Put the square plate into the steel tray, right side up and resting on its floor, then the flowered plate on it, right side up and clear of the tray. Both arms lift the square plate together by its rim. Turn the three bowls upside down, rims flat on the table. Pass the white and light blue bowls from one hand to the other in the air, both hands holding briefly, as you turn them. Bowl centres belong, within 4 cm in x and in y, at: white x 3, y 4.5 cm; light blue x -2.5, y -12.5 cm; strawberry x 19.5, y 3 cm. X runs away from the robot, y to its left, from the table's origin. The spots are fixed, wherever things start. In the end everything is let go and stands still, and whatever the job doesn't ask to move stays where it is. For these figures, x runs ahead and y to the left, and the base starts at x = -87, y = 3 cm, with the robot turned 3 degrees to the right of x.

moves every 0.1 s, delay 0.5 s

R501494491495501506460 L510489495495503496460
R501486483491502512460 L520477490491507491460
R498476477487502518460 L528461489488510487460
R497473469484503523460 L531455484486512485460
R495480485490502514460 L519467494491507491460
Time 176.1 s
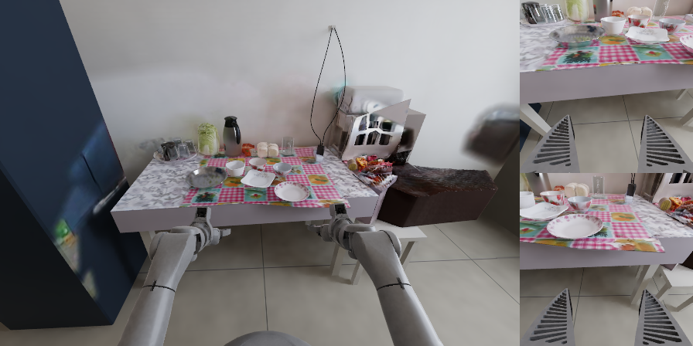C530 R567657413501562579600498500119e554601264 L453660410503565576600500496119e437601265 E500530

R497483475486503516481e565490521 L521472485485510489480e426444542
R492480463480503522500e564485525 L531468477479514484500e424423554
R478479453475504529500e559483524 L537469471474517480500e432408563
R466478445471504534500e585478510 L538471468470519477500e446397571
R462478443470505535500e595474502 L526473472471515478500e464401567
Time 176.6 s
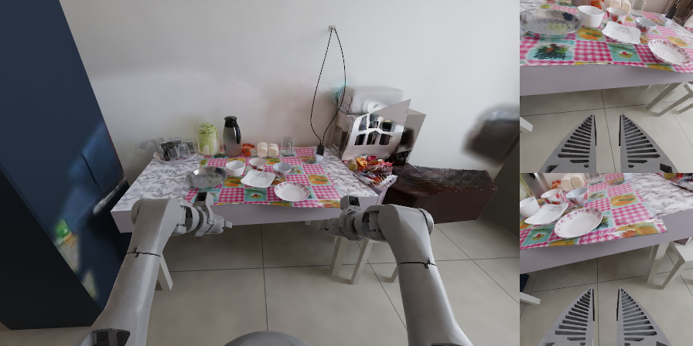C530 R565651404487572568597522495033e558599272 L466648405525574563597481484034e430595276 E500530

R464482440468506535500e589474498 L506472487476509481500e483413557
R481489445470507528500e573476497 L485477513491500493500e496452529
R496496454474507520500e556480497 L491486515
R506500467480506512500e539485498 L498497504
R512501484489505505500e521491499
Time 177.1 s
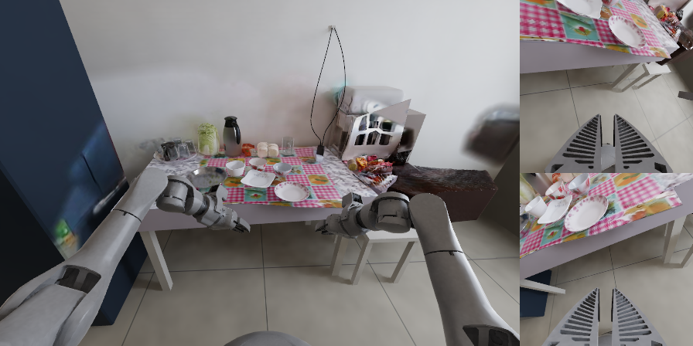C530 R555648397471576558591541491022e574597276 L490644392555578531583454470021e412575293 E500530

R511500499498502500500
R503499501
hold
hold
hold
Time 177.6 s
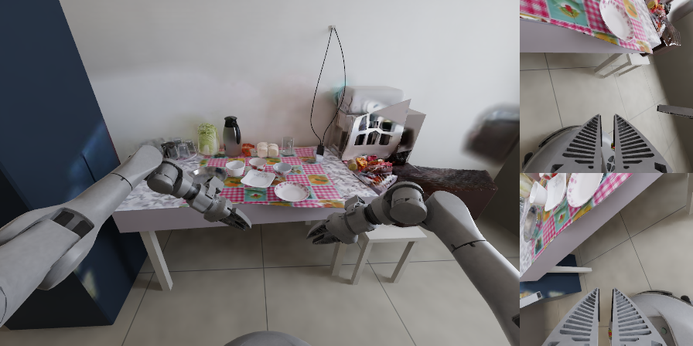C530 R546644383452578539576560474022e593591275 L489638392564575517576441475021e409555306 E500530

B505501499
B510502499
B514503499
B518505500
B520505500
B521506500
B521506500
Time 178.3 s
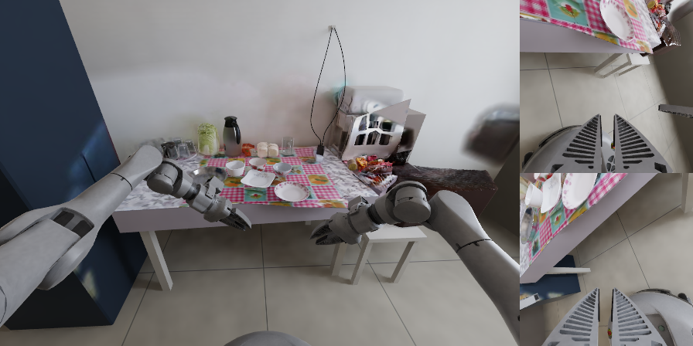C530 R548644383452579539575560472022e594591275 L489638392564575517576441475021e409555307 E500530

B521506500
B521506500
B521505500
B521505500
B521505500
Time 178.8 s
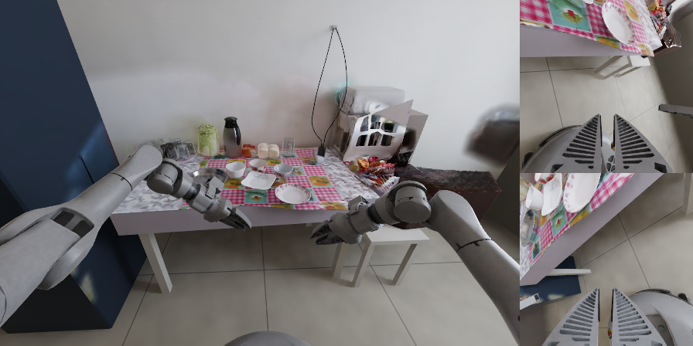C530 R545646383452579539576560473022e592592275 L486639391564575518577441475021e407557305 E500530

B521506500
B521506500
B521506500
B521506500
B521505500
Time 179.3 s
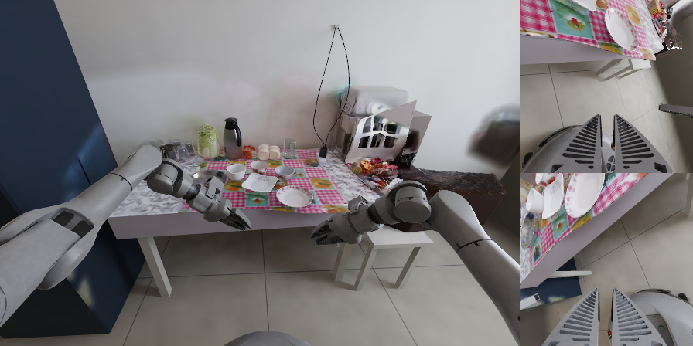C530 R548646384452579539576560473022e595592276 L489639392564575518577441475021e410557306 E500530

B521505500
B520505500
B520506500
B520506500
B521506500
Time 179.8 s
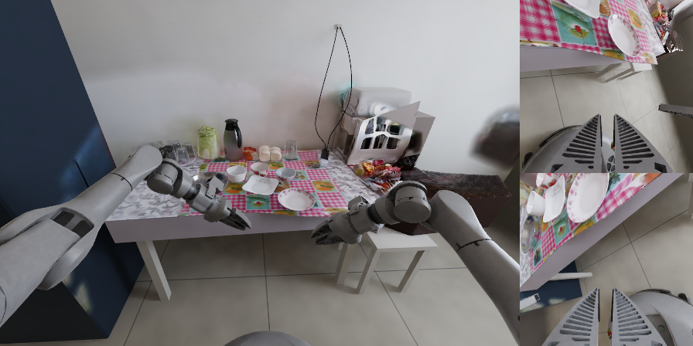C530 R542646384452579539576560473022e589593277 L483640393564575518577441475021e404558307 E500530

B521506500
B521505500
B521505500
B521505500
B521506500
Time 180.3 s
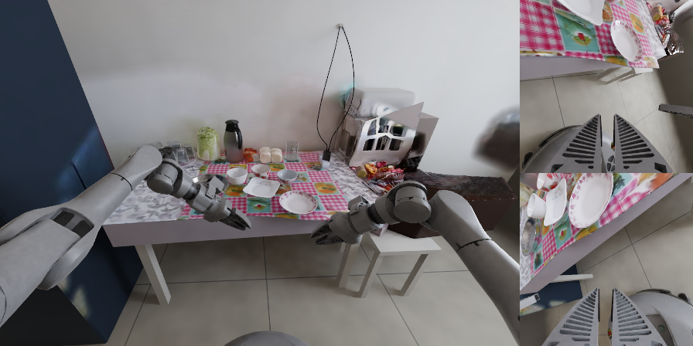C530 R546645385452579539576560473022e593591277 L487639393564575517577441475021e407556307 E500530

B521506500
B521506500
B521506500
B521505500
B521505500
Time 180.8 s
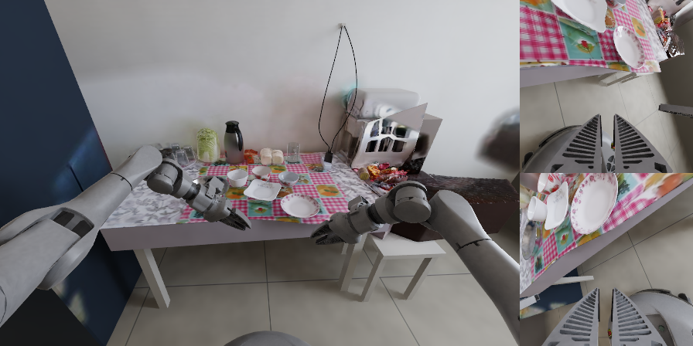C530 R547645386452579539576560473022e595591279 L488638394564575518577441476021e409556308 E500530

B521505500
B521506500
B521506500
B521506500
B521506500
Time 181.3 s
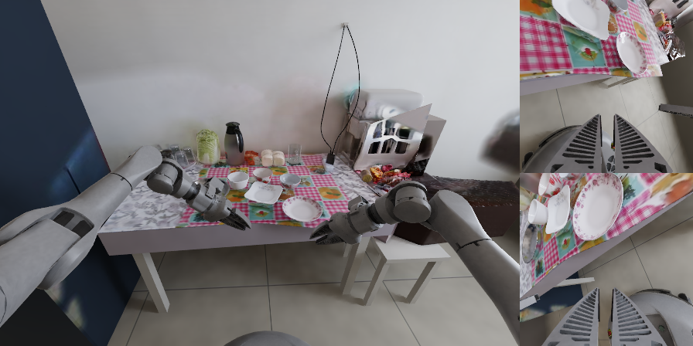C530 R547644385452579539575560473022e594590277 L488637394564575517577441475021e408555308 E500530

B521505500
B520505500
B520505500
B520506500
B521506500
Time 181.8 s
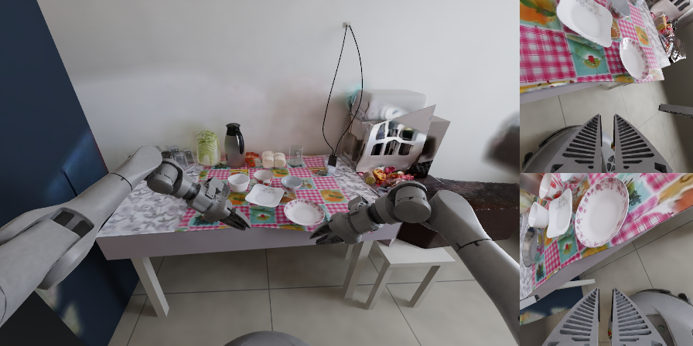C530 R544648386452579539576560473022e591594278 L485642394564575518577441476021e406559308 E500530

B521506500
B521506500
B521505500
B521505500
B521505500
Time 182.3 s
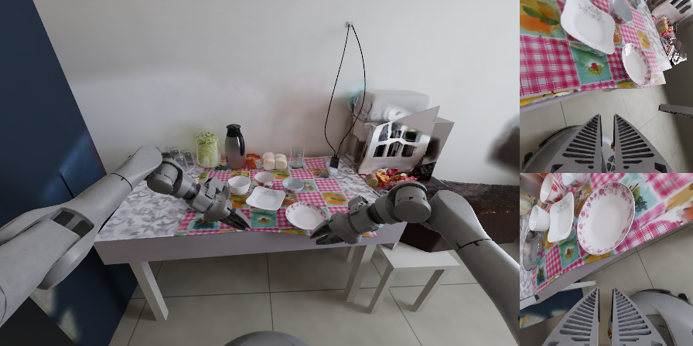C529 R547642384451579538576560474022e595588277 L487635392564575518577441476021e409553305 E500530

B521506500
B521506500
B521506500
B521506500
B521506500
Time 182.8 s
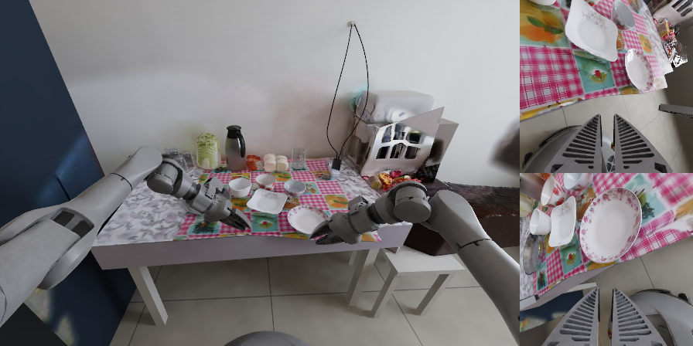C530 R547649386451579538576560474022e596595279 L488642393563575519577441477021e410560306 E500530

B521505500
B521505500
B521505500
B521506500
B521506500
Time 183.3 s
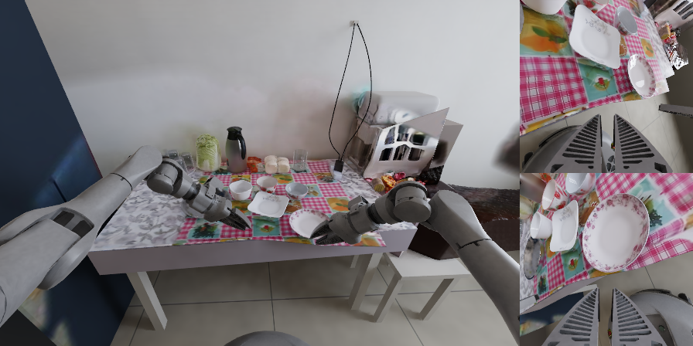C530 R550644382452579539576560473022e596590274 L490637390564575517577441475021e411555304 E500530

B521506500
B521506500
B521505500
B520505500
B520505500
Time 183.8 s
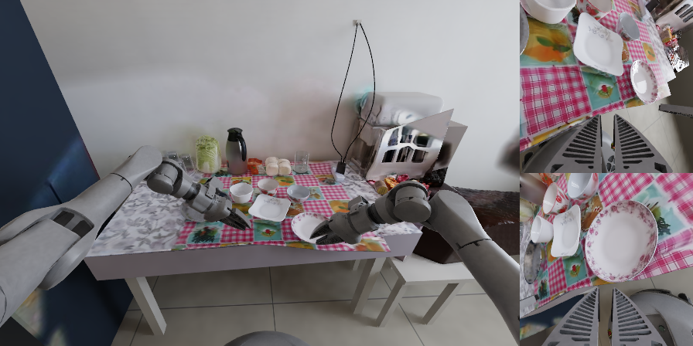C530 R544646385452579539576560474022e592592277 L485640393564575518577441476021e406557307 E500530

B520506500
B521506500
B521506500
B521506500
B521505500
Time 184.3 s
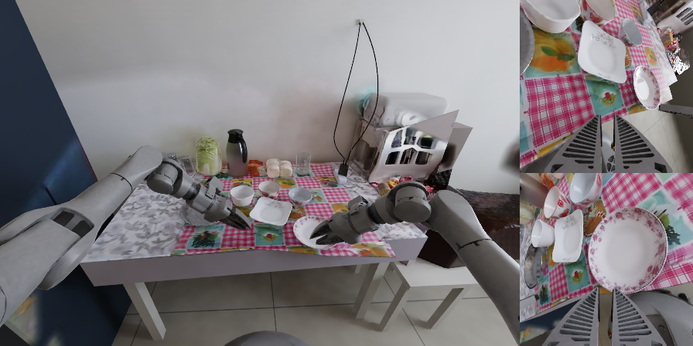C531 R547649382452579539576560473022e594596274 L488643390564575518577441475021e409560304 E500530

B521505500
B521505500
B521506500
B521506500
B521506500
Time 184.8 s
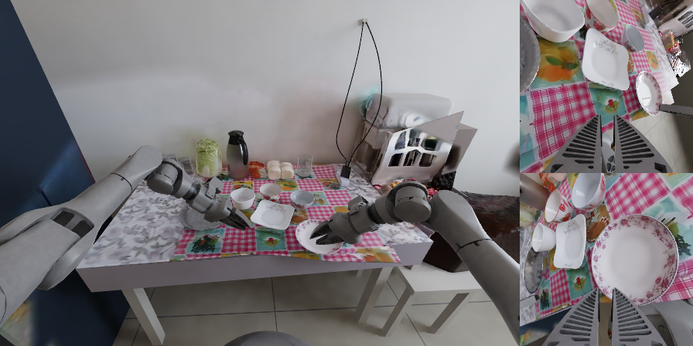C530 R547648386452579539576560473022e594594278 L488641394564575518577441476021e409559308 E500530

B521506500
B521505500
B521505500
B521505500
B521506500
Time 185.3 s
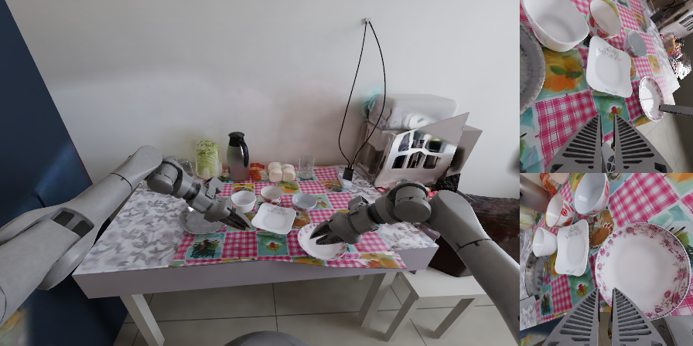C530 R552647384452579539575560473022e598593276 L493640393564575517577441475021e413558307 E500530

B521506500
B521506500
B521506500
B521505500
B520505500
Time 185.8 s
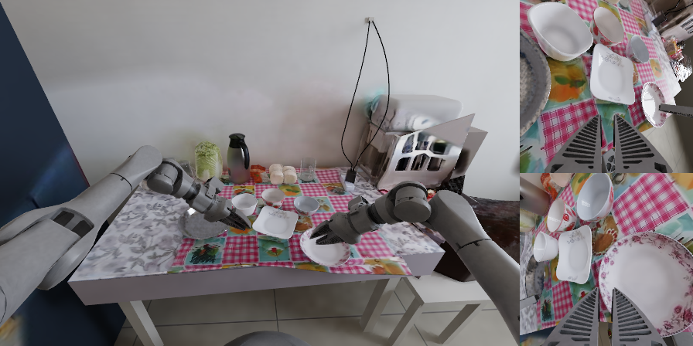C530 R542649384452579539576560473022e589595276 L483642392564575517577441475021e404560306 E500530

B520505500
B520506500
B521506500
B521506500
B521506500
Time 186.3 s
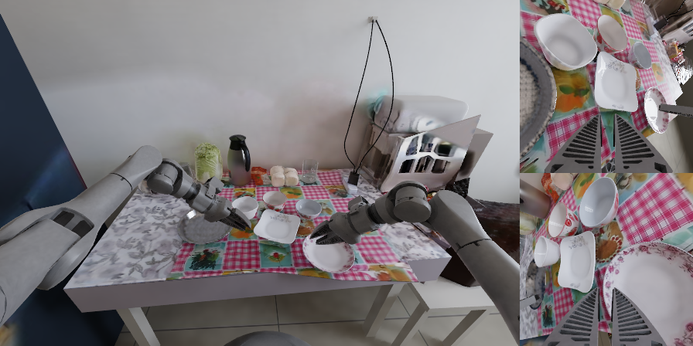C530 R550646384451579538576560474022e597592276 L490640391564575518577441476021e412557305 E500530

B521505500
B521505500
B521505500
B521506500
B516505500
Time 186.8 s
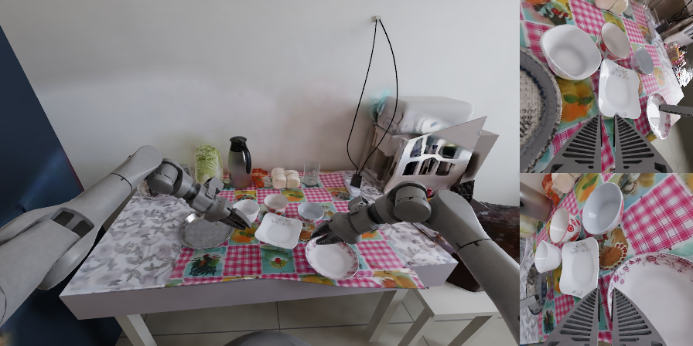C530 R547646385452579539576560473022e594593277 L487640393564575518577441476021e408557307 E500530

B511504500
B507502500
hold
hold
hold
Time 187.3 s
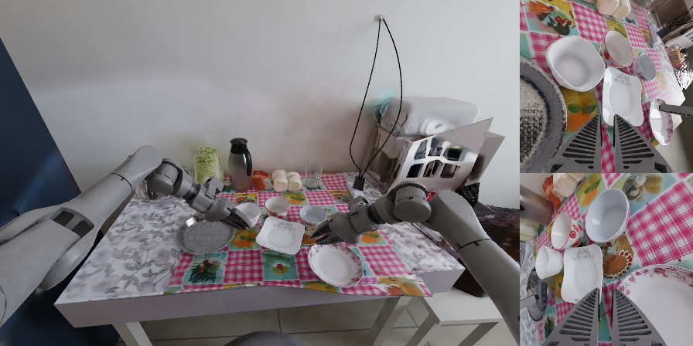C529 R547642382452579539576560473022e594589274 L488636391564575518577441475021e409554305 E500530

hold
hold
R494506509 L507509507
R488511518 L514519514
R483518519e496495514 L524525516
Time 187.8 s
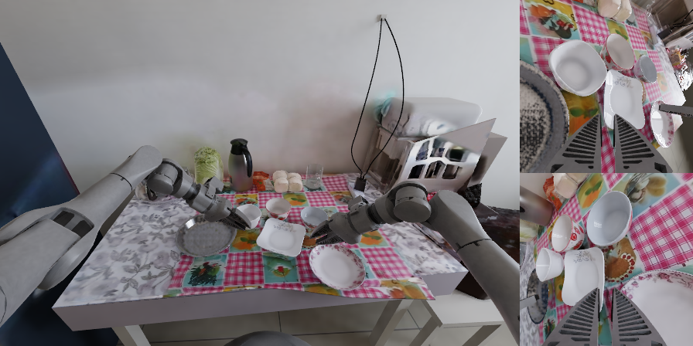C529 R548642382452579539576560473022e594589274 L488636390564575518577441475021e410553305 E500530

R481523518e498495512 L530529514
R494519515 L527523509
R495512511 L520515506e517495511
R493510507 L514510505e512494509
R493509505 L509505507
R496505503500500500479 L507503503501500499480
R498502502500500500479e505497501 L504501501500500499480
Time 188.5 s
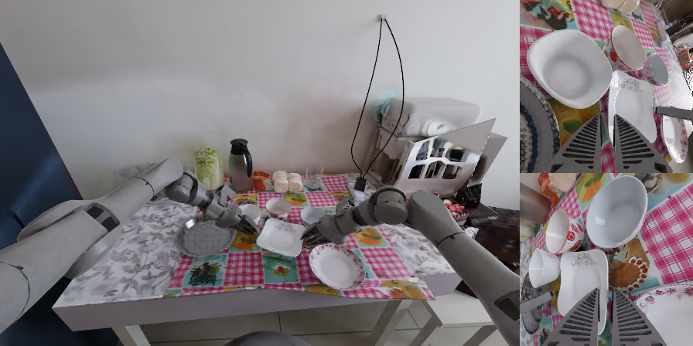C529 R541651389451578538576560473022e592587279 L497649395563575517577441476021e419553311 E500530

R499502501500500499495e506497500 L502501500500500500494
R501501500500501499495 L502500499500500500494
R500502500500501500495 L502500499500501500494
L503500498
L502500499
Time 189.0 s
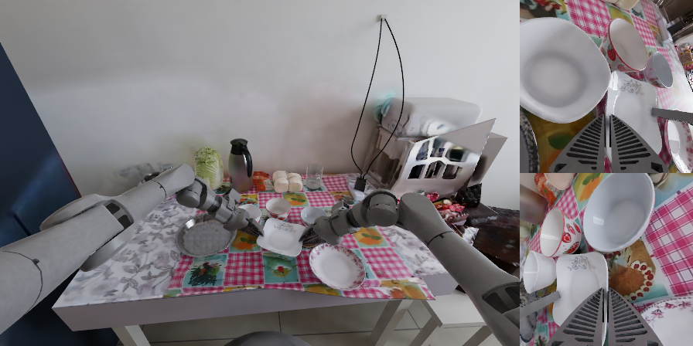C529 R539655392451578539575560473006e590587281 L502653397564575518577441475007e424552314 E500530

hold
L502500499
L502500499
L501500498
L501500498
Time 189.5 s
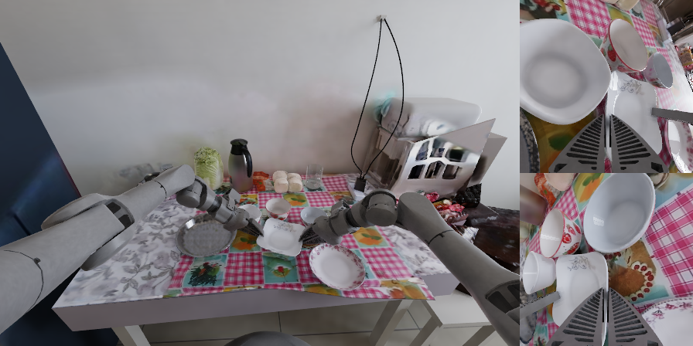C529 R539655392452578539576560473007e591587281 L502653398564575518577441475007e424551314 E500530

L501500499
hold
L502500498
R500490492 L502490491
R500480485 L502480484
R499466488 L501466487
R498457494e520488502 L500457493
R487456501500498500495e517484511 L489456499500499499494
R479458506501497499495 L479459500e478483494
R465472508501497499494 L465475501500497499494e474479492
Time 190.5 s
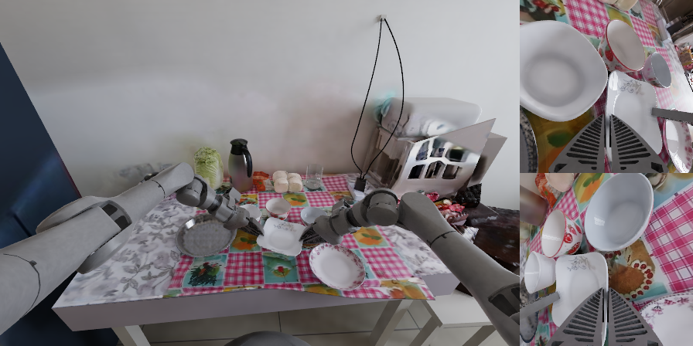C529 R539652390452578540575560473007e592587280 L502650396563575518577441475007e422552313 E500530

R453484509501496501494e491492521 L452486506501496500494
R450489510501496501494 L450493505501496500494
R449491511501496501494 L449495505501496500494
R447493510501496501494 L448497504501495500494
R447494509501496501494e482489523 L449498503500495500494e481479490
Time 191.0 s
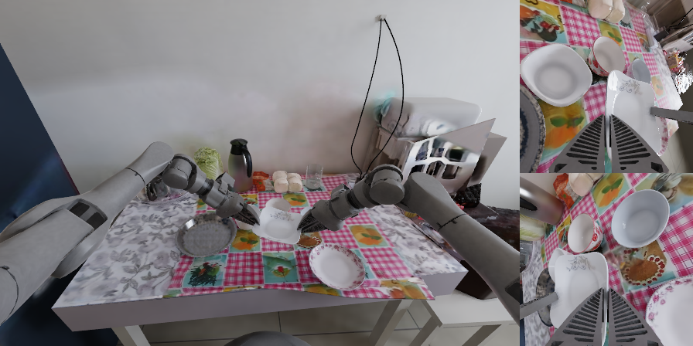C529 R533635388452580537577559473007e597583282 L496633393563575518577440477007e412551308 E500530

R448494508501496500494e484486524 L449499503500496500494e485476493
R450487514502496501494 L449490508502495499494
R447489513501496502494 L449492508502495499494
R446493510501496501494 L449497505501495500494
R447492509501496501494e470482522 L449496505500495500494
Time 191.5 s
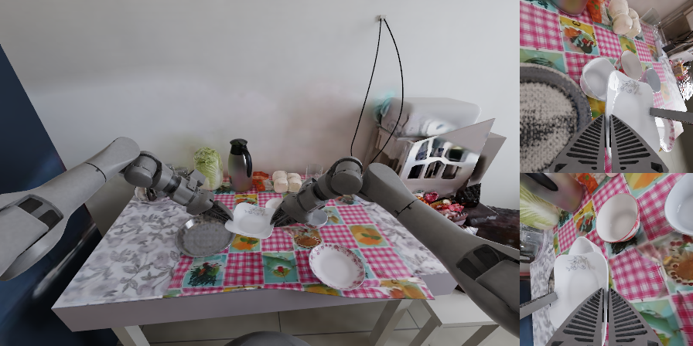C529 R508634392450580534578558479007e586581292 L471631394562575522579441482007e402544302 E500530

R447492509501496501494e469478522 L449496505500495500494e499482504
R454500512501497501494 L456504507501496499494
R457511511501497501494 L459513509502496500494
R476524506 L479525506
R491530502 L494532504
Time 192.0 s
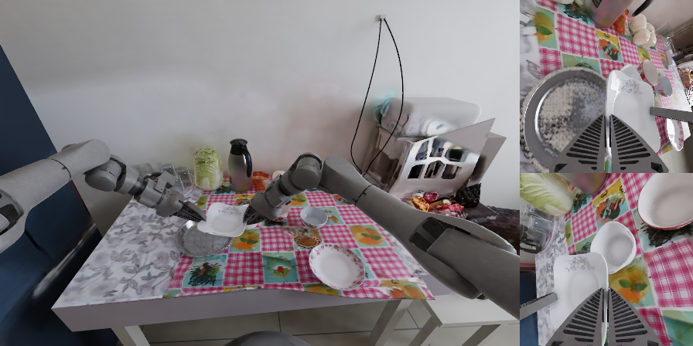C530 R484638395447580530580558485007e574580302 L446635394560575527580441488007e398540299 E500530

R498519499 L501521502
R498505499 L501507501
R497499499
R497498499
R498498499
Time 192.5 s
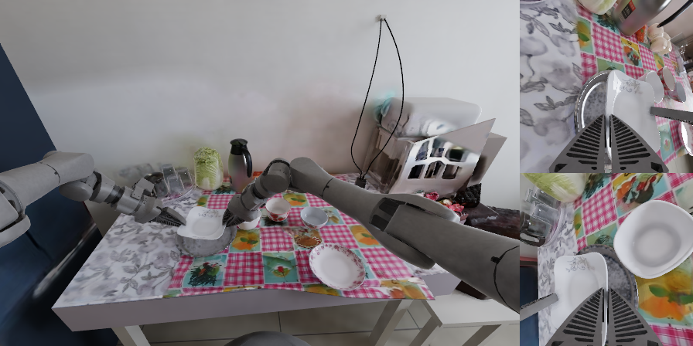C530 R466646399445579528580559489007e560574308 L429644396559575531580441492007e401537303 E500530

R498498499
R498498499
R498499499
R498499499
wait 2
R499511499 L500511500
R499522499 L500522500
R499521499 L501522500
R500516499 L502516501
R499507500500500501514 L502506501500500500514
R498500500500500501514 L502500501500500500513
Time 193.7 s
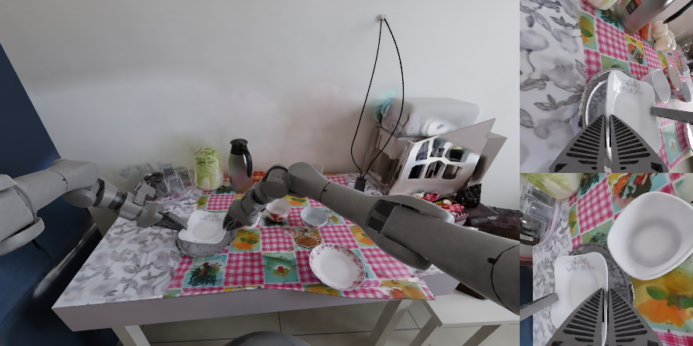C530 R466650399446579528580559489007e558574307 L429648396559575531580441492007e404540306 E500530

R498499499500500500511 L501499500500500500511
R501501500
R502502500 L499501498e504500503
R503502501 L499501498e506500504
R502502501 L497499500
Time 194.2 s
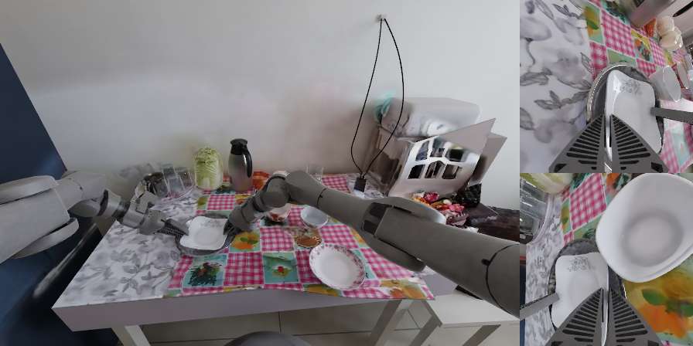C530 R466657399445579528580559489013e556574307 L429655396559575531580440492012e412543311 E500530

R500500500 L500500500500500500500 B500500500
R500500500 L500500500
hold
hold
hold
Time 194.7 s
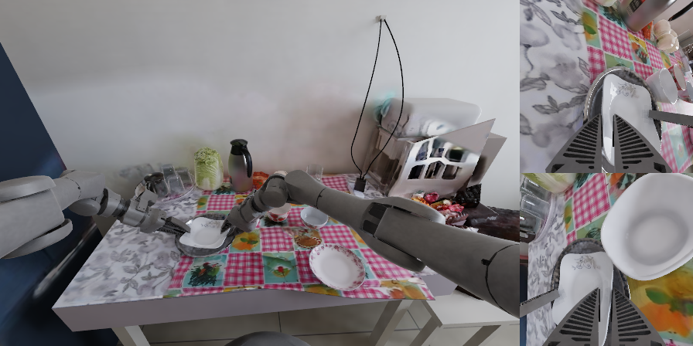C529 R464652399445579528580559490020e555570307 L429650398559574532580440491018e410538312 E500530

Le506499505
Le506499505
L501502498e507500505
L502502498e507500505
L502502499e506501505
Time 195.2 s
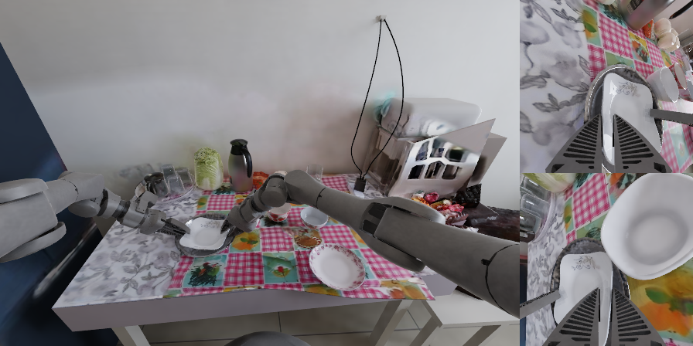C529 R464652399445579528580559490020e555570307 L428650398559574532580440490018e409538310 E500530

L498499503e504500503
L497499503
L498501499
L498502498
L498502499
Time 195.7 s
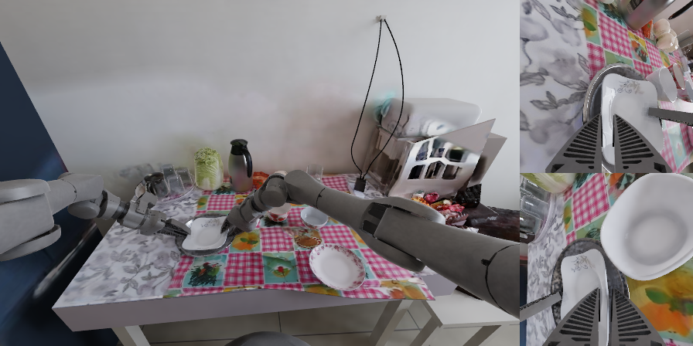C529 R464652399445579529580559489020e555570307 L429650397560573532579439491019e409538311 E500530

hold
hold
hold
Le505500504
R506487497 L495493496e491494495
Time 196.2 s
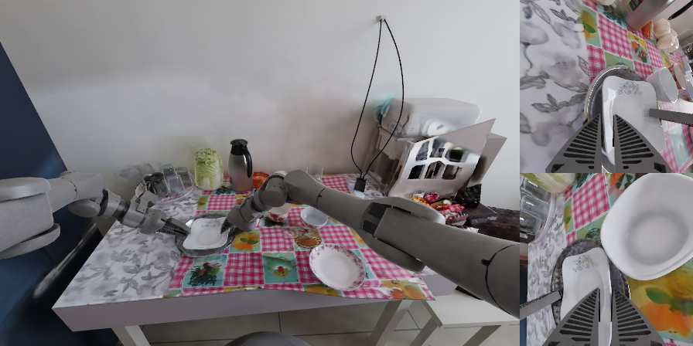C529 R464652399445579529580559489020e555570307 L429650398560574533579440490019e410538311 E500530

R512473493 L489482498
R524462490501502501500 L488473494
R531456487501505501500 L488467494
R545477477502515502500 L495461496502502501500
R553497467504523504500 L503459498505505503500e469484468
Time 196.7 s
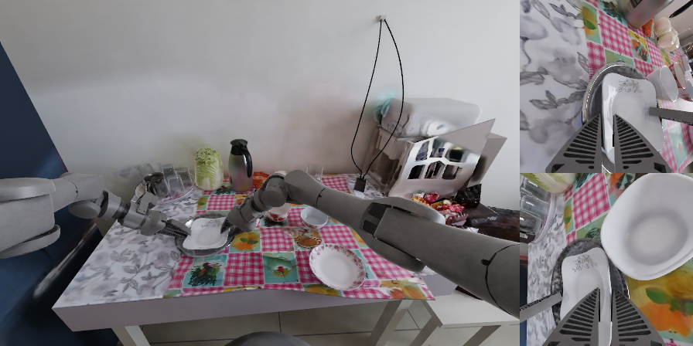C529 R464651399445579528580559489020e557571306 L429650397559574532579440491019e410537311 E500530

R561513457503527505500e563541422 L517468501510509505518e472492466
R562516453503527505500e556529418 L525494492510511508518
R562516456502527505500 L533493498512513508509
R558515456502526506500 L535490501513513507500
R556515454502526506500 L535491501513513507500
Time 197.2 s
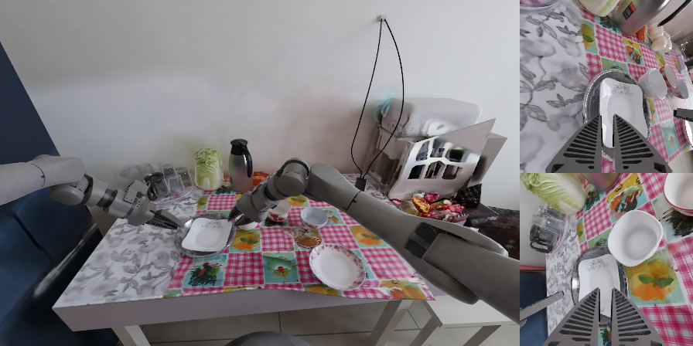C529 R477631392446575538575563481020e576579296 L424634396558574533581443486019e397528302 E500530

R555514455502526506500 L535492500512513508500
R554513455502526506500 L536492501512513508500
R554512456502526506500 L538491501512513507500
R552513455502526507500 L538492501512513507500
R552512455502526507500 L537492500512513507500e499506497
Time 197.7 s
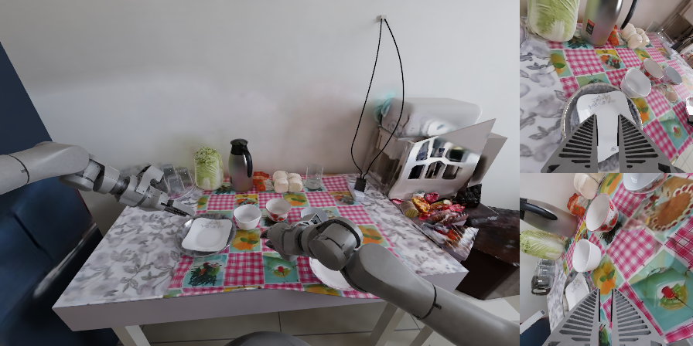C529 R507634373464566566552573456020e596593257 L436626397553575538583463458035e388525290 E500530

R552513455502524506500 L538493499512513507500e500507498
R552513457502522506500 L539500494510513507500
R552519458501515504500e502474453 L539497496510513506500
R551523460500508501500e517465459 L538496497510512506500
R533528482498503500500 L532497496508510505500
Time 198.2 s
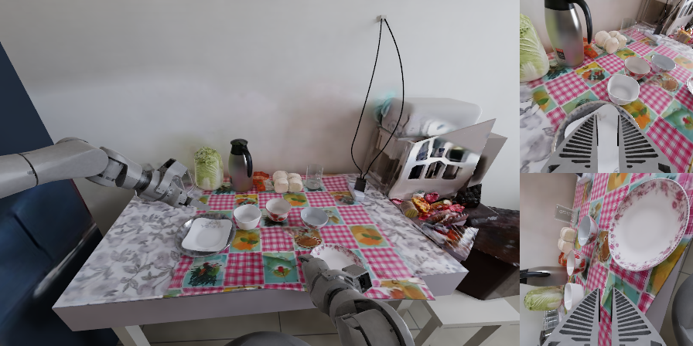C529 R535637353493557582520581445020e598591223 L451619401549574546574491434035e386524287 E500530

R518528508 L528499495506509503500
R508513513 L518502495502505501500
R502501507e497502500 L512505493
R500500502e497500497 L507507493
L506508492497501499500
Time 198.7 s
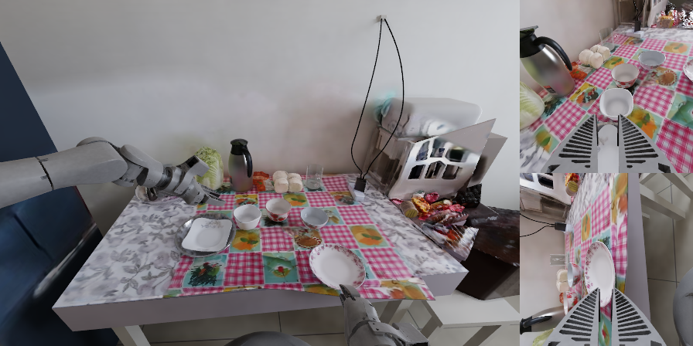C529 R560645335512554583498584446020e597582201 L465614403548571552558519421035e387526288 E500530

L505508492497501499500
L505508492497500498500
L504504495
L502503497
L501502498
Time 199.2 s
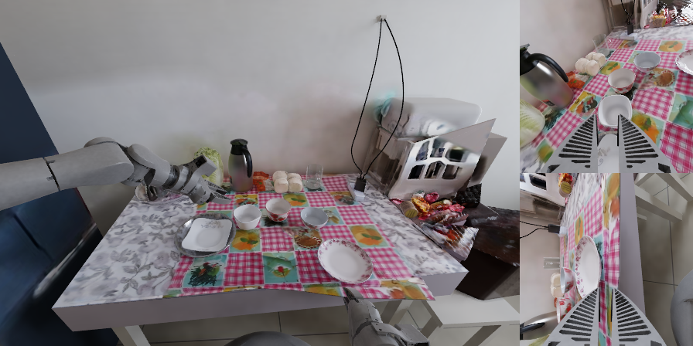C529 R564650338512555583498584445020e598582202 L470612404549569553553525419035e387526288 E500530

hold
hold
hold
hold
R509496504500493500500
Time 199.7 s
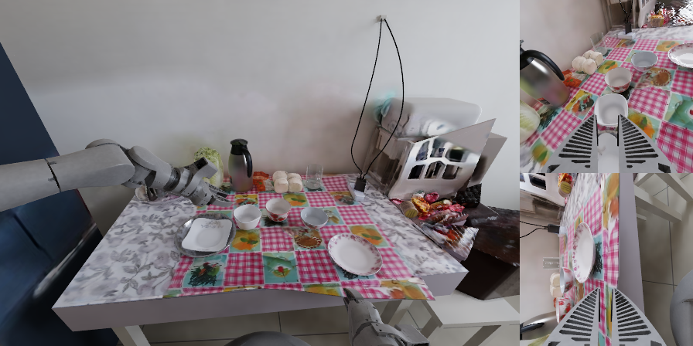C529 R564650338512555583498583445020e598582202 L471614402550570552553523418035e387526289 E500530

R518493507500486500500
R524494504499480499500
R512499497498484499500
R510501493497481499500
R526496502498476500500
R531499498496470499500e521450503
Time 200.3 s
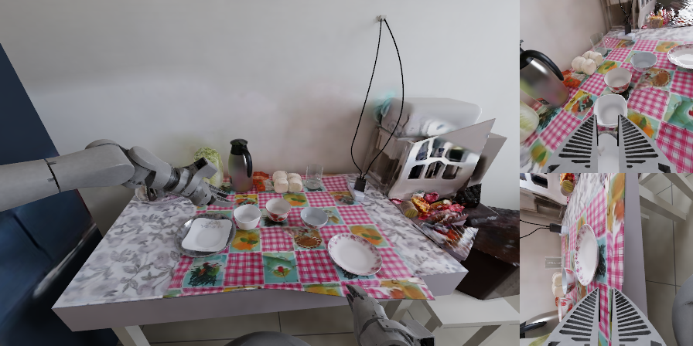C529 R568648341508554584501584446020e604577203 L471614402550570552553522418035e387526289 E500530

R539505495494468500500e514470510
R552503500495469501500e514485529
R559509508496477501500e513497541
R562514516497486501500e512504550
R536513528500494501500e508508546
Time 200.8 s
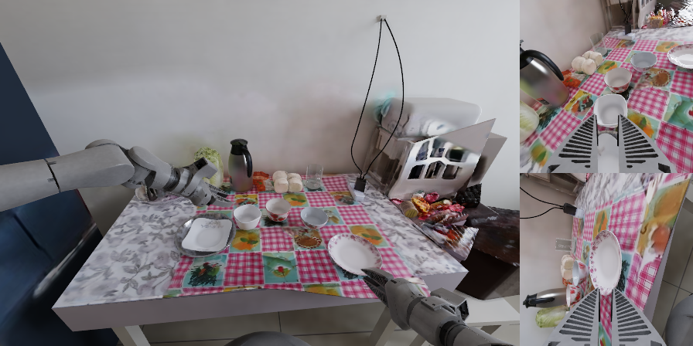C529 R580641348483551584519586452020e625554210 L471614402550570552553522418035e387526289 E500530

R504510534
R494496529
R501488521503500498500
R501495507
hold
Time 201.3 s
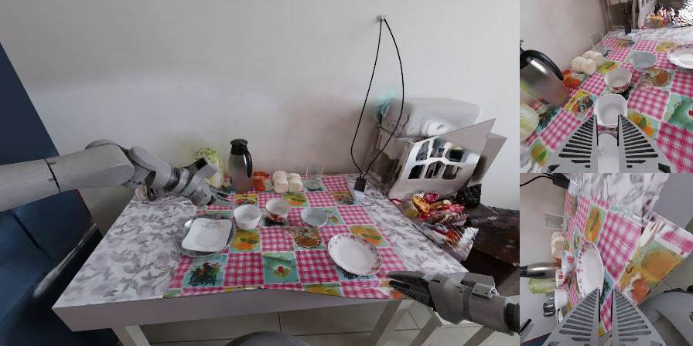C529 R600649349456556570534583455020e630549221 L471614402550570552553522418035e387526289 E500530

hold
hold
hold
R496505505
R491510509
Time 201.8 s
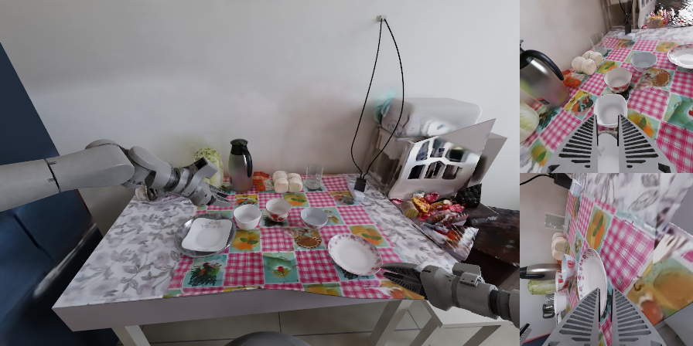C529 R600649357455555571535584458020e632550230 L471614402550570552553522418035e387526289 E500530

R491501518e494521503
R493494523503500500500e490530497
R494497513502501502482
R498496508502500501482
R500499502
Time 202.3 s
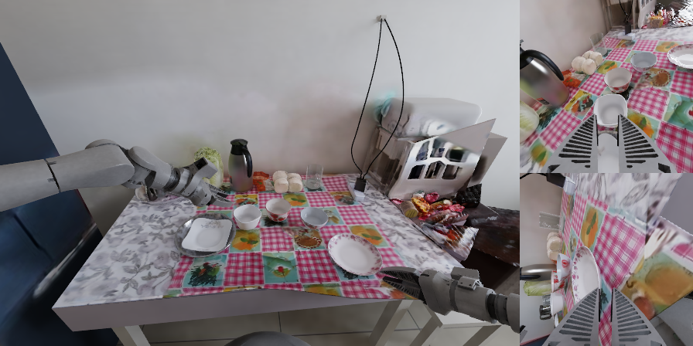C529 R599654355456557570534582455020e632550231 L471614402550570552553522418035e387526289 E500530

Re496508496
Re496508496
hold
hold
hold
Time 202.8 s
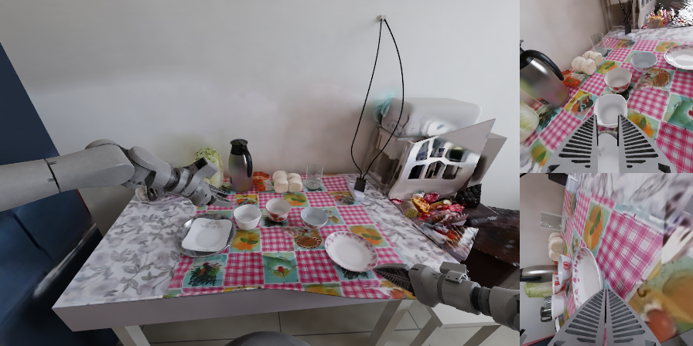C529 R596654361456555571534584457000e629558231 L471614402550570552553522418035e387526289 E500530

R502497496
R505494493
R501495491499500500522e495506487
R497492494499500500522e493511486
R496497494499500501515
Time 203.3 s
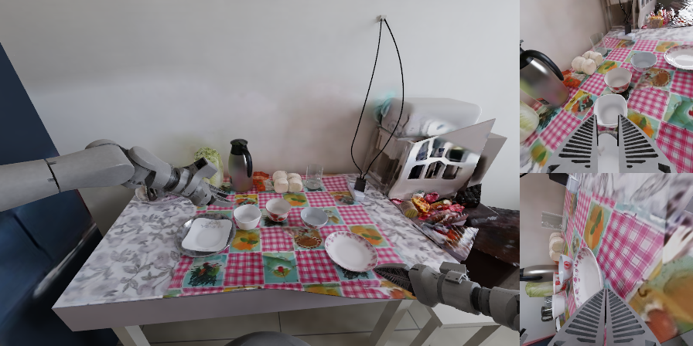C529 R596654361456554571534584457000e629559230 L471614402550570552553522418035e387526289 E500530

R498502495
R500502497
R500502498
R500502498
R500502498
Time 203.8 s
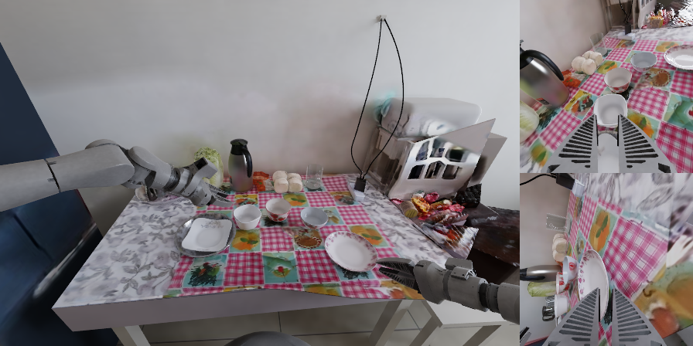C529 R597649361456554572535584458020e628560227 L471614402550570552553522418035e387526289 E500530

hold
hold
hold
R496506505
R492511511
R495504518
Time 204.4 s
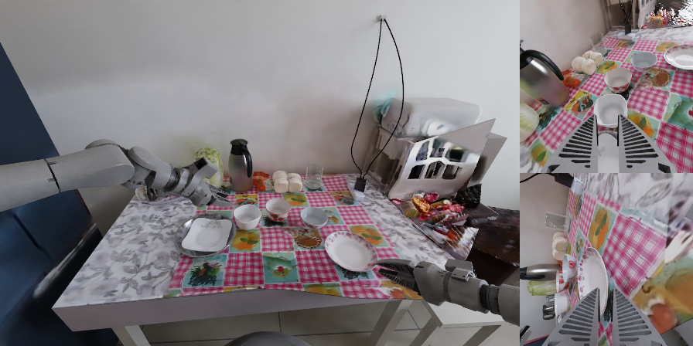C529 R597649360456554571535584458021e627561227 L471614402550570552553522418035e387526289 E500530

R498499519e491518507
R500499512e491516502
R499498506
R500498504500501500479
R500499503500500500479
R500498503
R500498502
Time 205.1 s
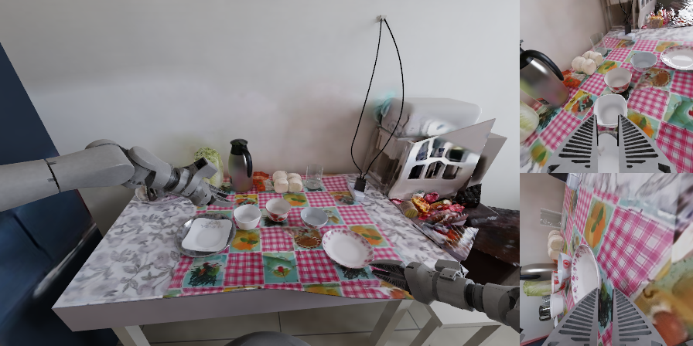C529 R594654363456555571535583457022e625565229 L471614402550570552553522418035e387526289 E500530

hold
hold
R501494495500502500500
R503487489501504501500
R497498484500509501521
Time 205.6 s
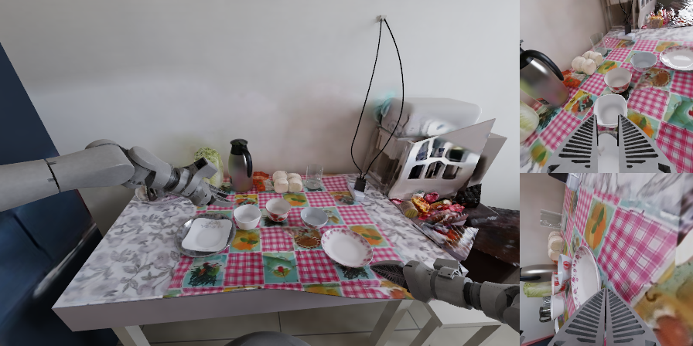C529 R594654364456555571535583457000e624567229 L471614402550570552553522418035e387526289 E500530

R489506486500514502521
R485504490501516503515
R487501493502516502500
R488501494502515502500e471520470
R489500495502514502500e469520475
R494499498501509501500
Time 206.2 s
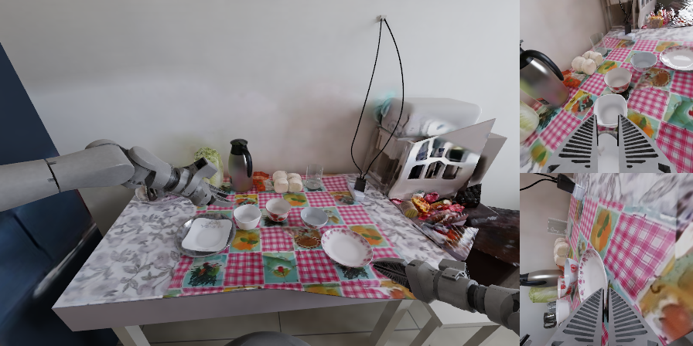C529 R594649362462553576530585456013e623566222 L471614402550570552553522418035e387526289 E500530

R500498501501503500500
R502500501
hold
hold
hold
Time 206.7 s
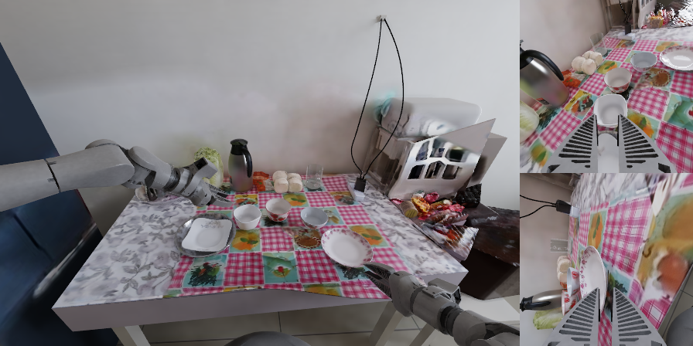C529 R587650359480549585516587453021e611574207 L471614402550570552553522418035e387526289 E500530

R498505508
R496509516
R498506519
R501505517
R502503510
R502501504
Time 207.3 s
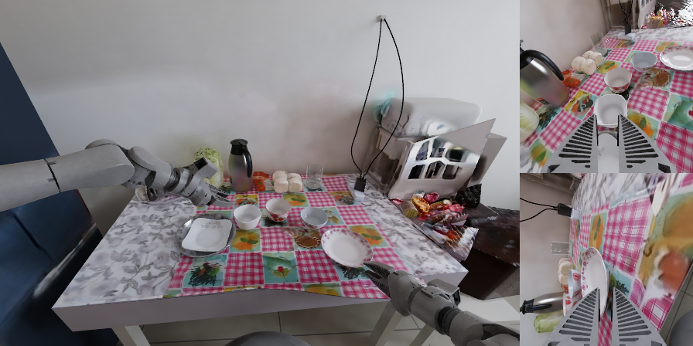C529 R587650360481549585516587453021e610575207 L471614402550570552553522418035e387526289 E500530

hold
R502502500
R502502500
R502501499
R501501499
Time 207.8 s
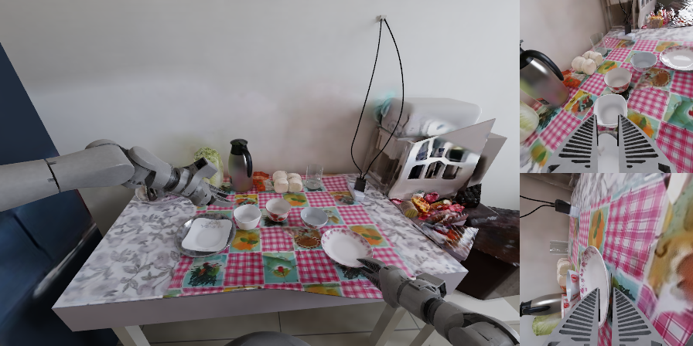C529 R585653366481548586516588454021e609579212 L471614402550570552553522418035e387526289 E500530

hold
hold
hold
R500500500499500500488
R500500500499500500488
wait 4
R500500500500500501494
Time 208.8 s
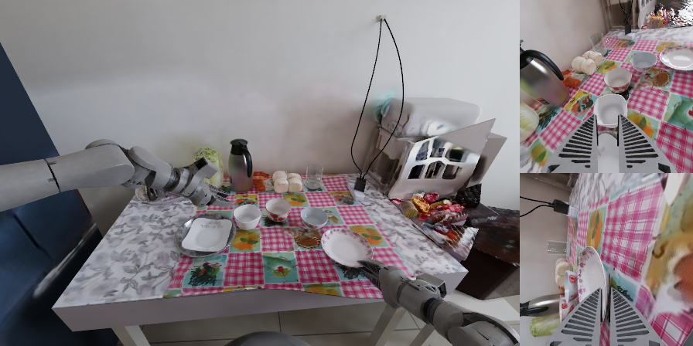C529 R586654366482549585516587453009e609579212 L471614402550570552553522418035e387526289 E500530

R500500500500500500494
hold
hold
hold
hold
hold
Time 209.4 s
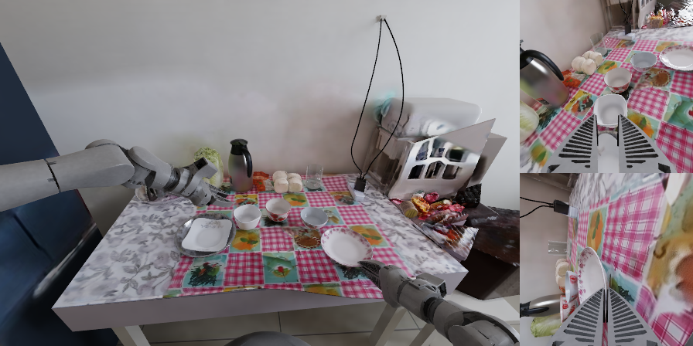C529 R586653366482549585516587453004e609579212 L471614402550570552553522418035e387526289 E500530

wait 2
R500484500
R500468500
R496451500
R492443498
R470454503500494501497e503498501
R449470507499489501497e501507515
R438481514500487501498
R434488518502486501498
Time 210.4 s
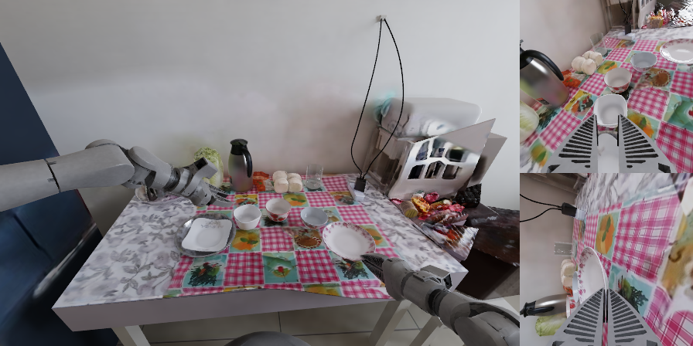C529 R586643367482549585516587454004e611577212 L471614402550570552553522418035e387526289 E500530

R435491520502485501498
R438491522502486500498
R438490523502486500498e488522546
R438488525502486500498e482524548
R437487525502486501498
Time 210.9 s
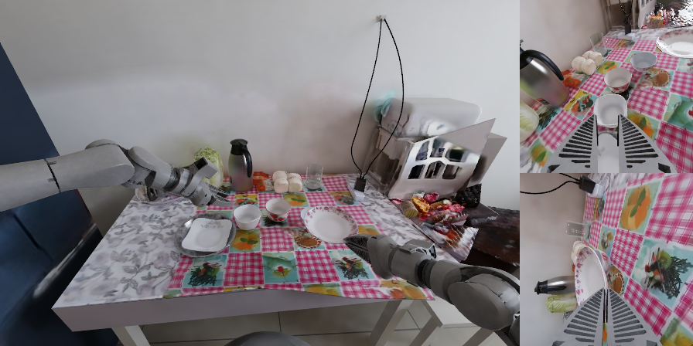C529 R565628369470550581522586455003e613577217 L471614402550570552553522418035e387526289 E500530

R437486525503486501498
R437487525503486500498
R436488524503486501498
R435487525503487501498e461511552
R434488523502486501498e457507553
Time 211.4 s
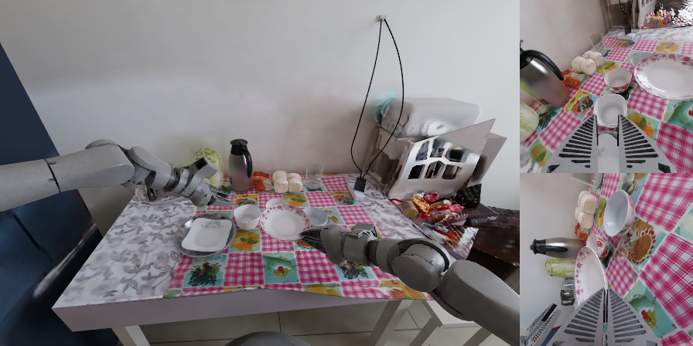C529 R531629376449551569533586461003e609586238 L471614402550570552553522418035e387526289 E500530

R431489520501485502498
R432490521501486501498
R439504519502489501498
R445518516502491502498
R464530508501495501498
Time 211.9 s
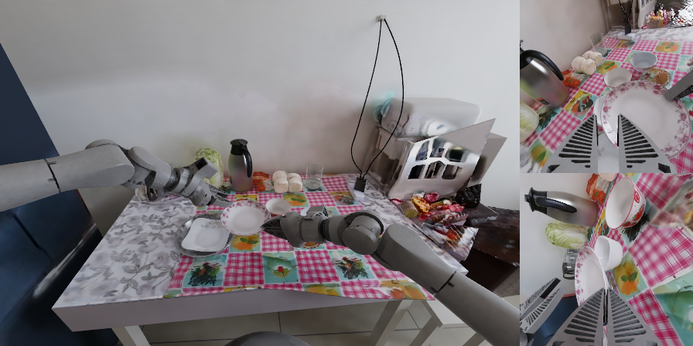C529 R498628385434550555542586472003e595592263 L471614402550570552553522418035e387526289 E500530

R478530505
R489517501
R495503500
R496495501e494501500
R497496501e494501500
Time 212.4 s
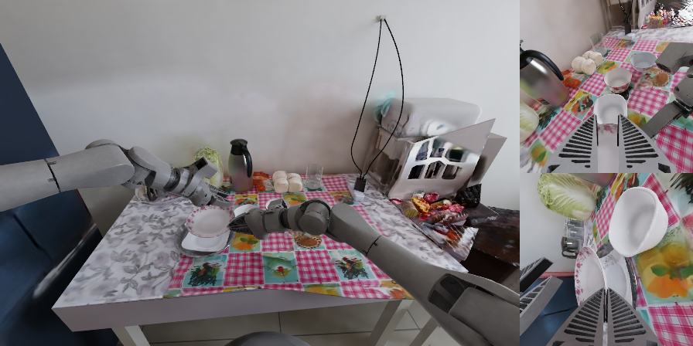C529 R470636392424550541546587481003e577590284 L471614402550570552553522418035e387526289 E500530

R496499497
R498500498
hold
hold
R498499500
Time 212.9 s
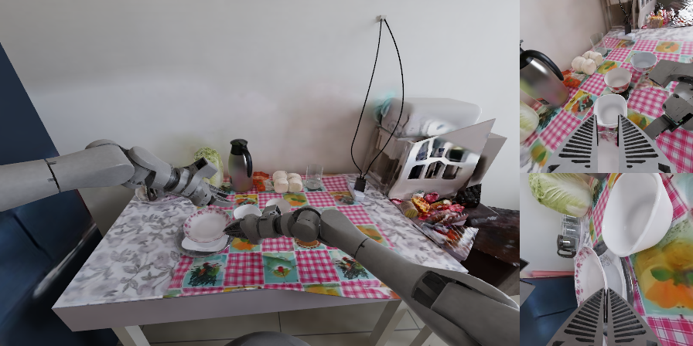C529 R466642394423549542546587482003e572590286 L471614402550570552553522418035e387526289 E500530

hold
hold
hold
hold
hold
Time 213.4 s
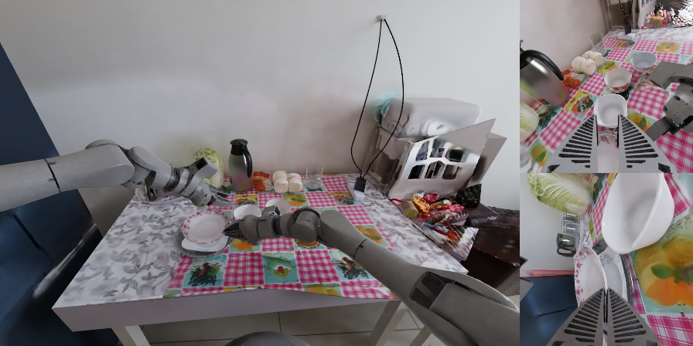C529 R466643393423549541546587482003e571590286 L471614402550570552553522418035e387526289 E500530

R499510501497500499498
R498520503494500498498
R497518502496500499498
R497511502
R498502501500500500514
R499497501500500499513
R500498500500500499511
hold
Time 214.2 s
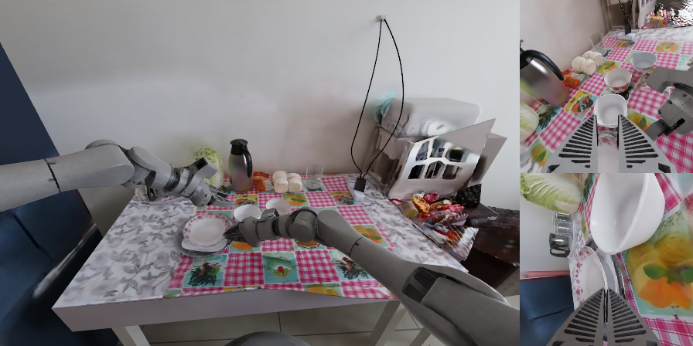C529 R466648393424552539547585478003e568589287 L471614402550570552553522418035e387526289 E500530

R501502500
R502502501
R502501501
hold
hold
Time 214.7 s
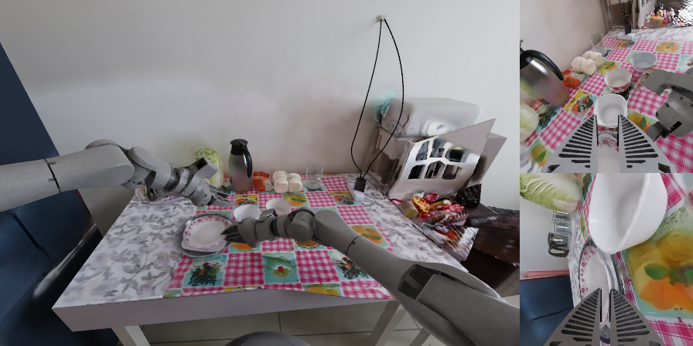C529 R464648394424552538547585478014e567589288 L471614402550570552553522418035e387526289 E500530

R509494496
R518487492
R522473489
R523463487
R531461485500500504500 L504506500
R539464482501501509500 L507512500
R547477476500501513540 L511518500
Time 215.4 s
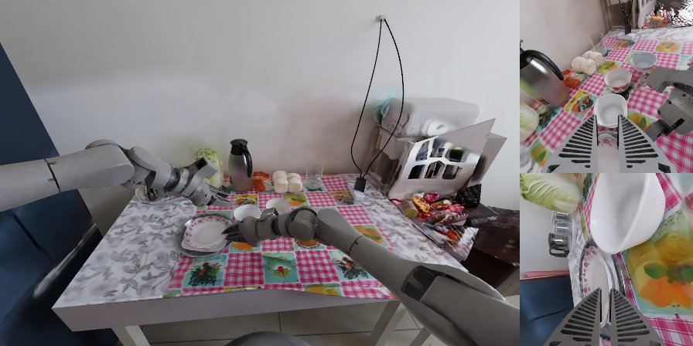C529 R466646393424552539547585477015e570589287 L471614402550570552553522418035e387526289 E500530

R550485472500501517540e534505461 L513522501
R553489472500501518540e529504460 L516526500
R550489469499501520540 L517528500
R549484473499502522540 L518529499
R546480474499503525539 L519529499
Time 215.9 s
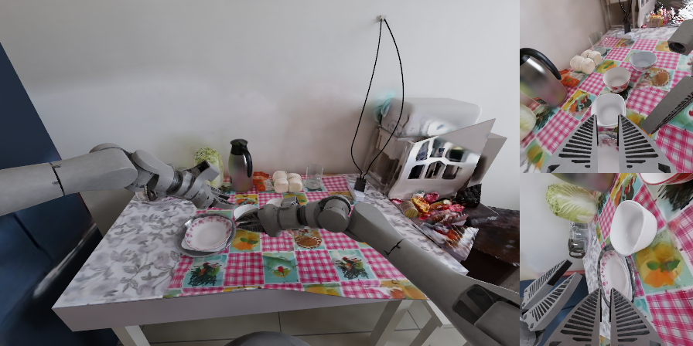C529 R482626387420544541538590477025e585591278 L473617402550570552553522418035e388528290 E500530

R537475479499503526525 L519525500
R529474482500502526510 L518521500
R521476487500502522500 L516515500e509516505
R515480490500502519500 L515511500e508515504
R507489494500501510500 L508510498
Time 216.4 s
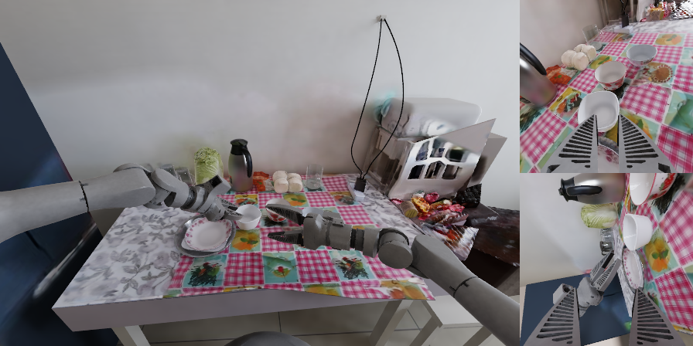C529 R508612376411509545500598479103e597592262 L480631402550570552553522418035e392535295 E500530

R501498497499500503500e502499500 L502505499
L498500502
L498500502
R500498500 L498500502
R500498500 L498500501
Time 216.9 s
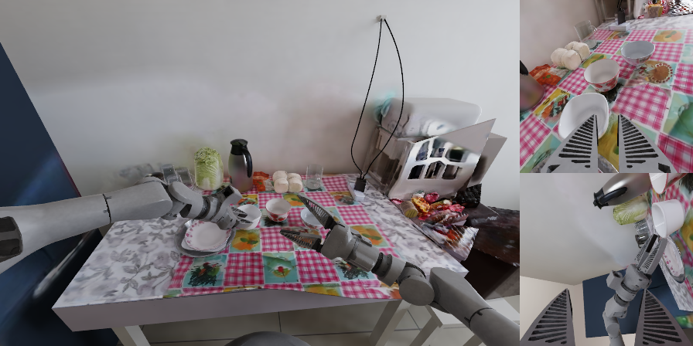C529 R520600370416475549462590481119e595594258 L489639402551569551553522418035e397542298 E500530

hold
hold
hold
hold
L505508507
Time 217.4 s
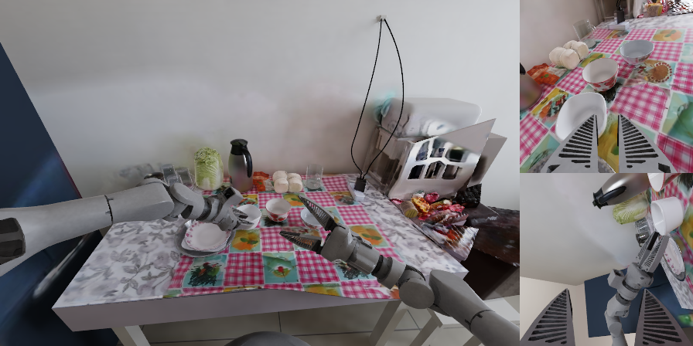C529 R520600369417474549461590480119e595594258 L489639402550569551553522418035e397543298 E500530

L509516513
L514517512
L515515510
L513513508
L511511506
L508506503501501500465
L505502500501501500465
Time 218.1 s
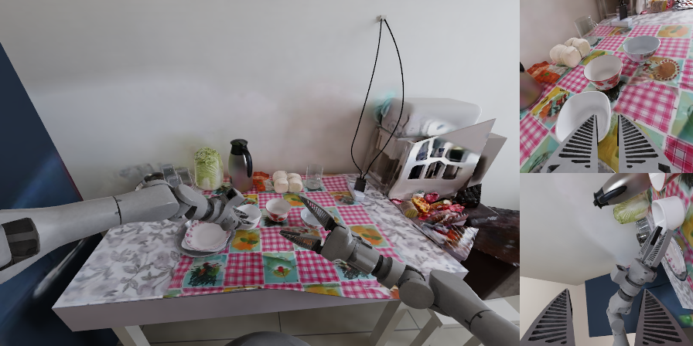C529 R520600369417474549460590480119e595594258 L490643406549570552554523419035e400545301 E500530

L502501500500500500486
L502501499
L502501499
hold
hold
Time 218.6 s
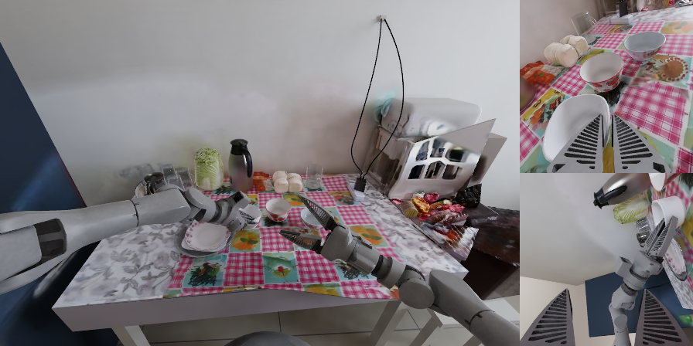C529 R520600369417474549460590480119e595594258 L494648409549570552553523419010e406548304 E500530

R499499500 L500485499
R498499501 L500468499
R497500501 L504449492504502492496
R496500501 L507441483507503485496
R497499501e508495504 L508451469509504479496
R498499500e510494504 L510460461510505475496
R503498503 L509466456510505473496
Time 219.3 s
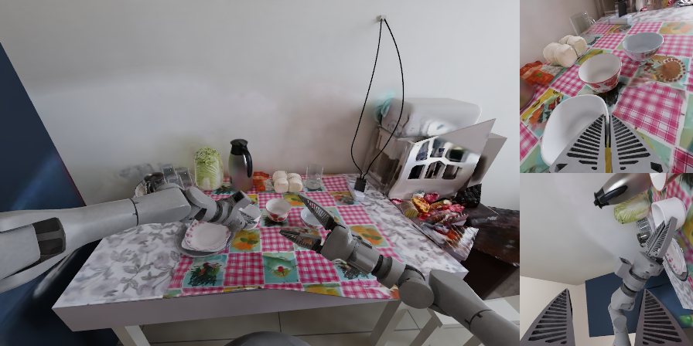C529 R520599369417474549460590481119e595594258 L494645408549570551553523418006e404547303 E500530

R502498501 L510465455510506472496e490524467
L511464456510506472496e499531475
L511471454509505472496
Re506496504 L513467455510505472496
Re507495504 L512463457511505472496
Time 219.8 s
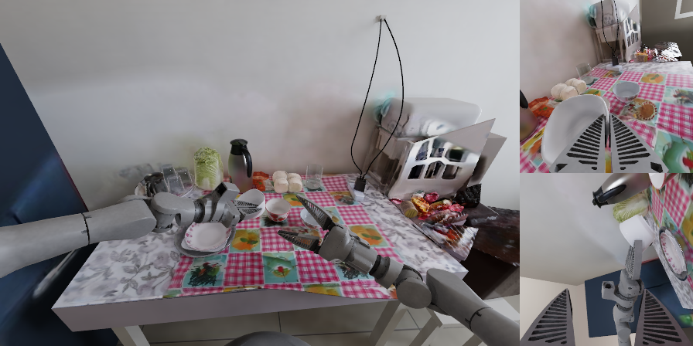C529 R519600369417474549460590480119e597593258 L500620396572541555554517417006e392546289 E500530

R501500502 L511469464509504476496
L509474471507504480496
L505485485504502489496
L502495496502500496496
L500498500
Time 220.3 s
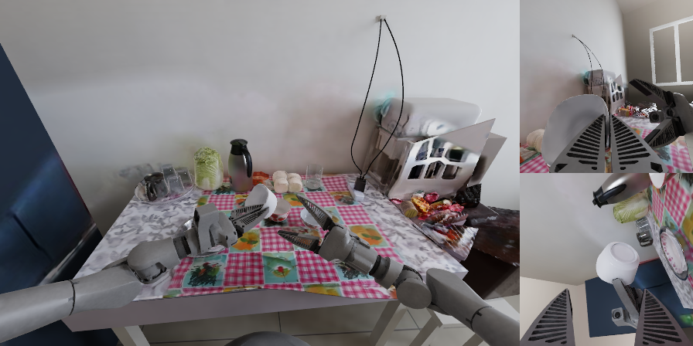C529 R519599369417474549460590480119e599592258 L506600374586490550550506414006e393561279 E500530

L499497500
L499497500
L499497500
L499498501
hold
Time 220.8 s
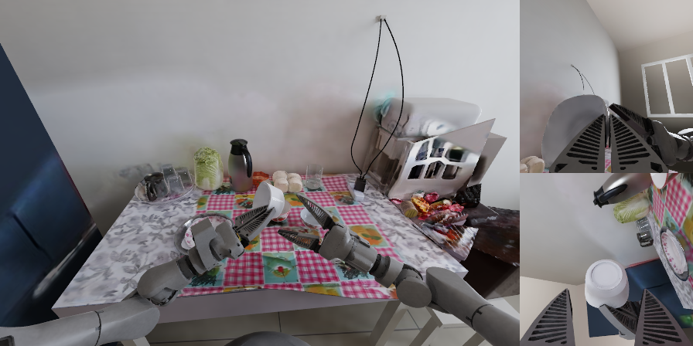C529 R519599369417474549460590480119e599592258 L509593364584467544547502412006e401573278 E500530

hold
hold
R490495505501499499500
R479491511501499497500
R472489515
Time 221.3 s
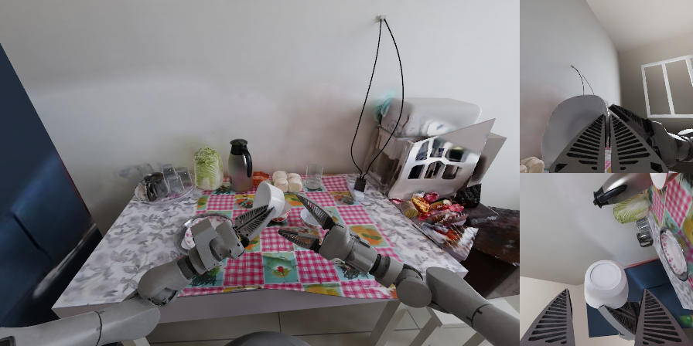C529 R519599369417474549460590480119e599592258 L509592364583467544547502412006e401573278 E500530

R470490515
R474491513
R479492510
R488495505500500500460
R495498501500500500460
R498500500500500500460
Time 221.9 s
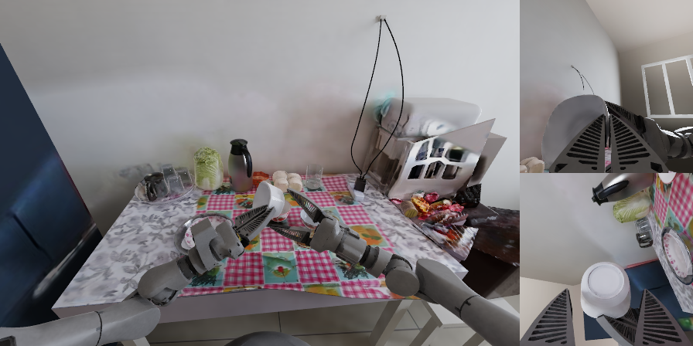C529 R511597374416476548463591481119e598592261 L509592364583467544548502412006e401573278 E500530

R499500500500500500460
R499500499499499500460
hold
hold
hold
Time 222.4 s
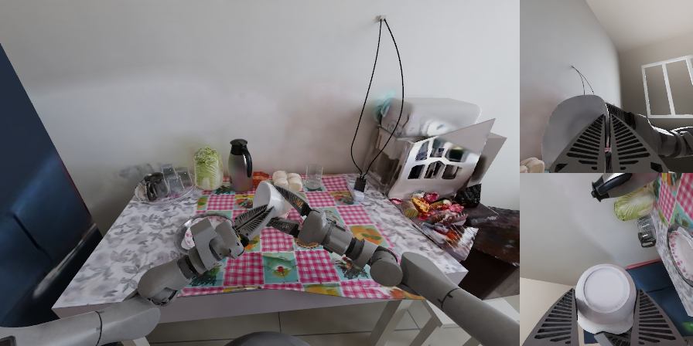C529 R505595378416476548463591481102e594593263 L509592364583467544548502412006e401573278 E500530

hold
L500500499500500500532
L500500499500500500532
L500500499500500500522
hold
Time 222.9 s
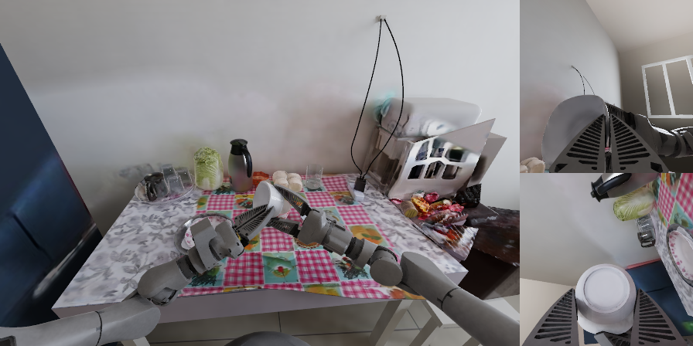C529 R505595378416476548463591480102e594593263 L509592365583467544548502412006e401573278 E500530

hold
hold
hold
L486506492
L471512484
L466517486491502497540
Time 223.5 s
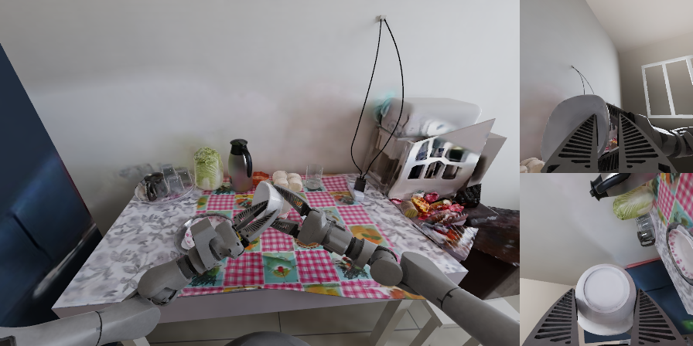C529 R505594377415476548463591480102e594593263 L509592364583467544548502412035e401573278 E500530

L469517489483505493540
R501507504504500493490 L484512495477508489540
R503513506508498485490 L495508502473510487540
R506517510511497477490 L500504504473511487536
R508519513513497473490 L500502505473510487519
R509520514515497472490 L500502505473510486507e492489497
R509520514515497471490 L500503504473511486500e494491498
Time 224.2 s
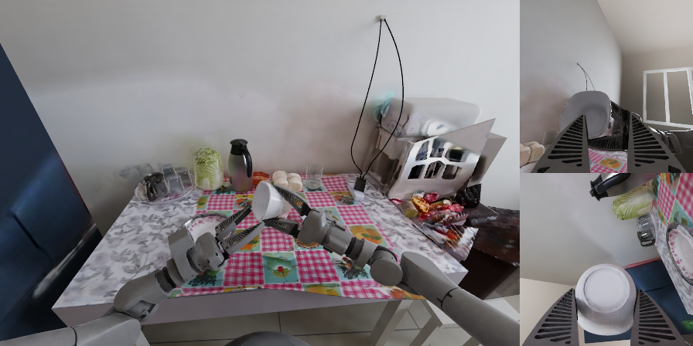C529 R504595377415477547465592481102e595592264 L496596359583466545543485411077e396571274 E500530

R509520514515497471490 L500505503472511486500
R508519513515496472490 L500503503473510486500
R508520513514496472490 L499500505473510486500
R508519514514497472490 L499501505473510486500
R508519514515497472490e499495511 L497501506473510486500
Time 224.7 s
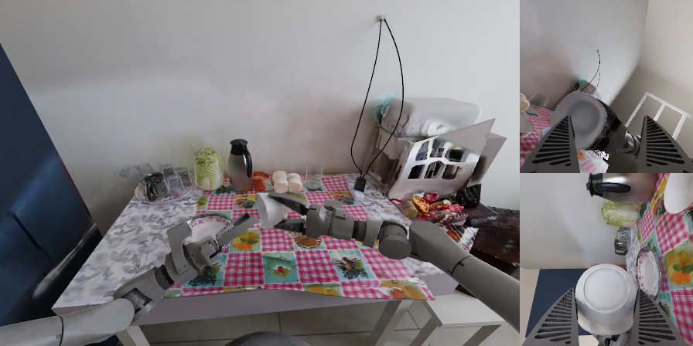C529 R506607381409508540508600499102e601586271 L495598362583469547518436426119e392564274 E500530

R507518514515496472490e495497512 L498502507473510486500
R504518512514495472490 L498501507474510486500
R503517511514495472490 L499500507474510486500
R504516513514496473490 L499499507477508488500
R504516514514496473490 L499498506482507490500e507505507
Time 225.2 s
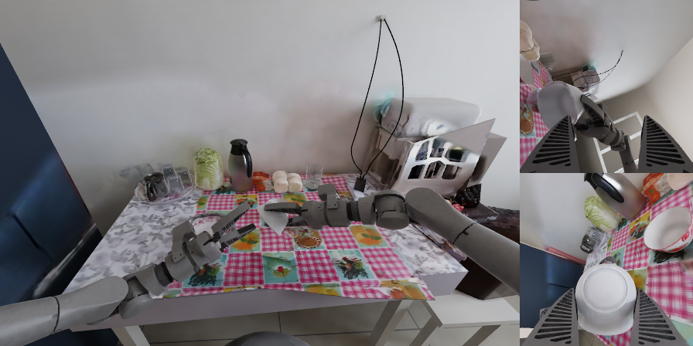C529 R511620387420544541556579524102e605580277 L494599364583471547487407466119e391560276 E500530

R504524513514495473490 L500499503491504495500e505505503
R503530513514495474490 L500501500497501498500
R500532508508498486490
R496530504503499497490
R500526503
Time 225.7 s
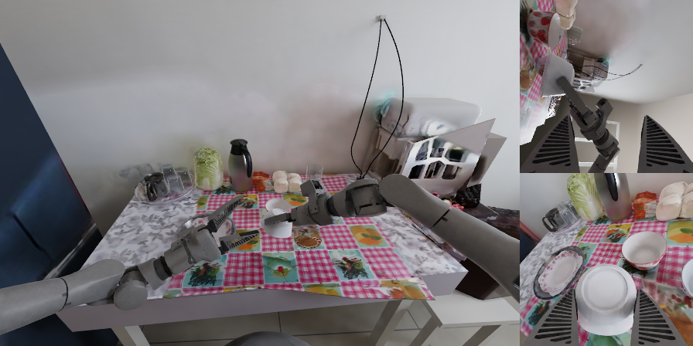C529 R516632393448569550584533543102e602579283 L493599368585473546464408513119e393560282 E500530

R499520500e493509493
R499509501500501500520e494507496
R498505498500500500520
R500502499500500500518
hold
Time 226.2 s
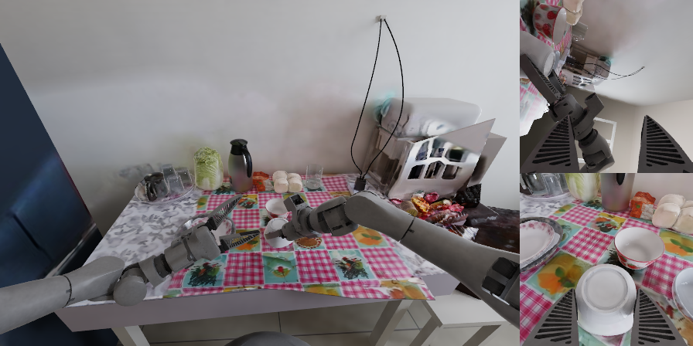C529 R517648397465574558587501550101e596582285 L493599368585474546462409518119e394561283 E500530

hold
hold
R503486495
R506471491
R515460489503500496500
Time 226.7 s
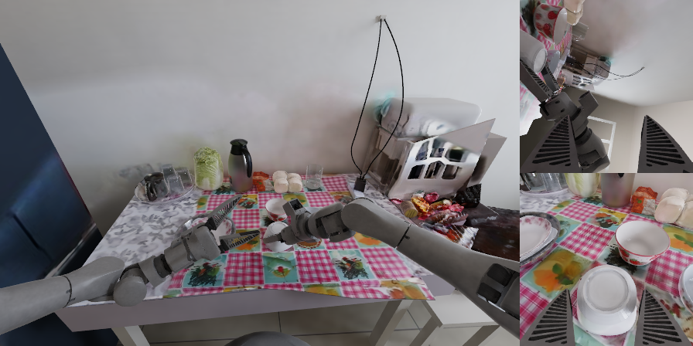C529 R517652397466574558587502550119e595583283 L493599368585473546461410519119e394561283 E500530

R522455489505499492500
R531470501510499485460
R539487515515499478460
R543502523516499478460
R546510526515499481462
R536520520508500490472
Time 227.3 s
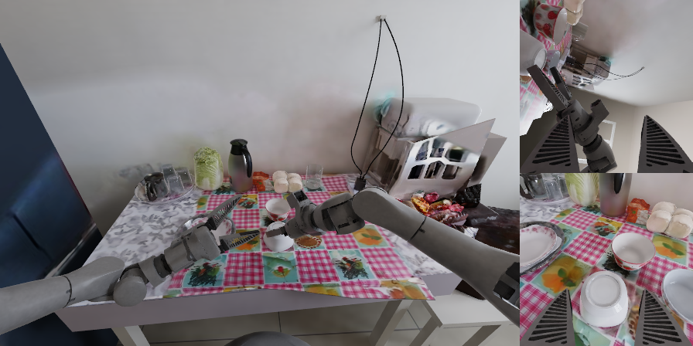C529 R520639394468573560587498549119e599582283 L493599368585473546461410519119e394561283 E500530

R527526514502501498495
R515516508
R506505502
hold
hold
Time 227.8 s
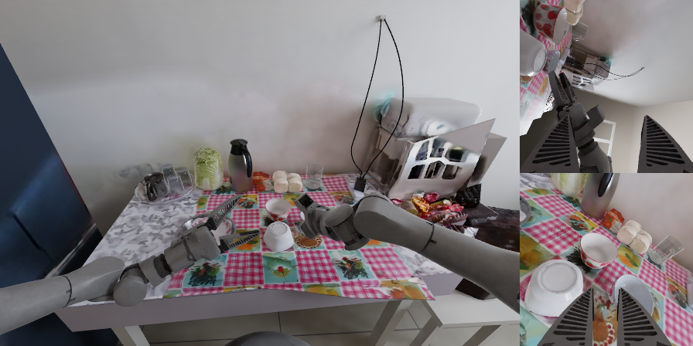C529 R540638402489564576579459546038e604579280 L493599368585473546461410519119e394561283 E500530

R500508508
R499515517
R497513520
R496509519
R496507516
R497506514
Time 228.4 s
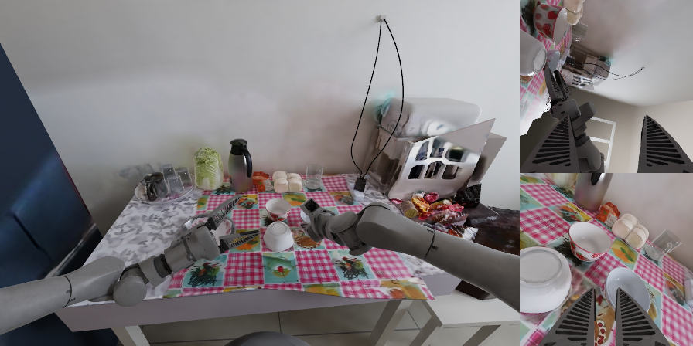C529 R545643405491564577579458545036e605579279 L493599368585473546461410519119e394561283 E500530

R497502509501499500465
R498499504500499500465
R499498502500500500486
R500499501500500500495
R500500501500500500495
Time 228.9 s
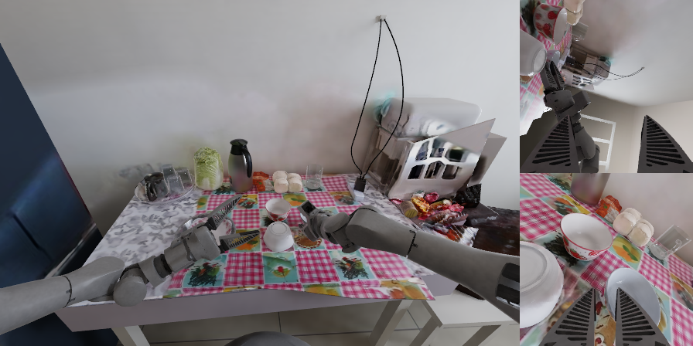C529 R545651413491564576579458545036e601580282 L493599368585473546461410519119e394561283 E500530

R500500501500500499495
R500484501 L501499500
R499469500 L502499501
R493453494505497505495 L504499501
R487447484508494510495 L504499502
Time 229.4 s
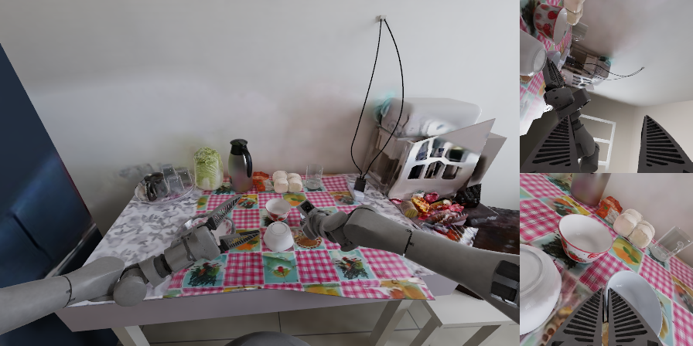C529 R545651414490563577579458545006e601580283 L493599368585473546461410519119e394561283 E500530

R480457471510490516495 L503499502
R473467463513487519495 L501499501
R473472459514486520495e532492443
R473473457514486521495
R472476455513487521495
R472475457513487520495
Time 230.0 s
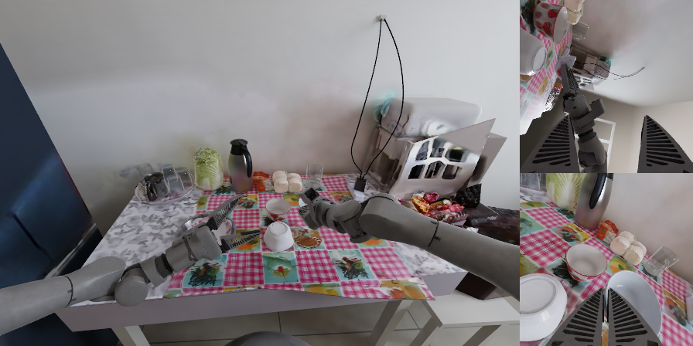C529 R539631410479556580580462547006e608576278 L494599368585473546461410519119e395561283 E500530

R470472459514486521495
R470470460514486521495
R470468461514487522495
R469467461514487522495
R473471468512489518495
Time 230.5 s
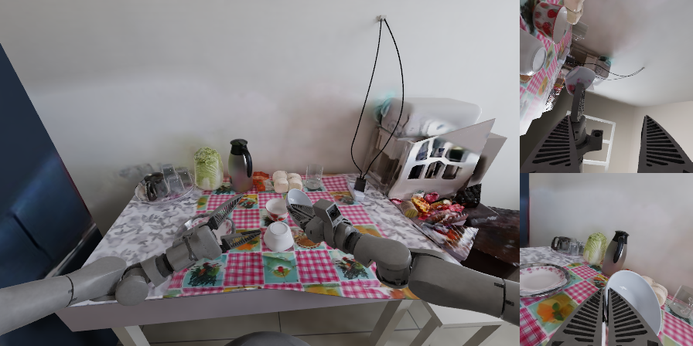C529 R523612391444519581578478559006e619574256 L494599368585473546461410519119e395561283 E500530

R478475475510491515495
R489484487506495509495e477515502
R497491498502499504495e490507499
R501497501
hold
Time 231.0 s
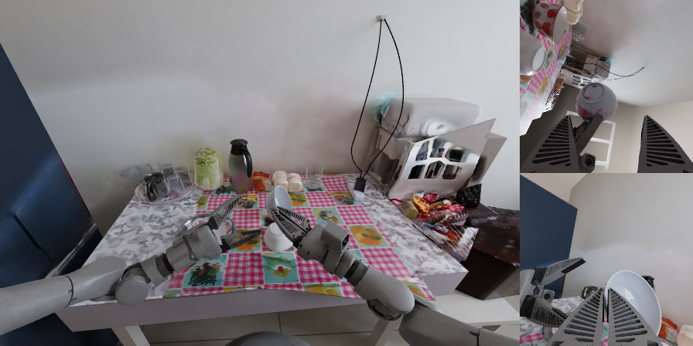C529 R507597371427477564567488573006e609586250 L494599368585473546461410519119e395561283 E500530

hold
hold
hold
hold
hold
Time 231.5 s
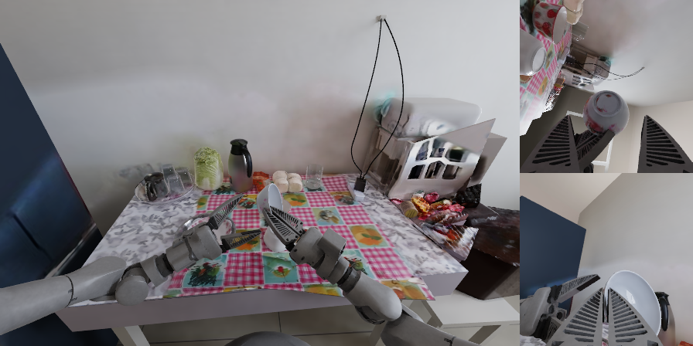C529 R503592366426465557564489576006e601592251 L494599368585473546461410519119e395561283 E500530

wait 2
L511496505501500504500
L522491509502500508500
L526488512502500506500
L526490514
L524492512
L521493510
L511496505500500500460
L504498502500500500460
L501500500500500500460
L500500500500500500460
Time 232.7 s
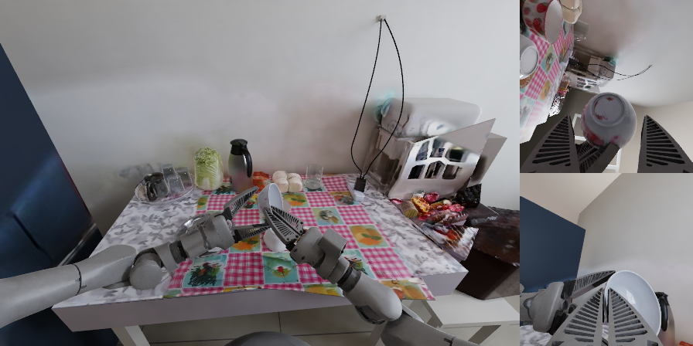C529 R503592366426465557564489576006e601592251 L505596374587480546469407518119e394559284 E500530

L500500500500500500460
L500500500500500500460
hold
hold
hold
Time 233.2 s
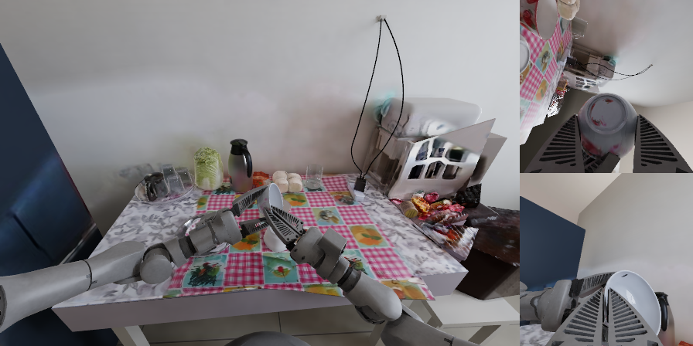C529 R503592366426465557564489576006e601592251 L509595375587480546469407518098e396560286 E500530

hold
R500500500500500500531
R500500500500500500531
R500500500500500500522
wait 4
R511506491
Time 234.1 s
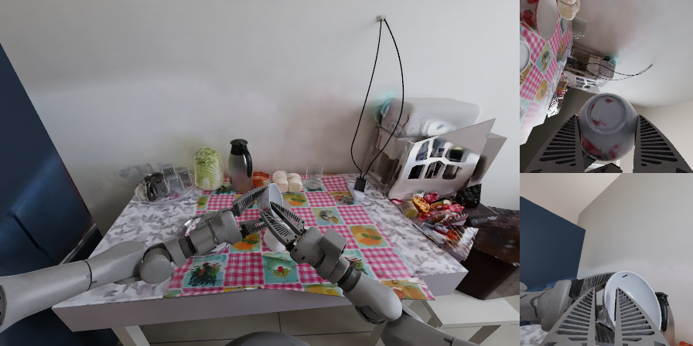C529 R503592366426465557564489576034e601592251 L509595375587480546469407518098e396560286 E500530

R523511482
R537515478495499504540
R545514478491498508540
R543509485486496513540 L508507501504502507490
R539502493482495518540 L516513502509503514490
R535496495482494519536e516487484 L524517504513504520490
R533498495481493519519e516485482 L529519505515505524490
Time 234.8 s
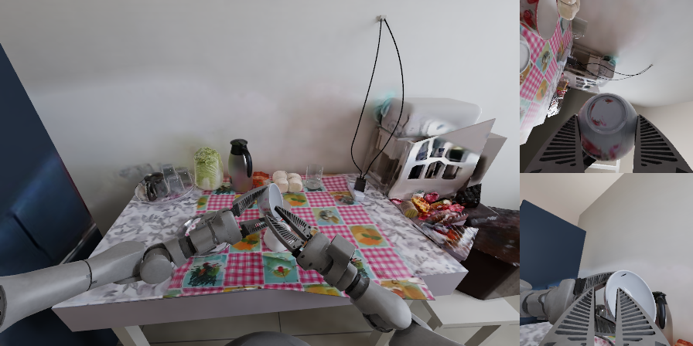C529 R509593361426463557564492577045e603590248 L509595375587480546469407518098e396560286 E500530

R532503493479493520506 L531518506516506526490
R532501493479493519500 L531518506516506526490
R533499494480493519500 L531518506516506526490
R533499494480493520500 L532519506515506526490
R532500494480493520500 L532517506515506525490
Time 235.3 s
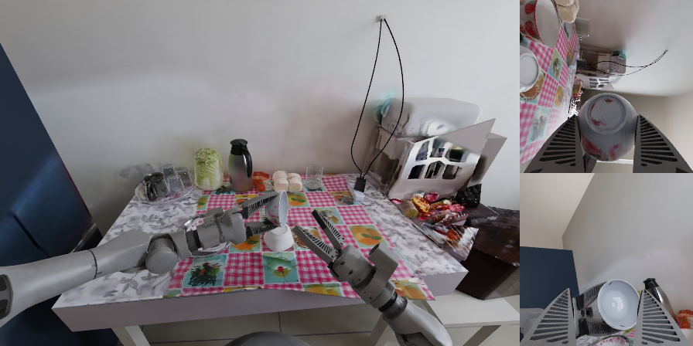C529 R531594358434458563554532578117e612584241 L516602376592495540492400506098e396558288 E500530

R532500494480493520500 L533516505516507525490e519501520
R533499494480493520500e517470491 L533516505516507525490e524503522
R533498494480492519500e515469492 L535519501515507525490
R532506490478492520500 L536519501515507526490
R532506491478492520500 L536516503516508526490
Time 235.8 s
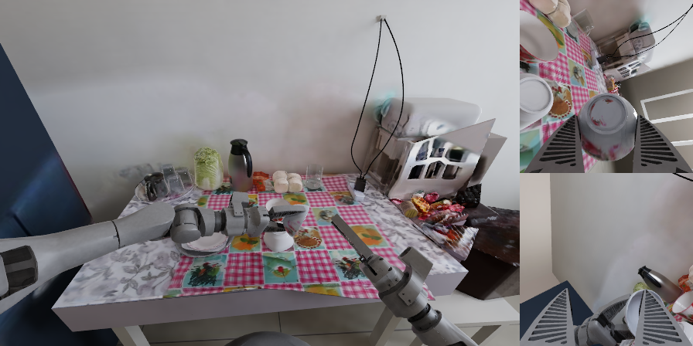C529 R551592356443458571526573563119e622572235 L531616378589531533539411477098e401553296 E500530

R532500495479493520500 L536515504516508526490
R533498497480493519500 L534517506516507526490
R527511489481493516500 L534525505515507524490
R523521486481495514500 L533533505514507523490
R512512492489498508500 L521535503508504514490e548511502
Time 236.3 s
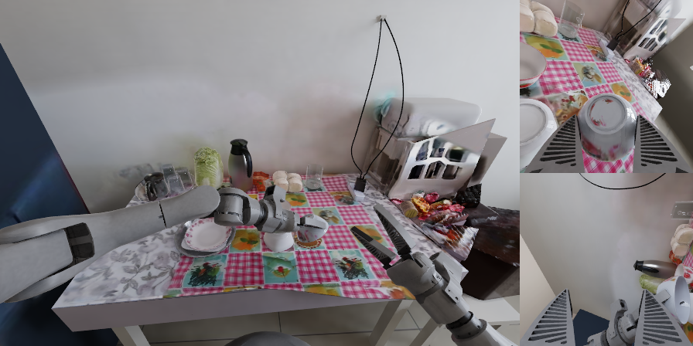C529 R569591355450464579487593534119e630557233 L546629381570561538571449451097e415553308 E500530

R502512493495499502500 L511532500503502504490e524517494
R499506497e495513484 L501531496
R499502499e493516481 L499522498
R501504497 L500510501500500500524
R499503498 L499505501500500501524
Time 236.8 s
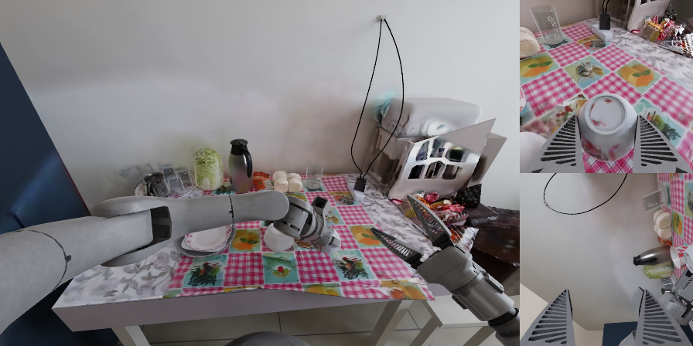C529 R584588355452471583457590506119e633548232 L560643384545574549576496435097e443552319 E500530

Re495510489 L499501502501500501522
Re494511488 L498502501
R501501499 L498502501
L498501501
hold
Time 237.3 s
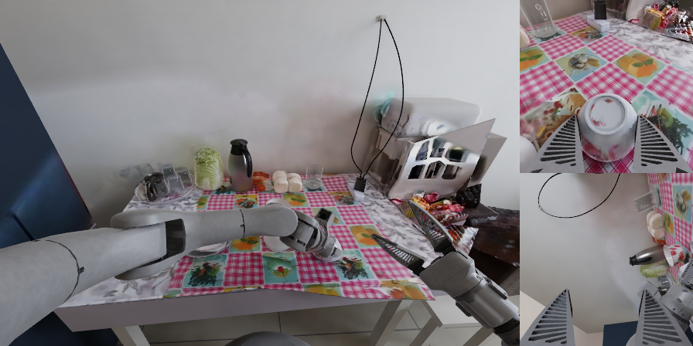C529 R584590354452473584456590503119e631551227 L562653383545575549575498434107e449556317 E500530

hold
hold
hold
hold
hold
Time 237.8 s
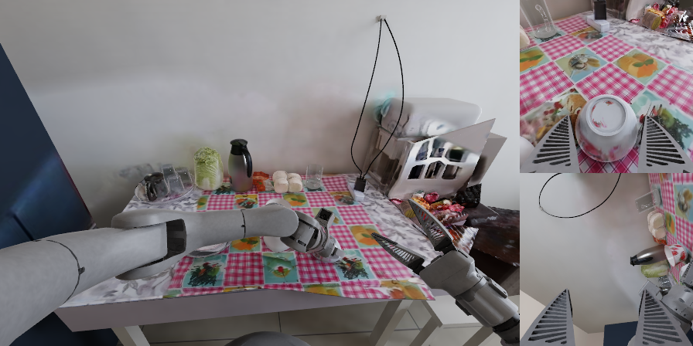C529 R584590354452473584456590504119e630553225 L562654383544575549575499434119e450556317 E500530

R490502502500498500500 L497486496
R481503504500496500500 L494472492
R471499509501495500500e488527497 L486459493501500501500
R464499511501494500500e484534496 L480453496502500502500
R463498512502494502500 L470469518506501505460
R460498513502493502500 L463489538510501509460e487492501
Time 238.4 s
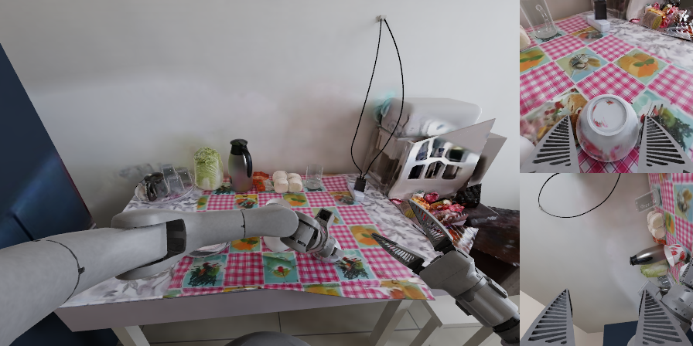C529 R584591354452474583456590503119e629555225 L561653383544575550576499435119e449556317 E500530

R459496516502493501500 L459497546512500510460e491495500
R459497515502494500500 L460502544510500510461
R461497514502494500500e483527515 L459505545508500508472
R462498513502494501500e481527516 L459505547506500506495
R469498511501495502500 L466507539503499503500
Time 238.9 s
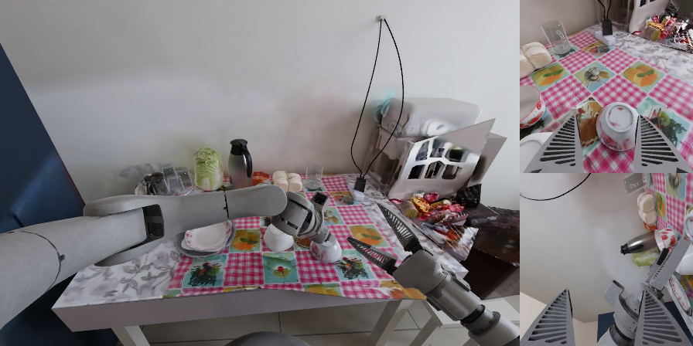C529 R566595357442475578457590496119e624566225 L551636386540573555575508435087e439550319 E500530

R475496510502496501500 L472506533e494499499
R487496506 L485504518e496502498
R496496504 L493504504
R499499502 L499502499
R499499501
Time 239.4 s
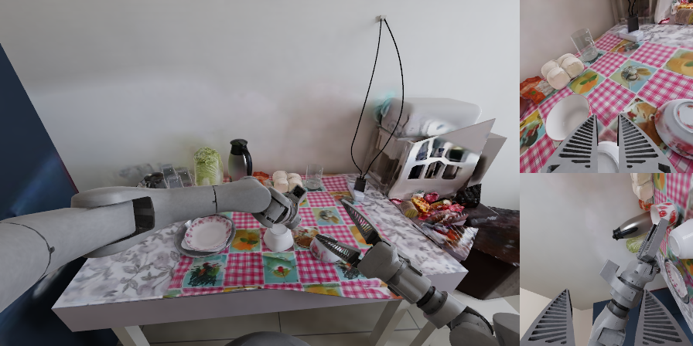C529 R546597362434475571457590492119e618577232 L532638408531569565572528437035e436547319 E500530

R499499500
hold
L502509507
L504516514
L507516514
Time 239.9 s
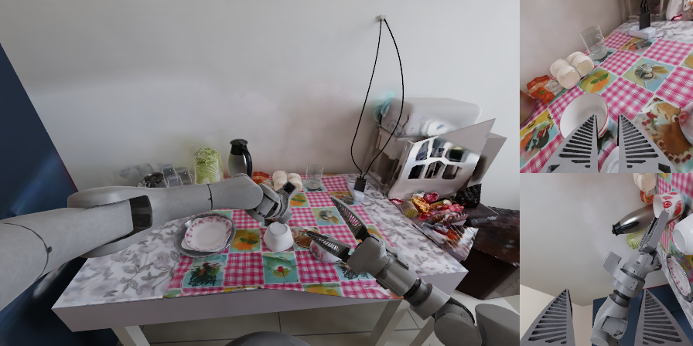C529 R541597364432473568457590492119e615581235 L527639415530568566573529438035e435547319 E500530

L508513513
L508510511
L508509510
L506505506500501499465
L504501502500501499465
L501499501501500500486
L501500500501500500495
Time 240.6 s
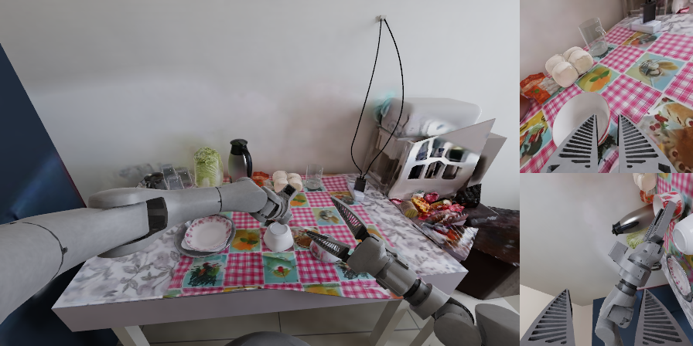C529 R541597364432473568457590492119e615581236 L528646421530569566573528438035e442548320 E500530

L501500500500500500495
L502500500500500500495
L501500500
hold
hold
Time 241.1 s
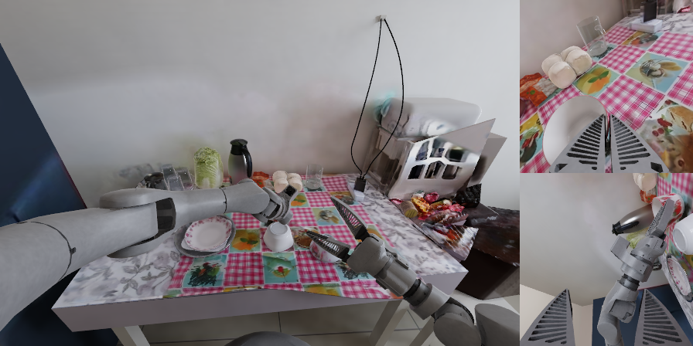C529 R541597364432473568457590492119e615581236 L530648423531569566573528437006e446548320 E500530

hold
R496501501500498500500 L500482500
R491501502500496500500 L500464499
R486501504500495500500 L495448488505503492495
R484501505500494500500 L489444474509507486495
R481501506500493500500 L478454459511509480495
R479500508500493500500 L474460453514510476495e414522443
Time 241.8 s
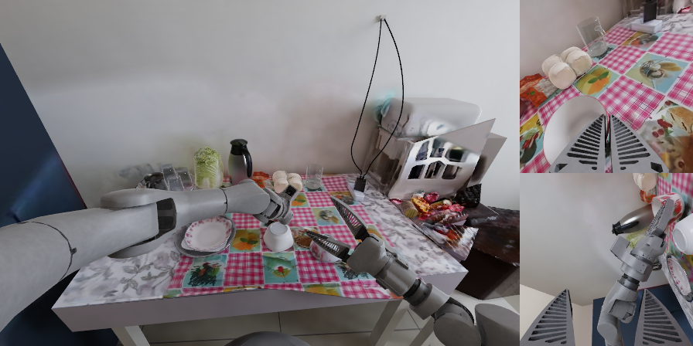C529 R541597364432473568457590492119e615581236 L530648423530569566573528437006e443548320 E500530

R478500508501493500500 L472466447514510474495e429524436
R478500507501492500500 L473473442513511475495
R480499507501493500500 L474470443513511475495
R482498507501494500500 L474466445514511474495
R485499506500495500500 L474467447514511474495
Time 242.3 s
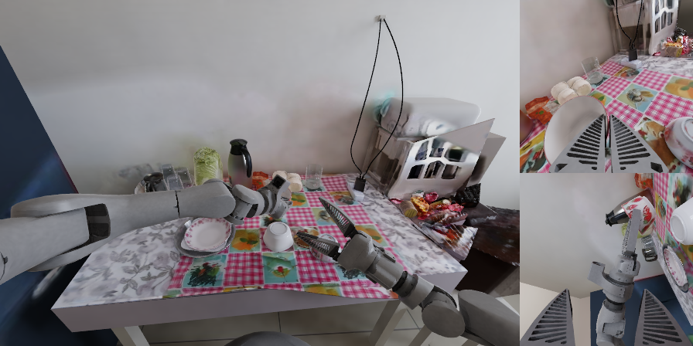C530 R533602365425474560458590486119e613588244 L528627410552550569571521432006e418552310 E500530

R488499505500495500500 L475466446514511474495
R493500503 L480470454512509478495
R498499502 L484475463510507482495e517532489
L492486481506503490495e511520492
L498499494501500497495
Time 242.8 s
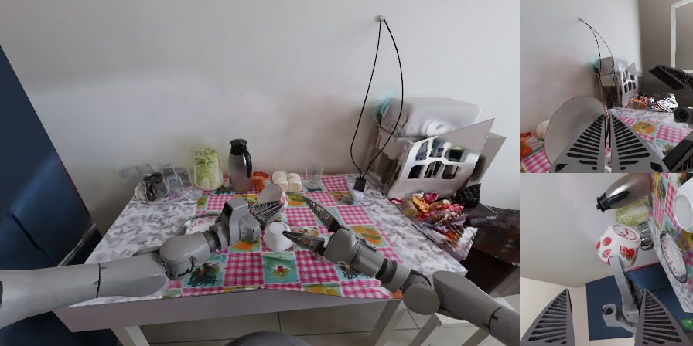C530 R523603368418474551460590482119e607592255 L517608382579501561561508421006e397562287 E500530

hold
L499498500
L499498500
L499498501
L499498500
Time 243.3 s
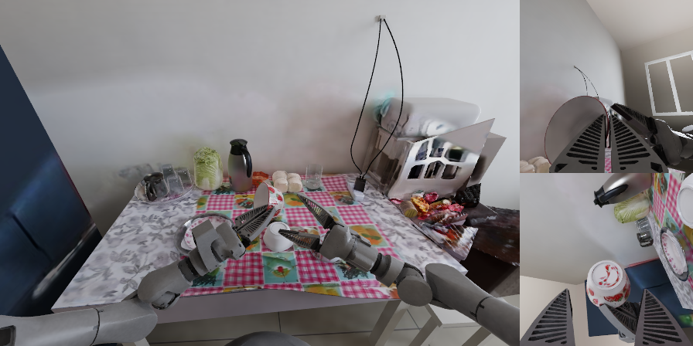C530 R520603369416474548461590480119e605593260 L510597364582468548552504415006e402575281 E500530

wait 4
R489496505501500496500
R478493510502500493500
R474489516502501496500
R473490518
R476490515
R481491513
R490494508500501500460
R498496504500501500460
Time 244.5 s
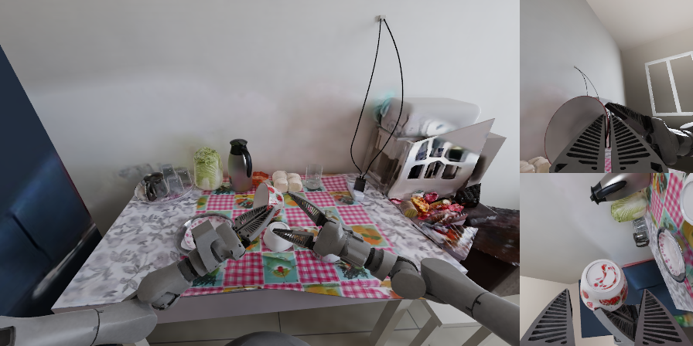C530 R514603371414479547467592481119e605593260 L510597364581467548552505415006e402575281 E500530

R501499501500500500460
R501500501500500500460
R501500501500500500460
R501501501500500500460
hold
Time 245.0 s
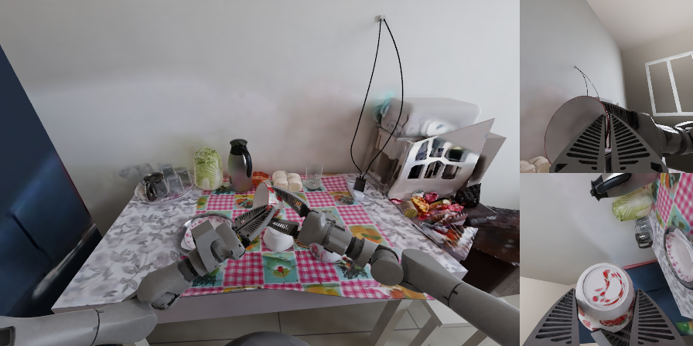C530 R505600377415479547467593482098e601594264 L510597364581467548552504415006e402575281 E500530

hold
hold
hold
L501500500500500500531
L501500500500500500531
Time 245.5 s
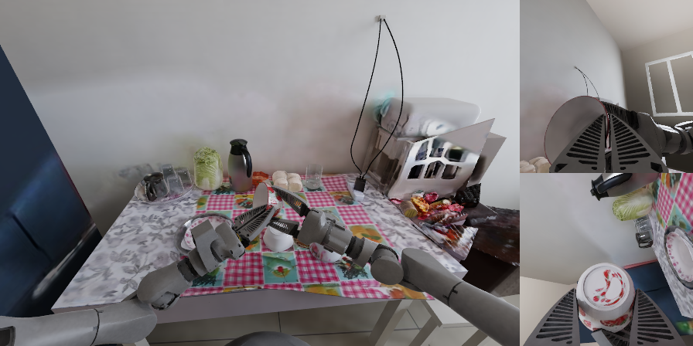C530 R505599377414479547467593482097e601594264 L510596364581467548552504415006e402575281 E500530

L500500500500500500522
R499498499
R499498499
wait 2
L490505494
L479509488
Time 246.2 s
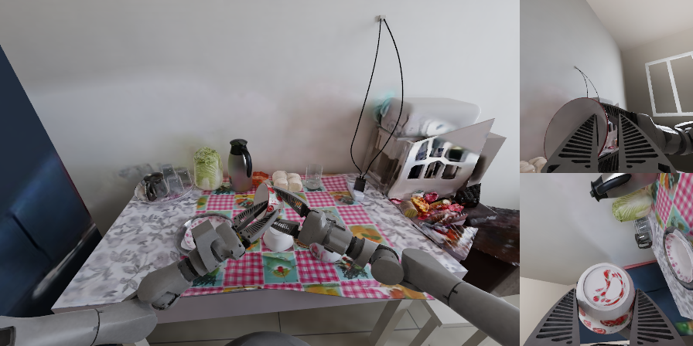C530 R505600377414479547467593482097e601594264 L510596364581467548552504415035e402575281 E500530

L466515484
L459517480
R502506509502500492490 L461513485499499500540e491501480
R504513518504500484490 L465508492499499501540e491500481
R507516529507501477490 L481510494498500501540
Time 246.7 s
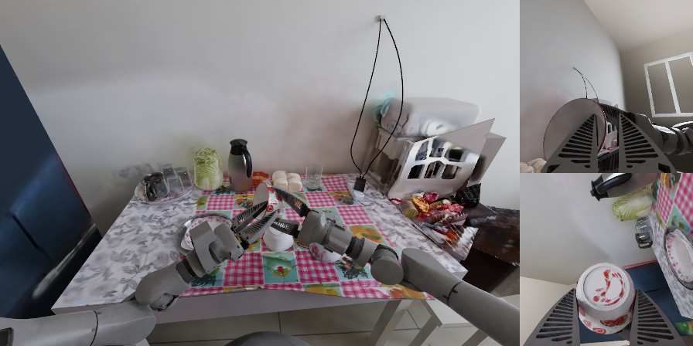C530 R505600377414479547467593482097e601594264 L508596362581466547552505415035e401575280 E500530

R508518535509500472490 L493508498499500501540
R510517538509500470490 L498503502500499500537
R510517538509500470490 L498502502499499500519
R509516538510500471490 L498501502499499500506e499504491
R508515539510500471490 L499501501e500505490
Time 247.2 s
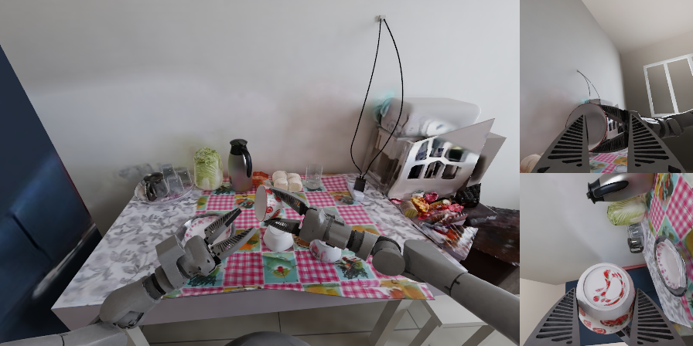C530 R505605381412491546482597485097e603592267 L491600355581466547552505415077e397574273 E500530

R507514539509500471490 L503507496
R506512539509500472490
R506512539510499472490e478490531 L499498502
R506512539510499471490e473491531 L499499501
R503515536509499471490
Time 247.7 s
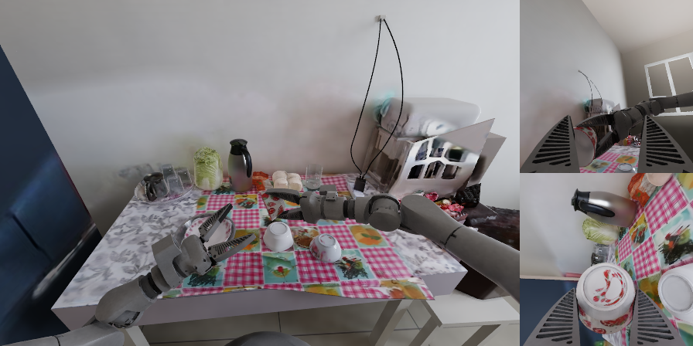C530 R510618398418532548536593499097e604584281 L489601356581466548553505415118e396574271 E500530

R502514537509499472490 Le501505491
R503513539509500472490 Le501506490
R504512539509500471490 L501505497
R502519537508499473490
R501527536508500475490 L498498502
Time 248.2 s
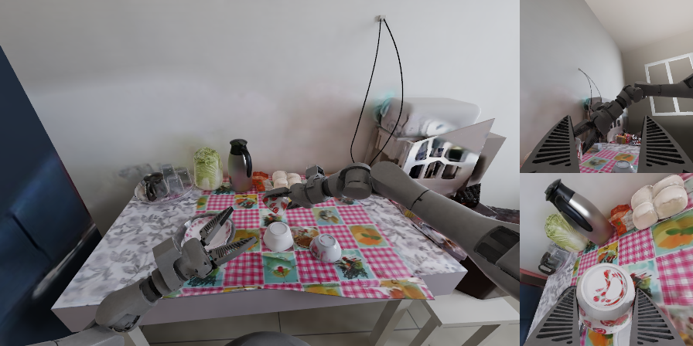C530 R516631417445563555579560511097e595578295 L490601355581467549553504415118e396575270 E500530

R498529522505500487490 L499498502
R492527508502499498490
R500523503
R500518500 Le501505492
R499509500500500500525 Le501505492
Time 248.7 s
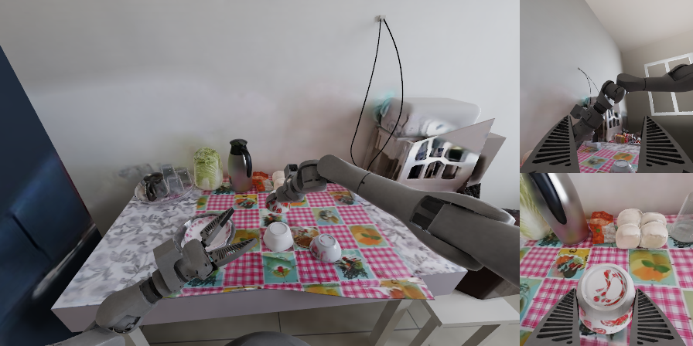C530 R521645434482575564598509517097e577573308 L490602355581467548552504415118e396576267 E500530

R500504500500500500525e494503498 L501504497
R500502500500500499522 L500500499
R499506496 L498497502
R500504497 L498498502
R502502499 L500500500
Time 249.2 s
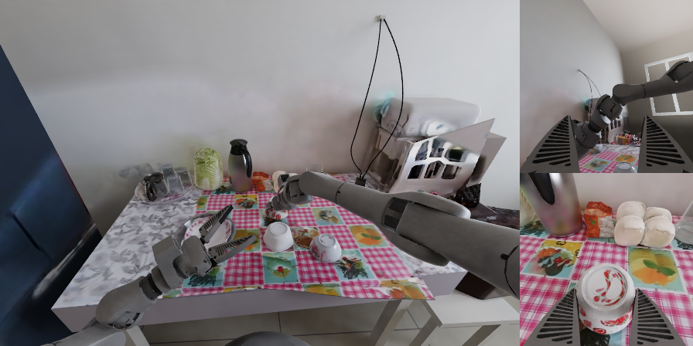C530 R520656438487574566598502517097e566573308 L490601356581467548553505415118e396577266 E500530

R502502499
hold
hold
hold
hold
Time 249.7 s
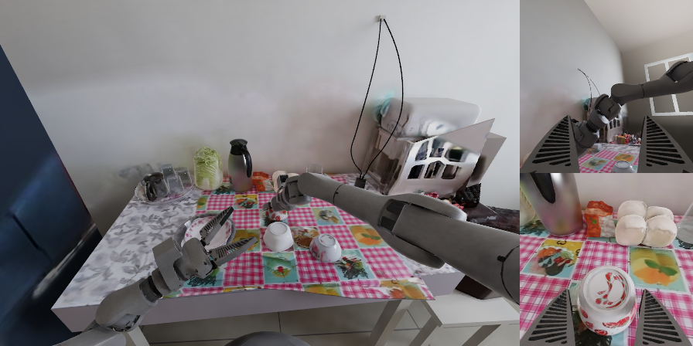C530 R519656438487574566598502517119e564574308 L490601355581467548552504415118e396577265 E500530

hold
R501487496
R502474491
R503462484
R506455479
R513456475
R519460471
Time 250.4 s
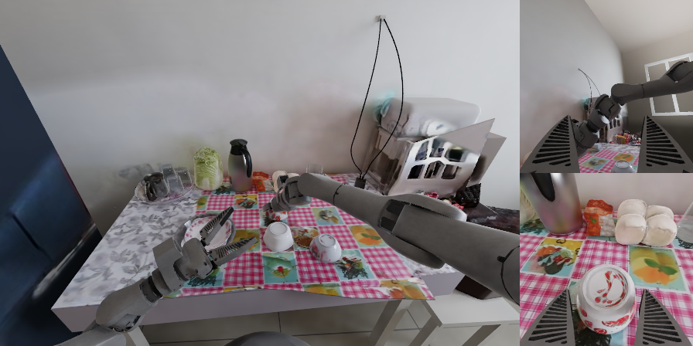C530 R520656438488574566598501517119e565574308 L490601355581467548552504415118e397578265 E500530

R520470473e525508487
R517477477e518507488
R506494484
R502500494
R500501498
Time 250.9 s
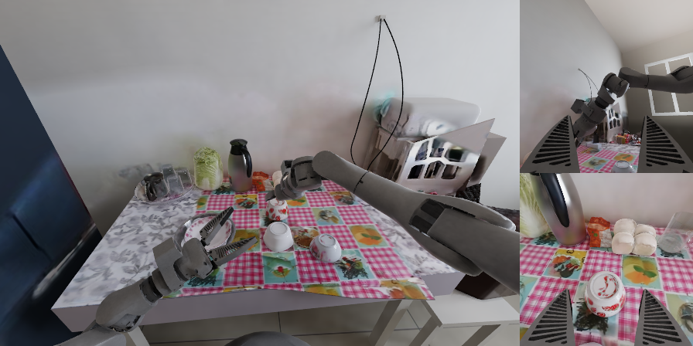C530 R523634429488574566599501517119e578574306 L490601355581467548552504415118e397578265 E500530

hold
hold
hold
hold
hold
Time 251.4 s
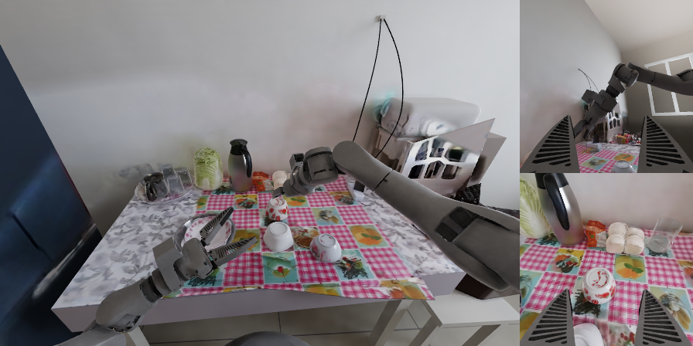C530 R529626422488574566599501517119e585576303 L490601355581467548552504415118e397578265 E500530

hold
hold
hold
hold
hold
hold
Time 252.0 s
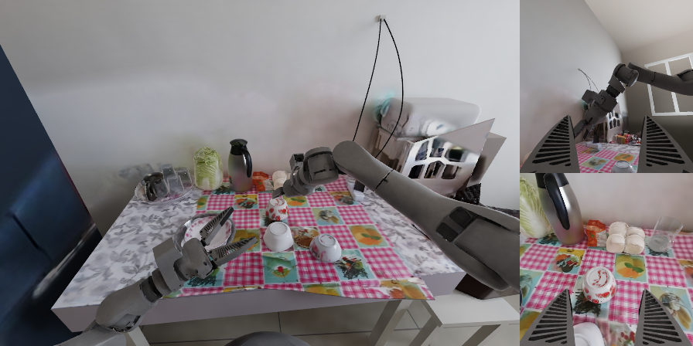C530 R528627422488574566598501517119e585576303 L490601355581467548552504415119e397578265 E500530

hold
hold
hold
hold
hold
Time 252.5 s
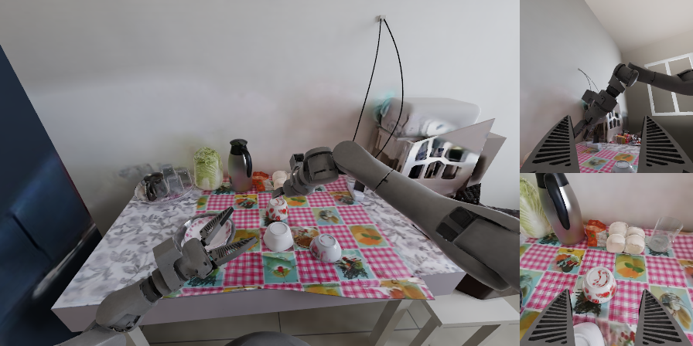C530 R528627422488574566598501517119e585576303 L490601355581467548552504415119e397578265 E500530

done
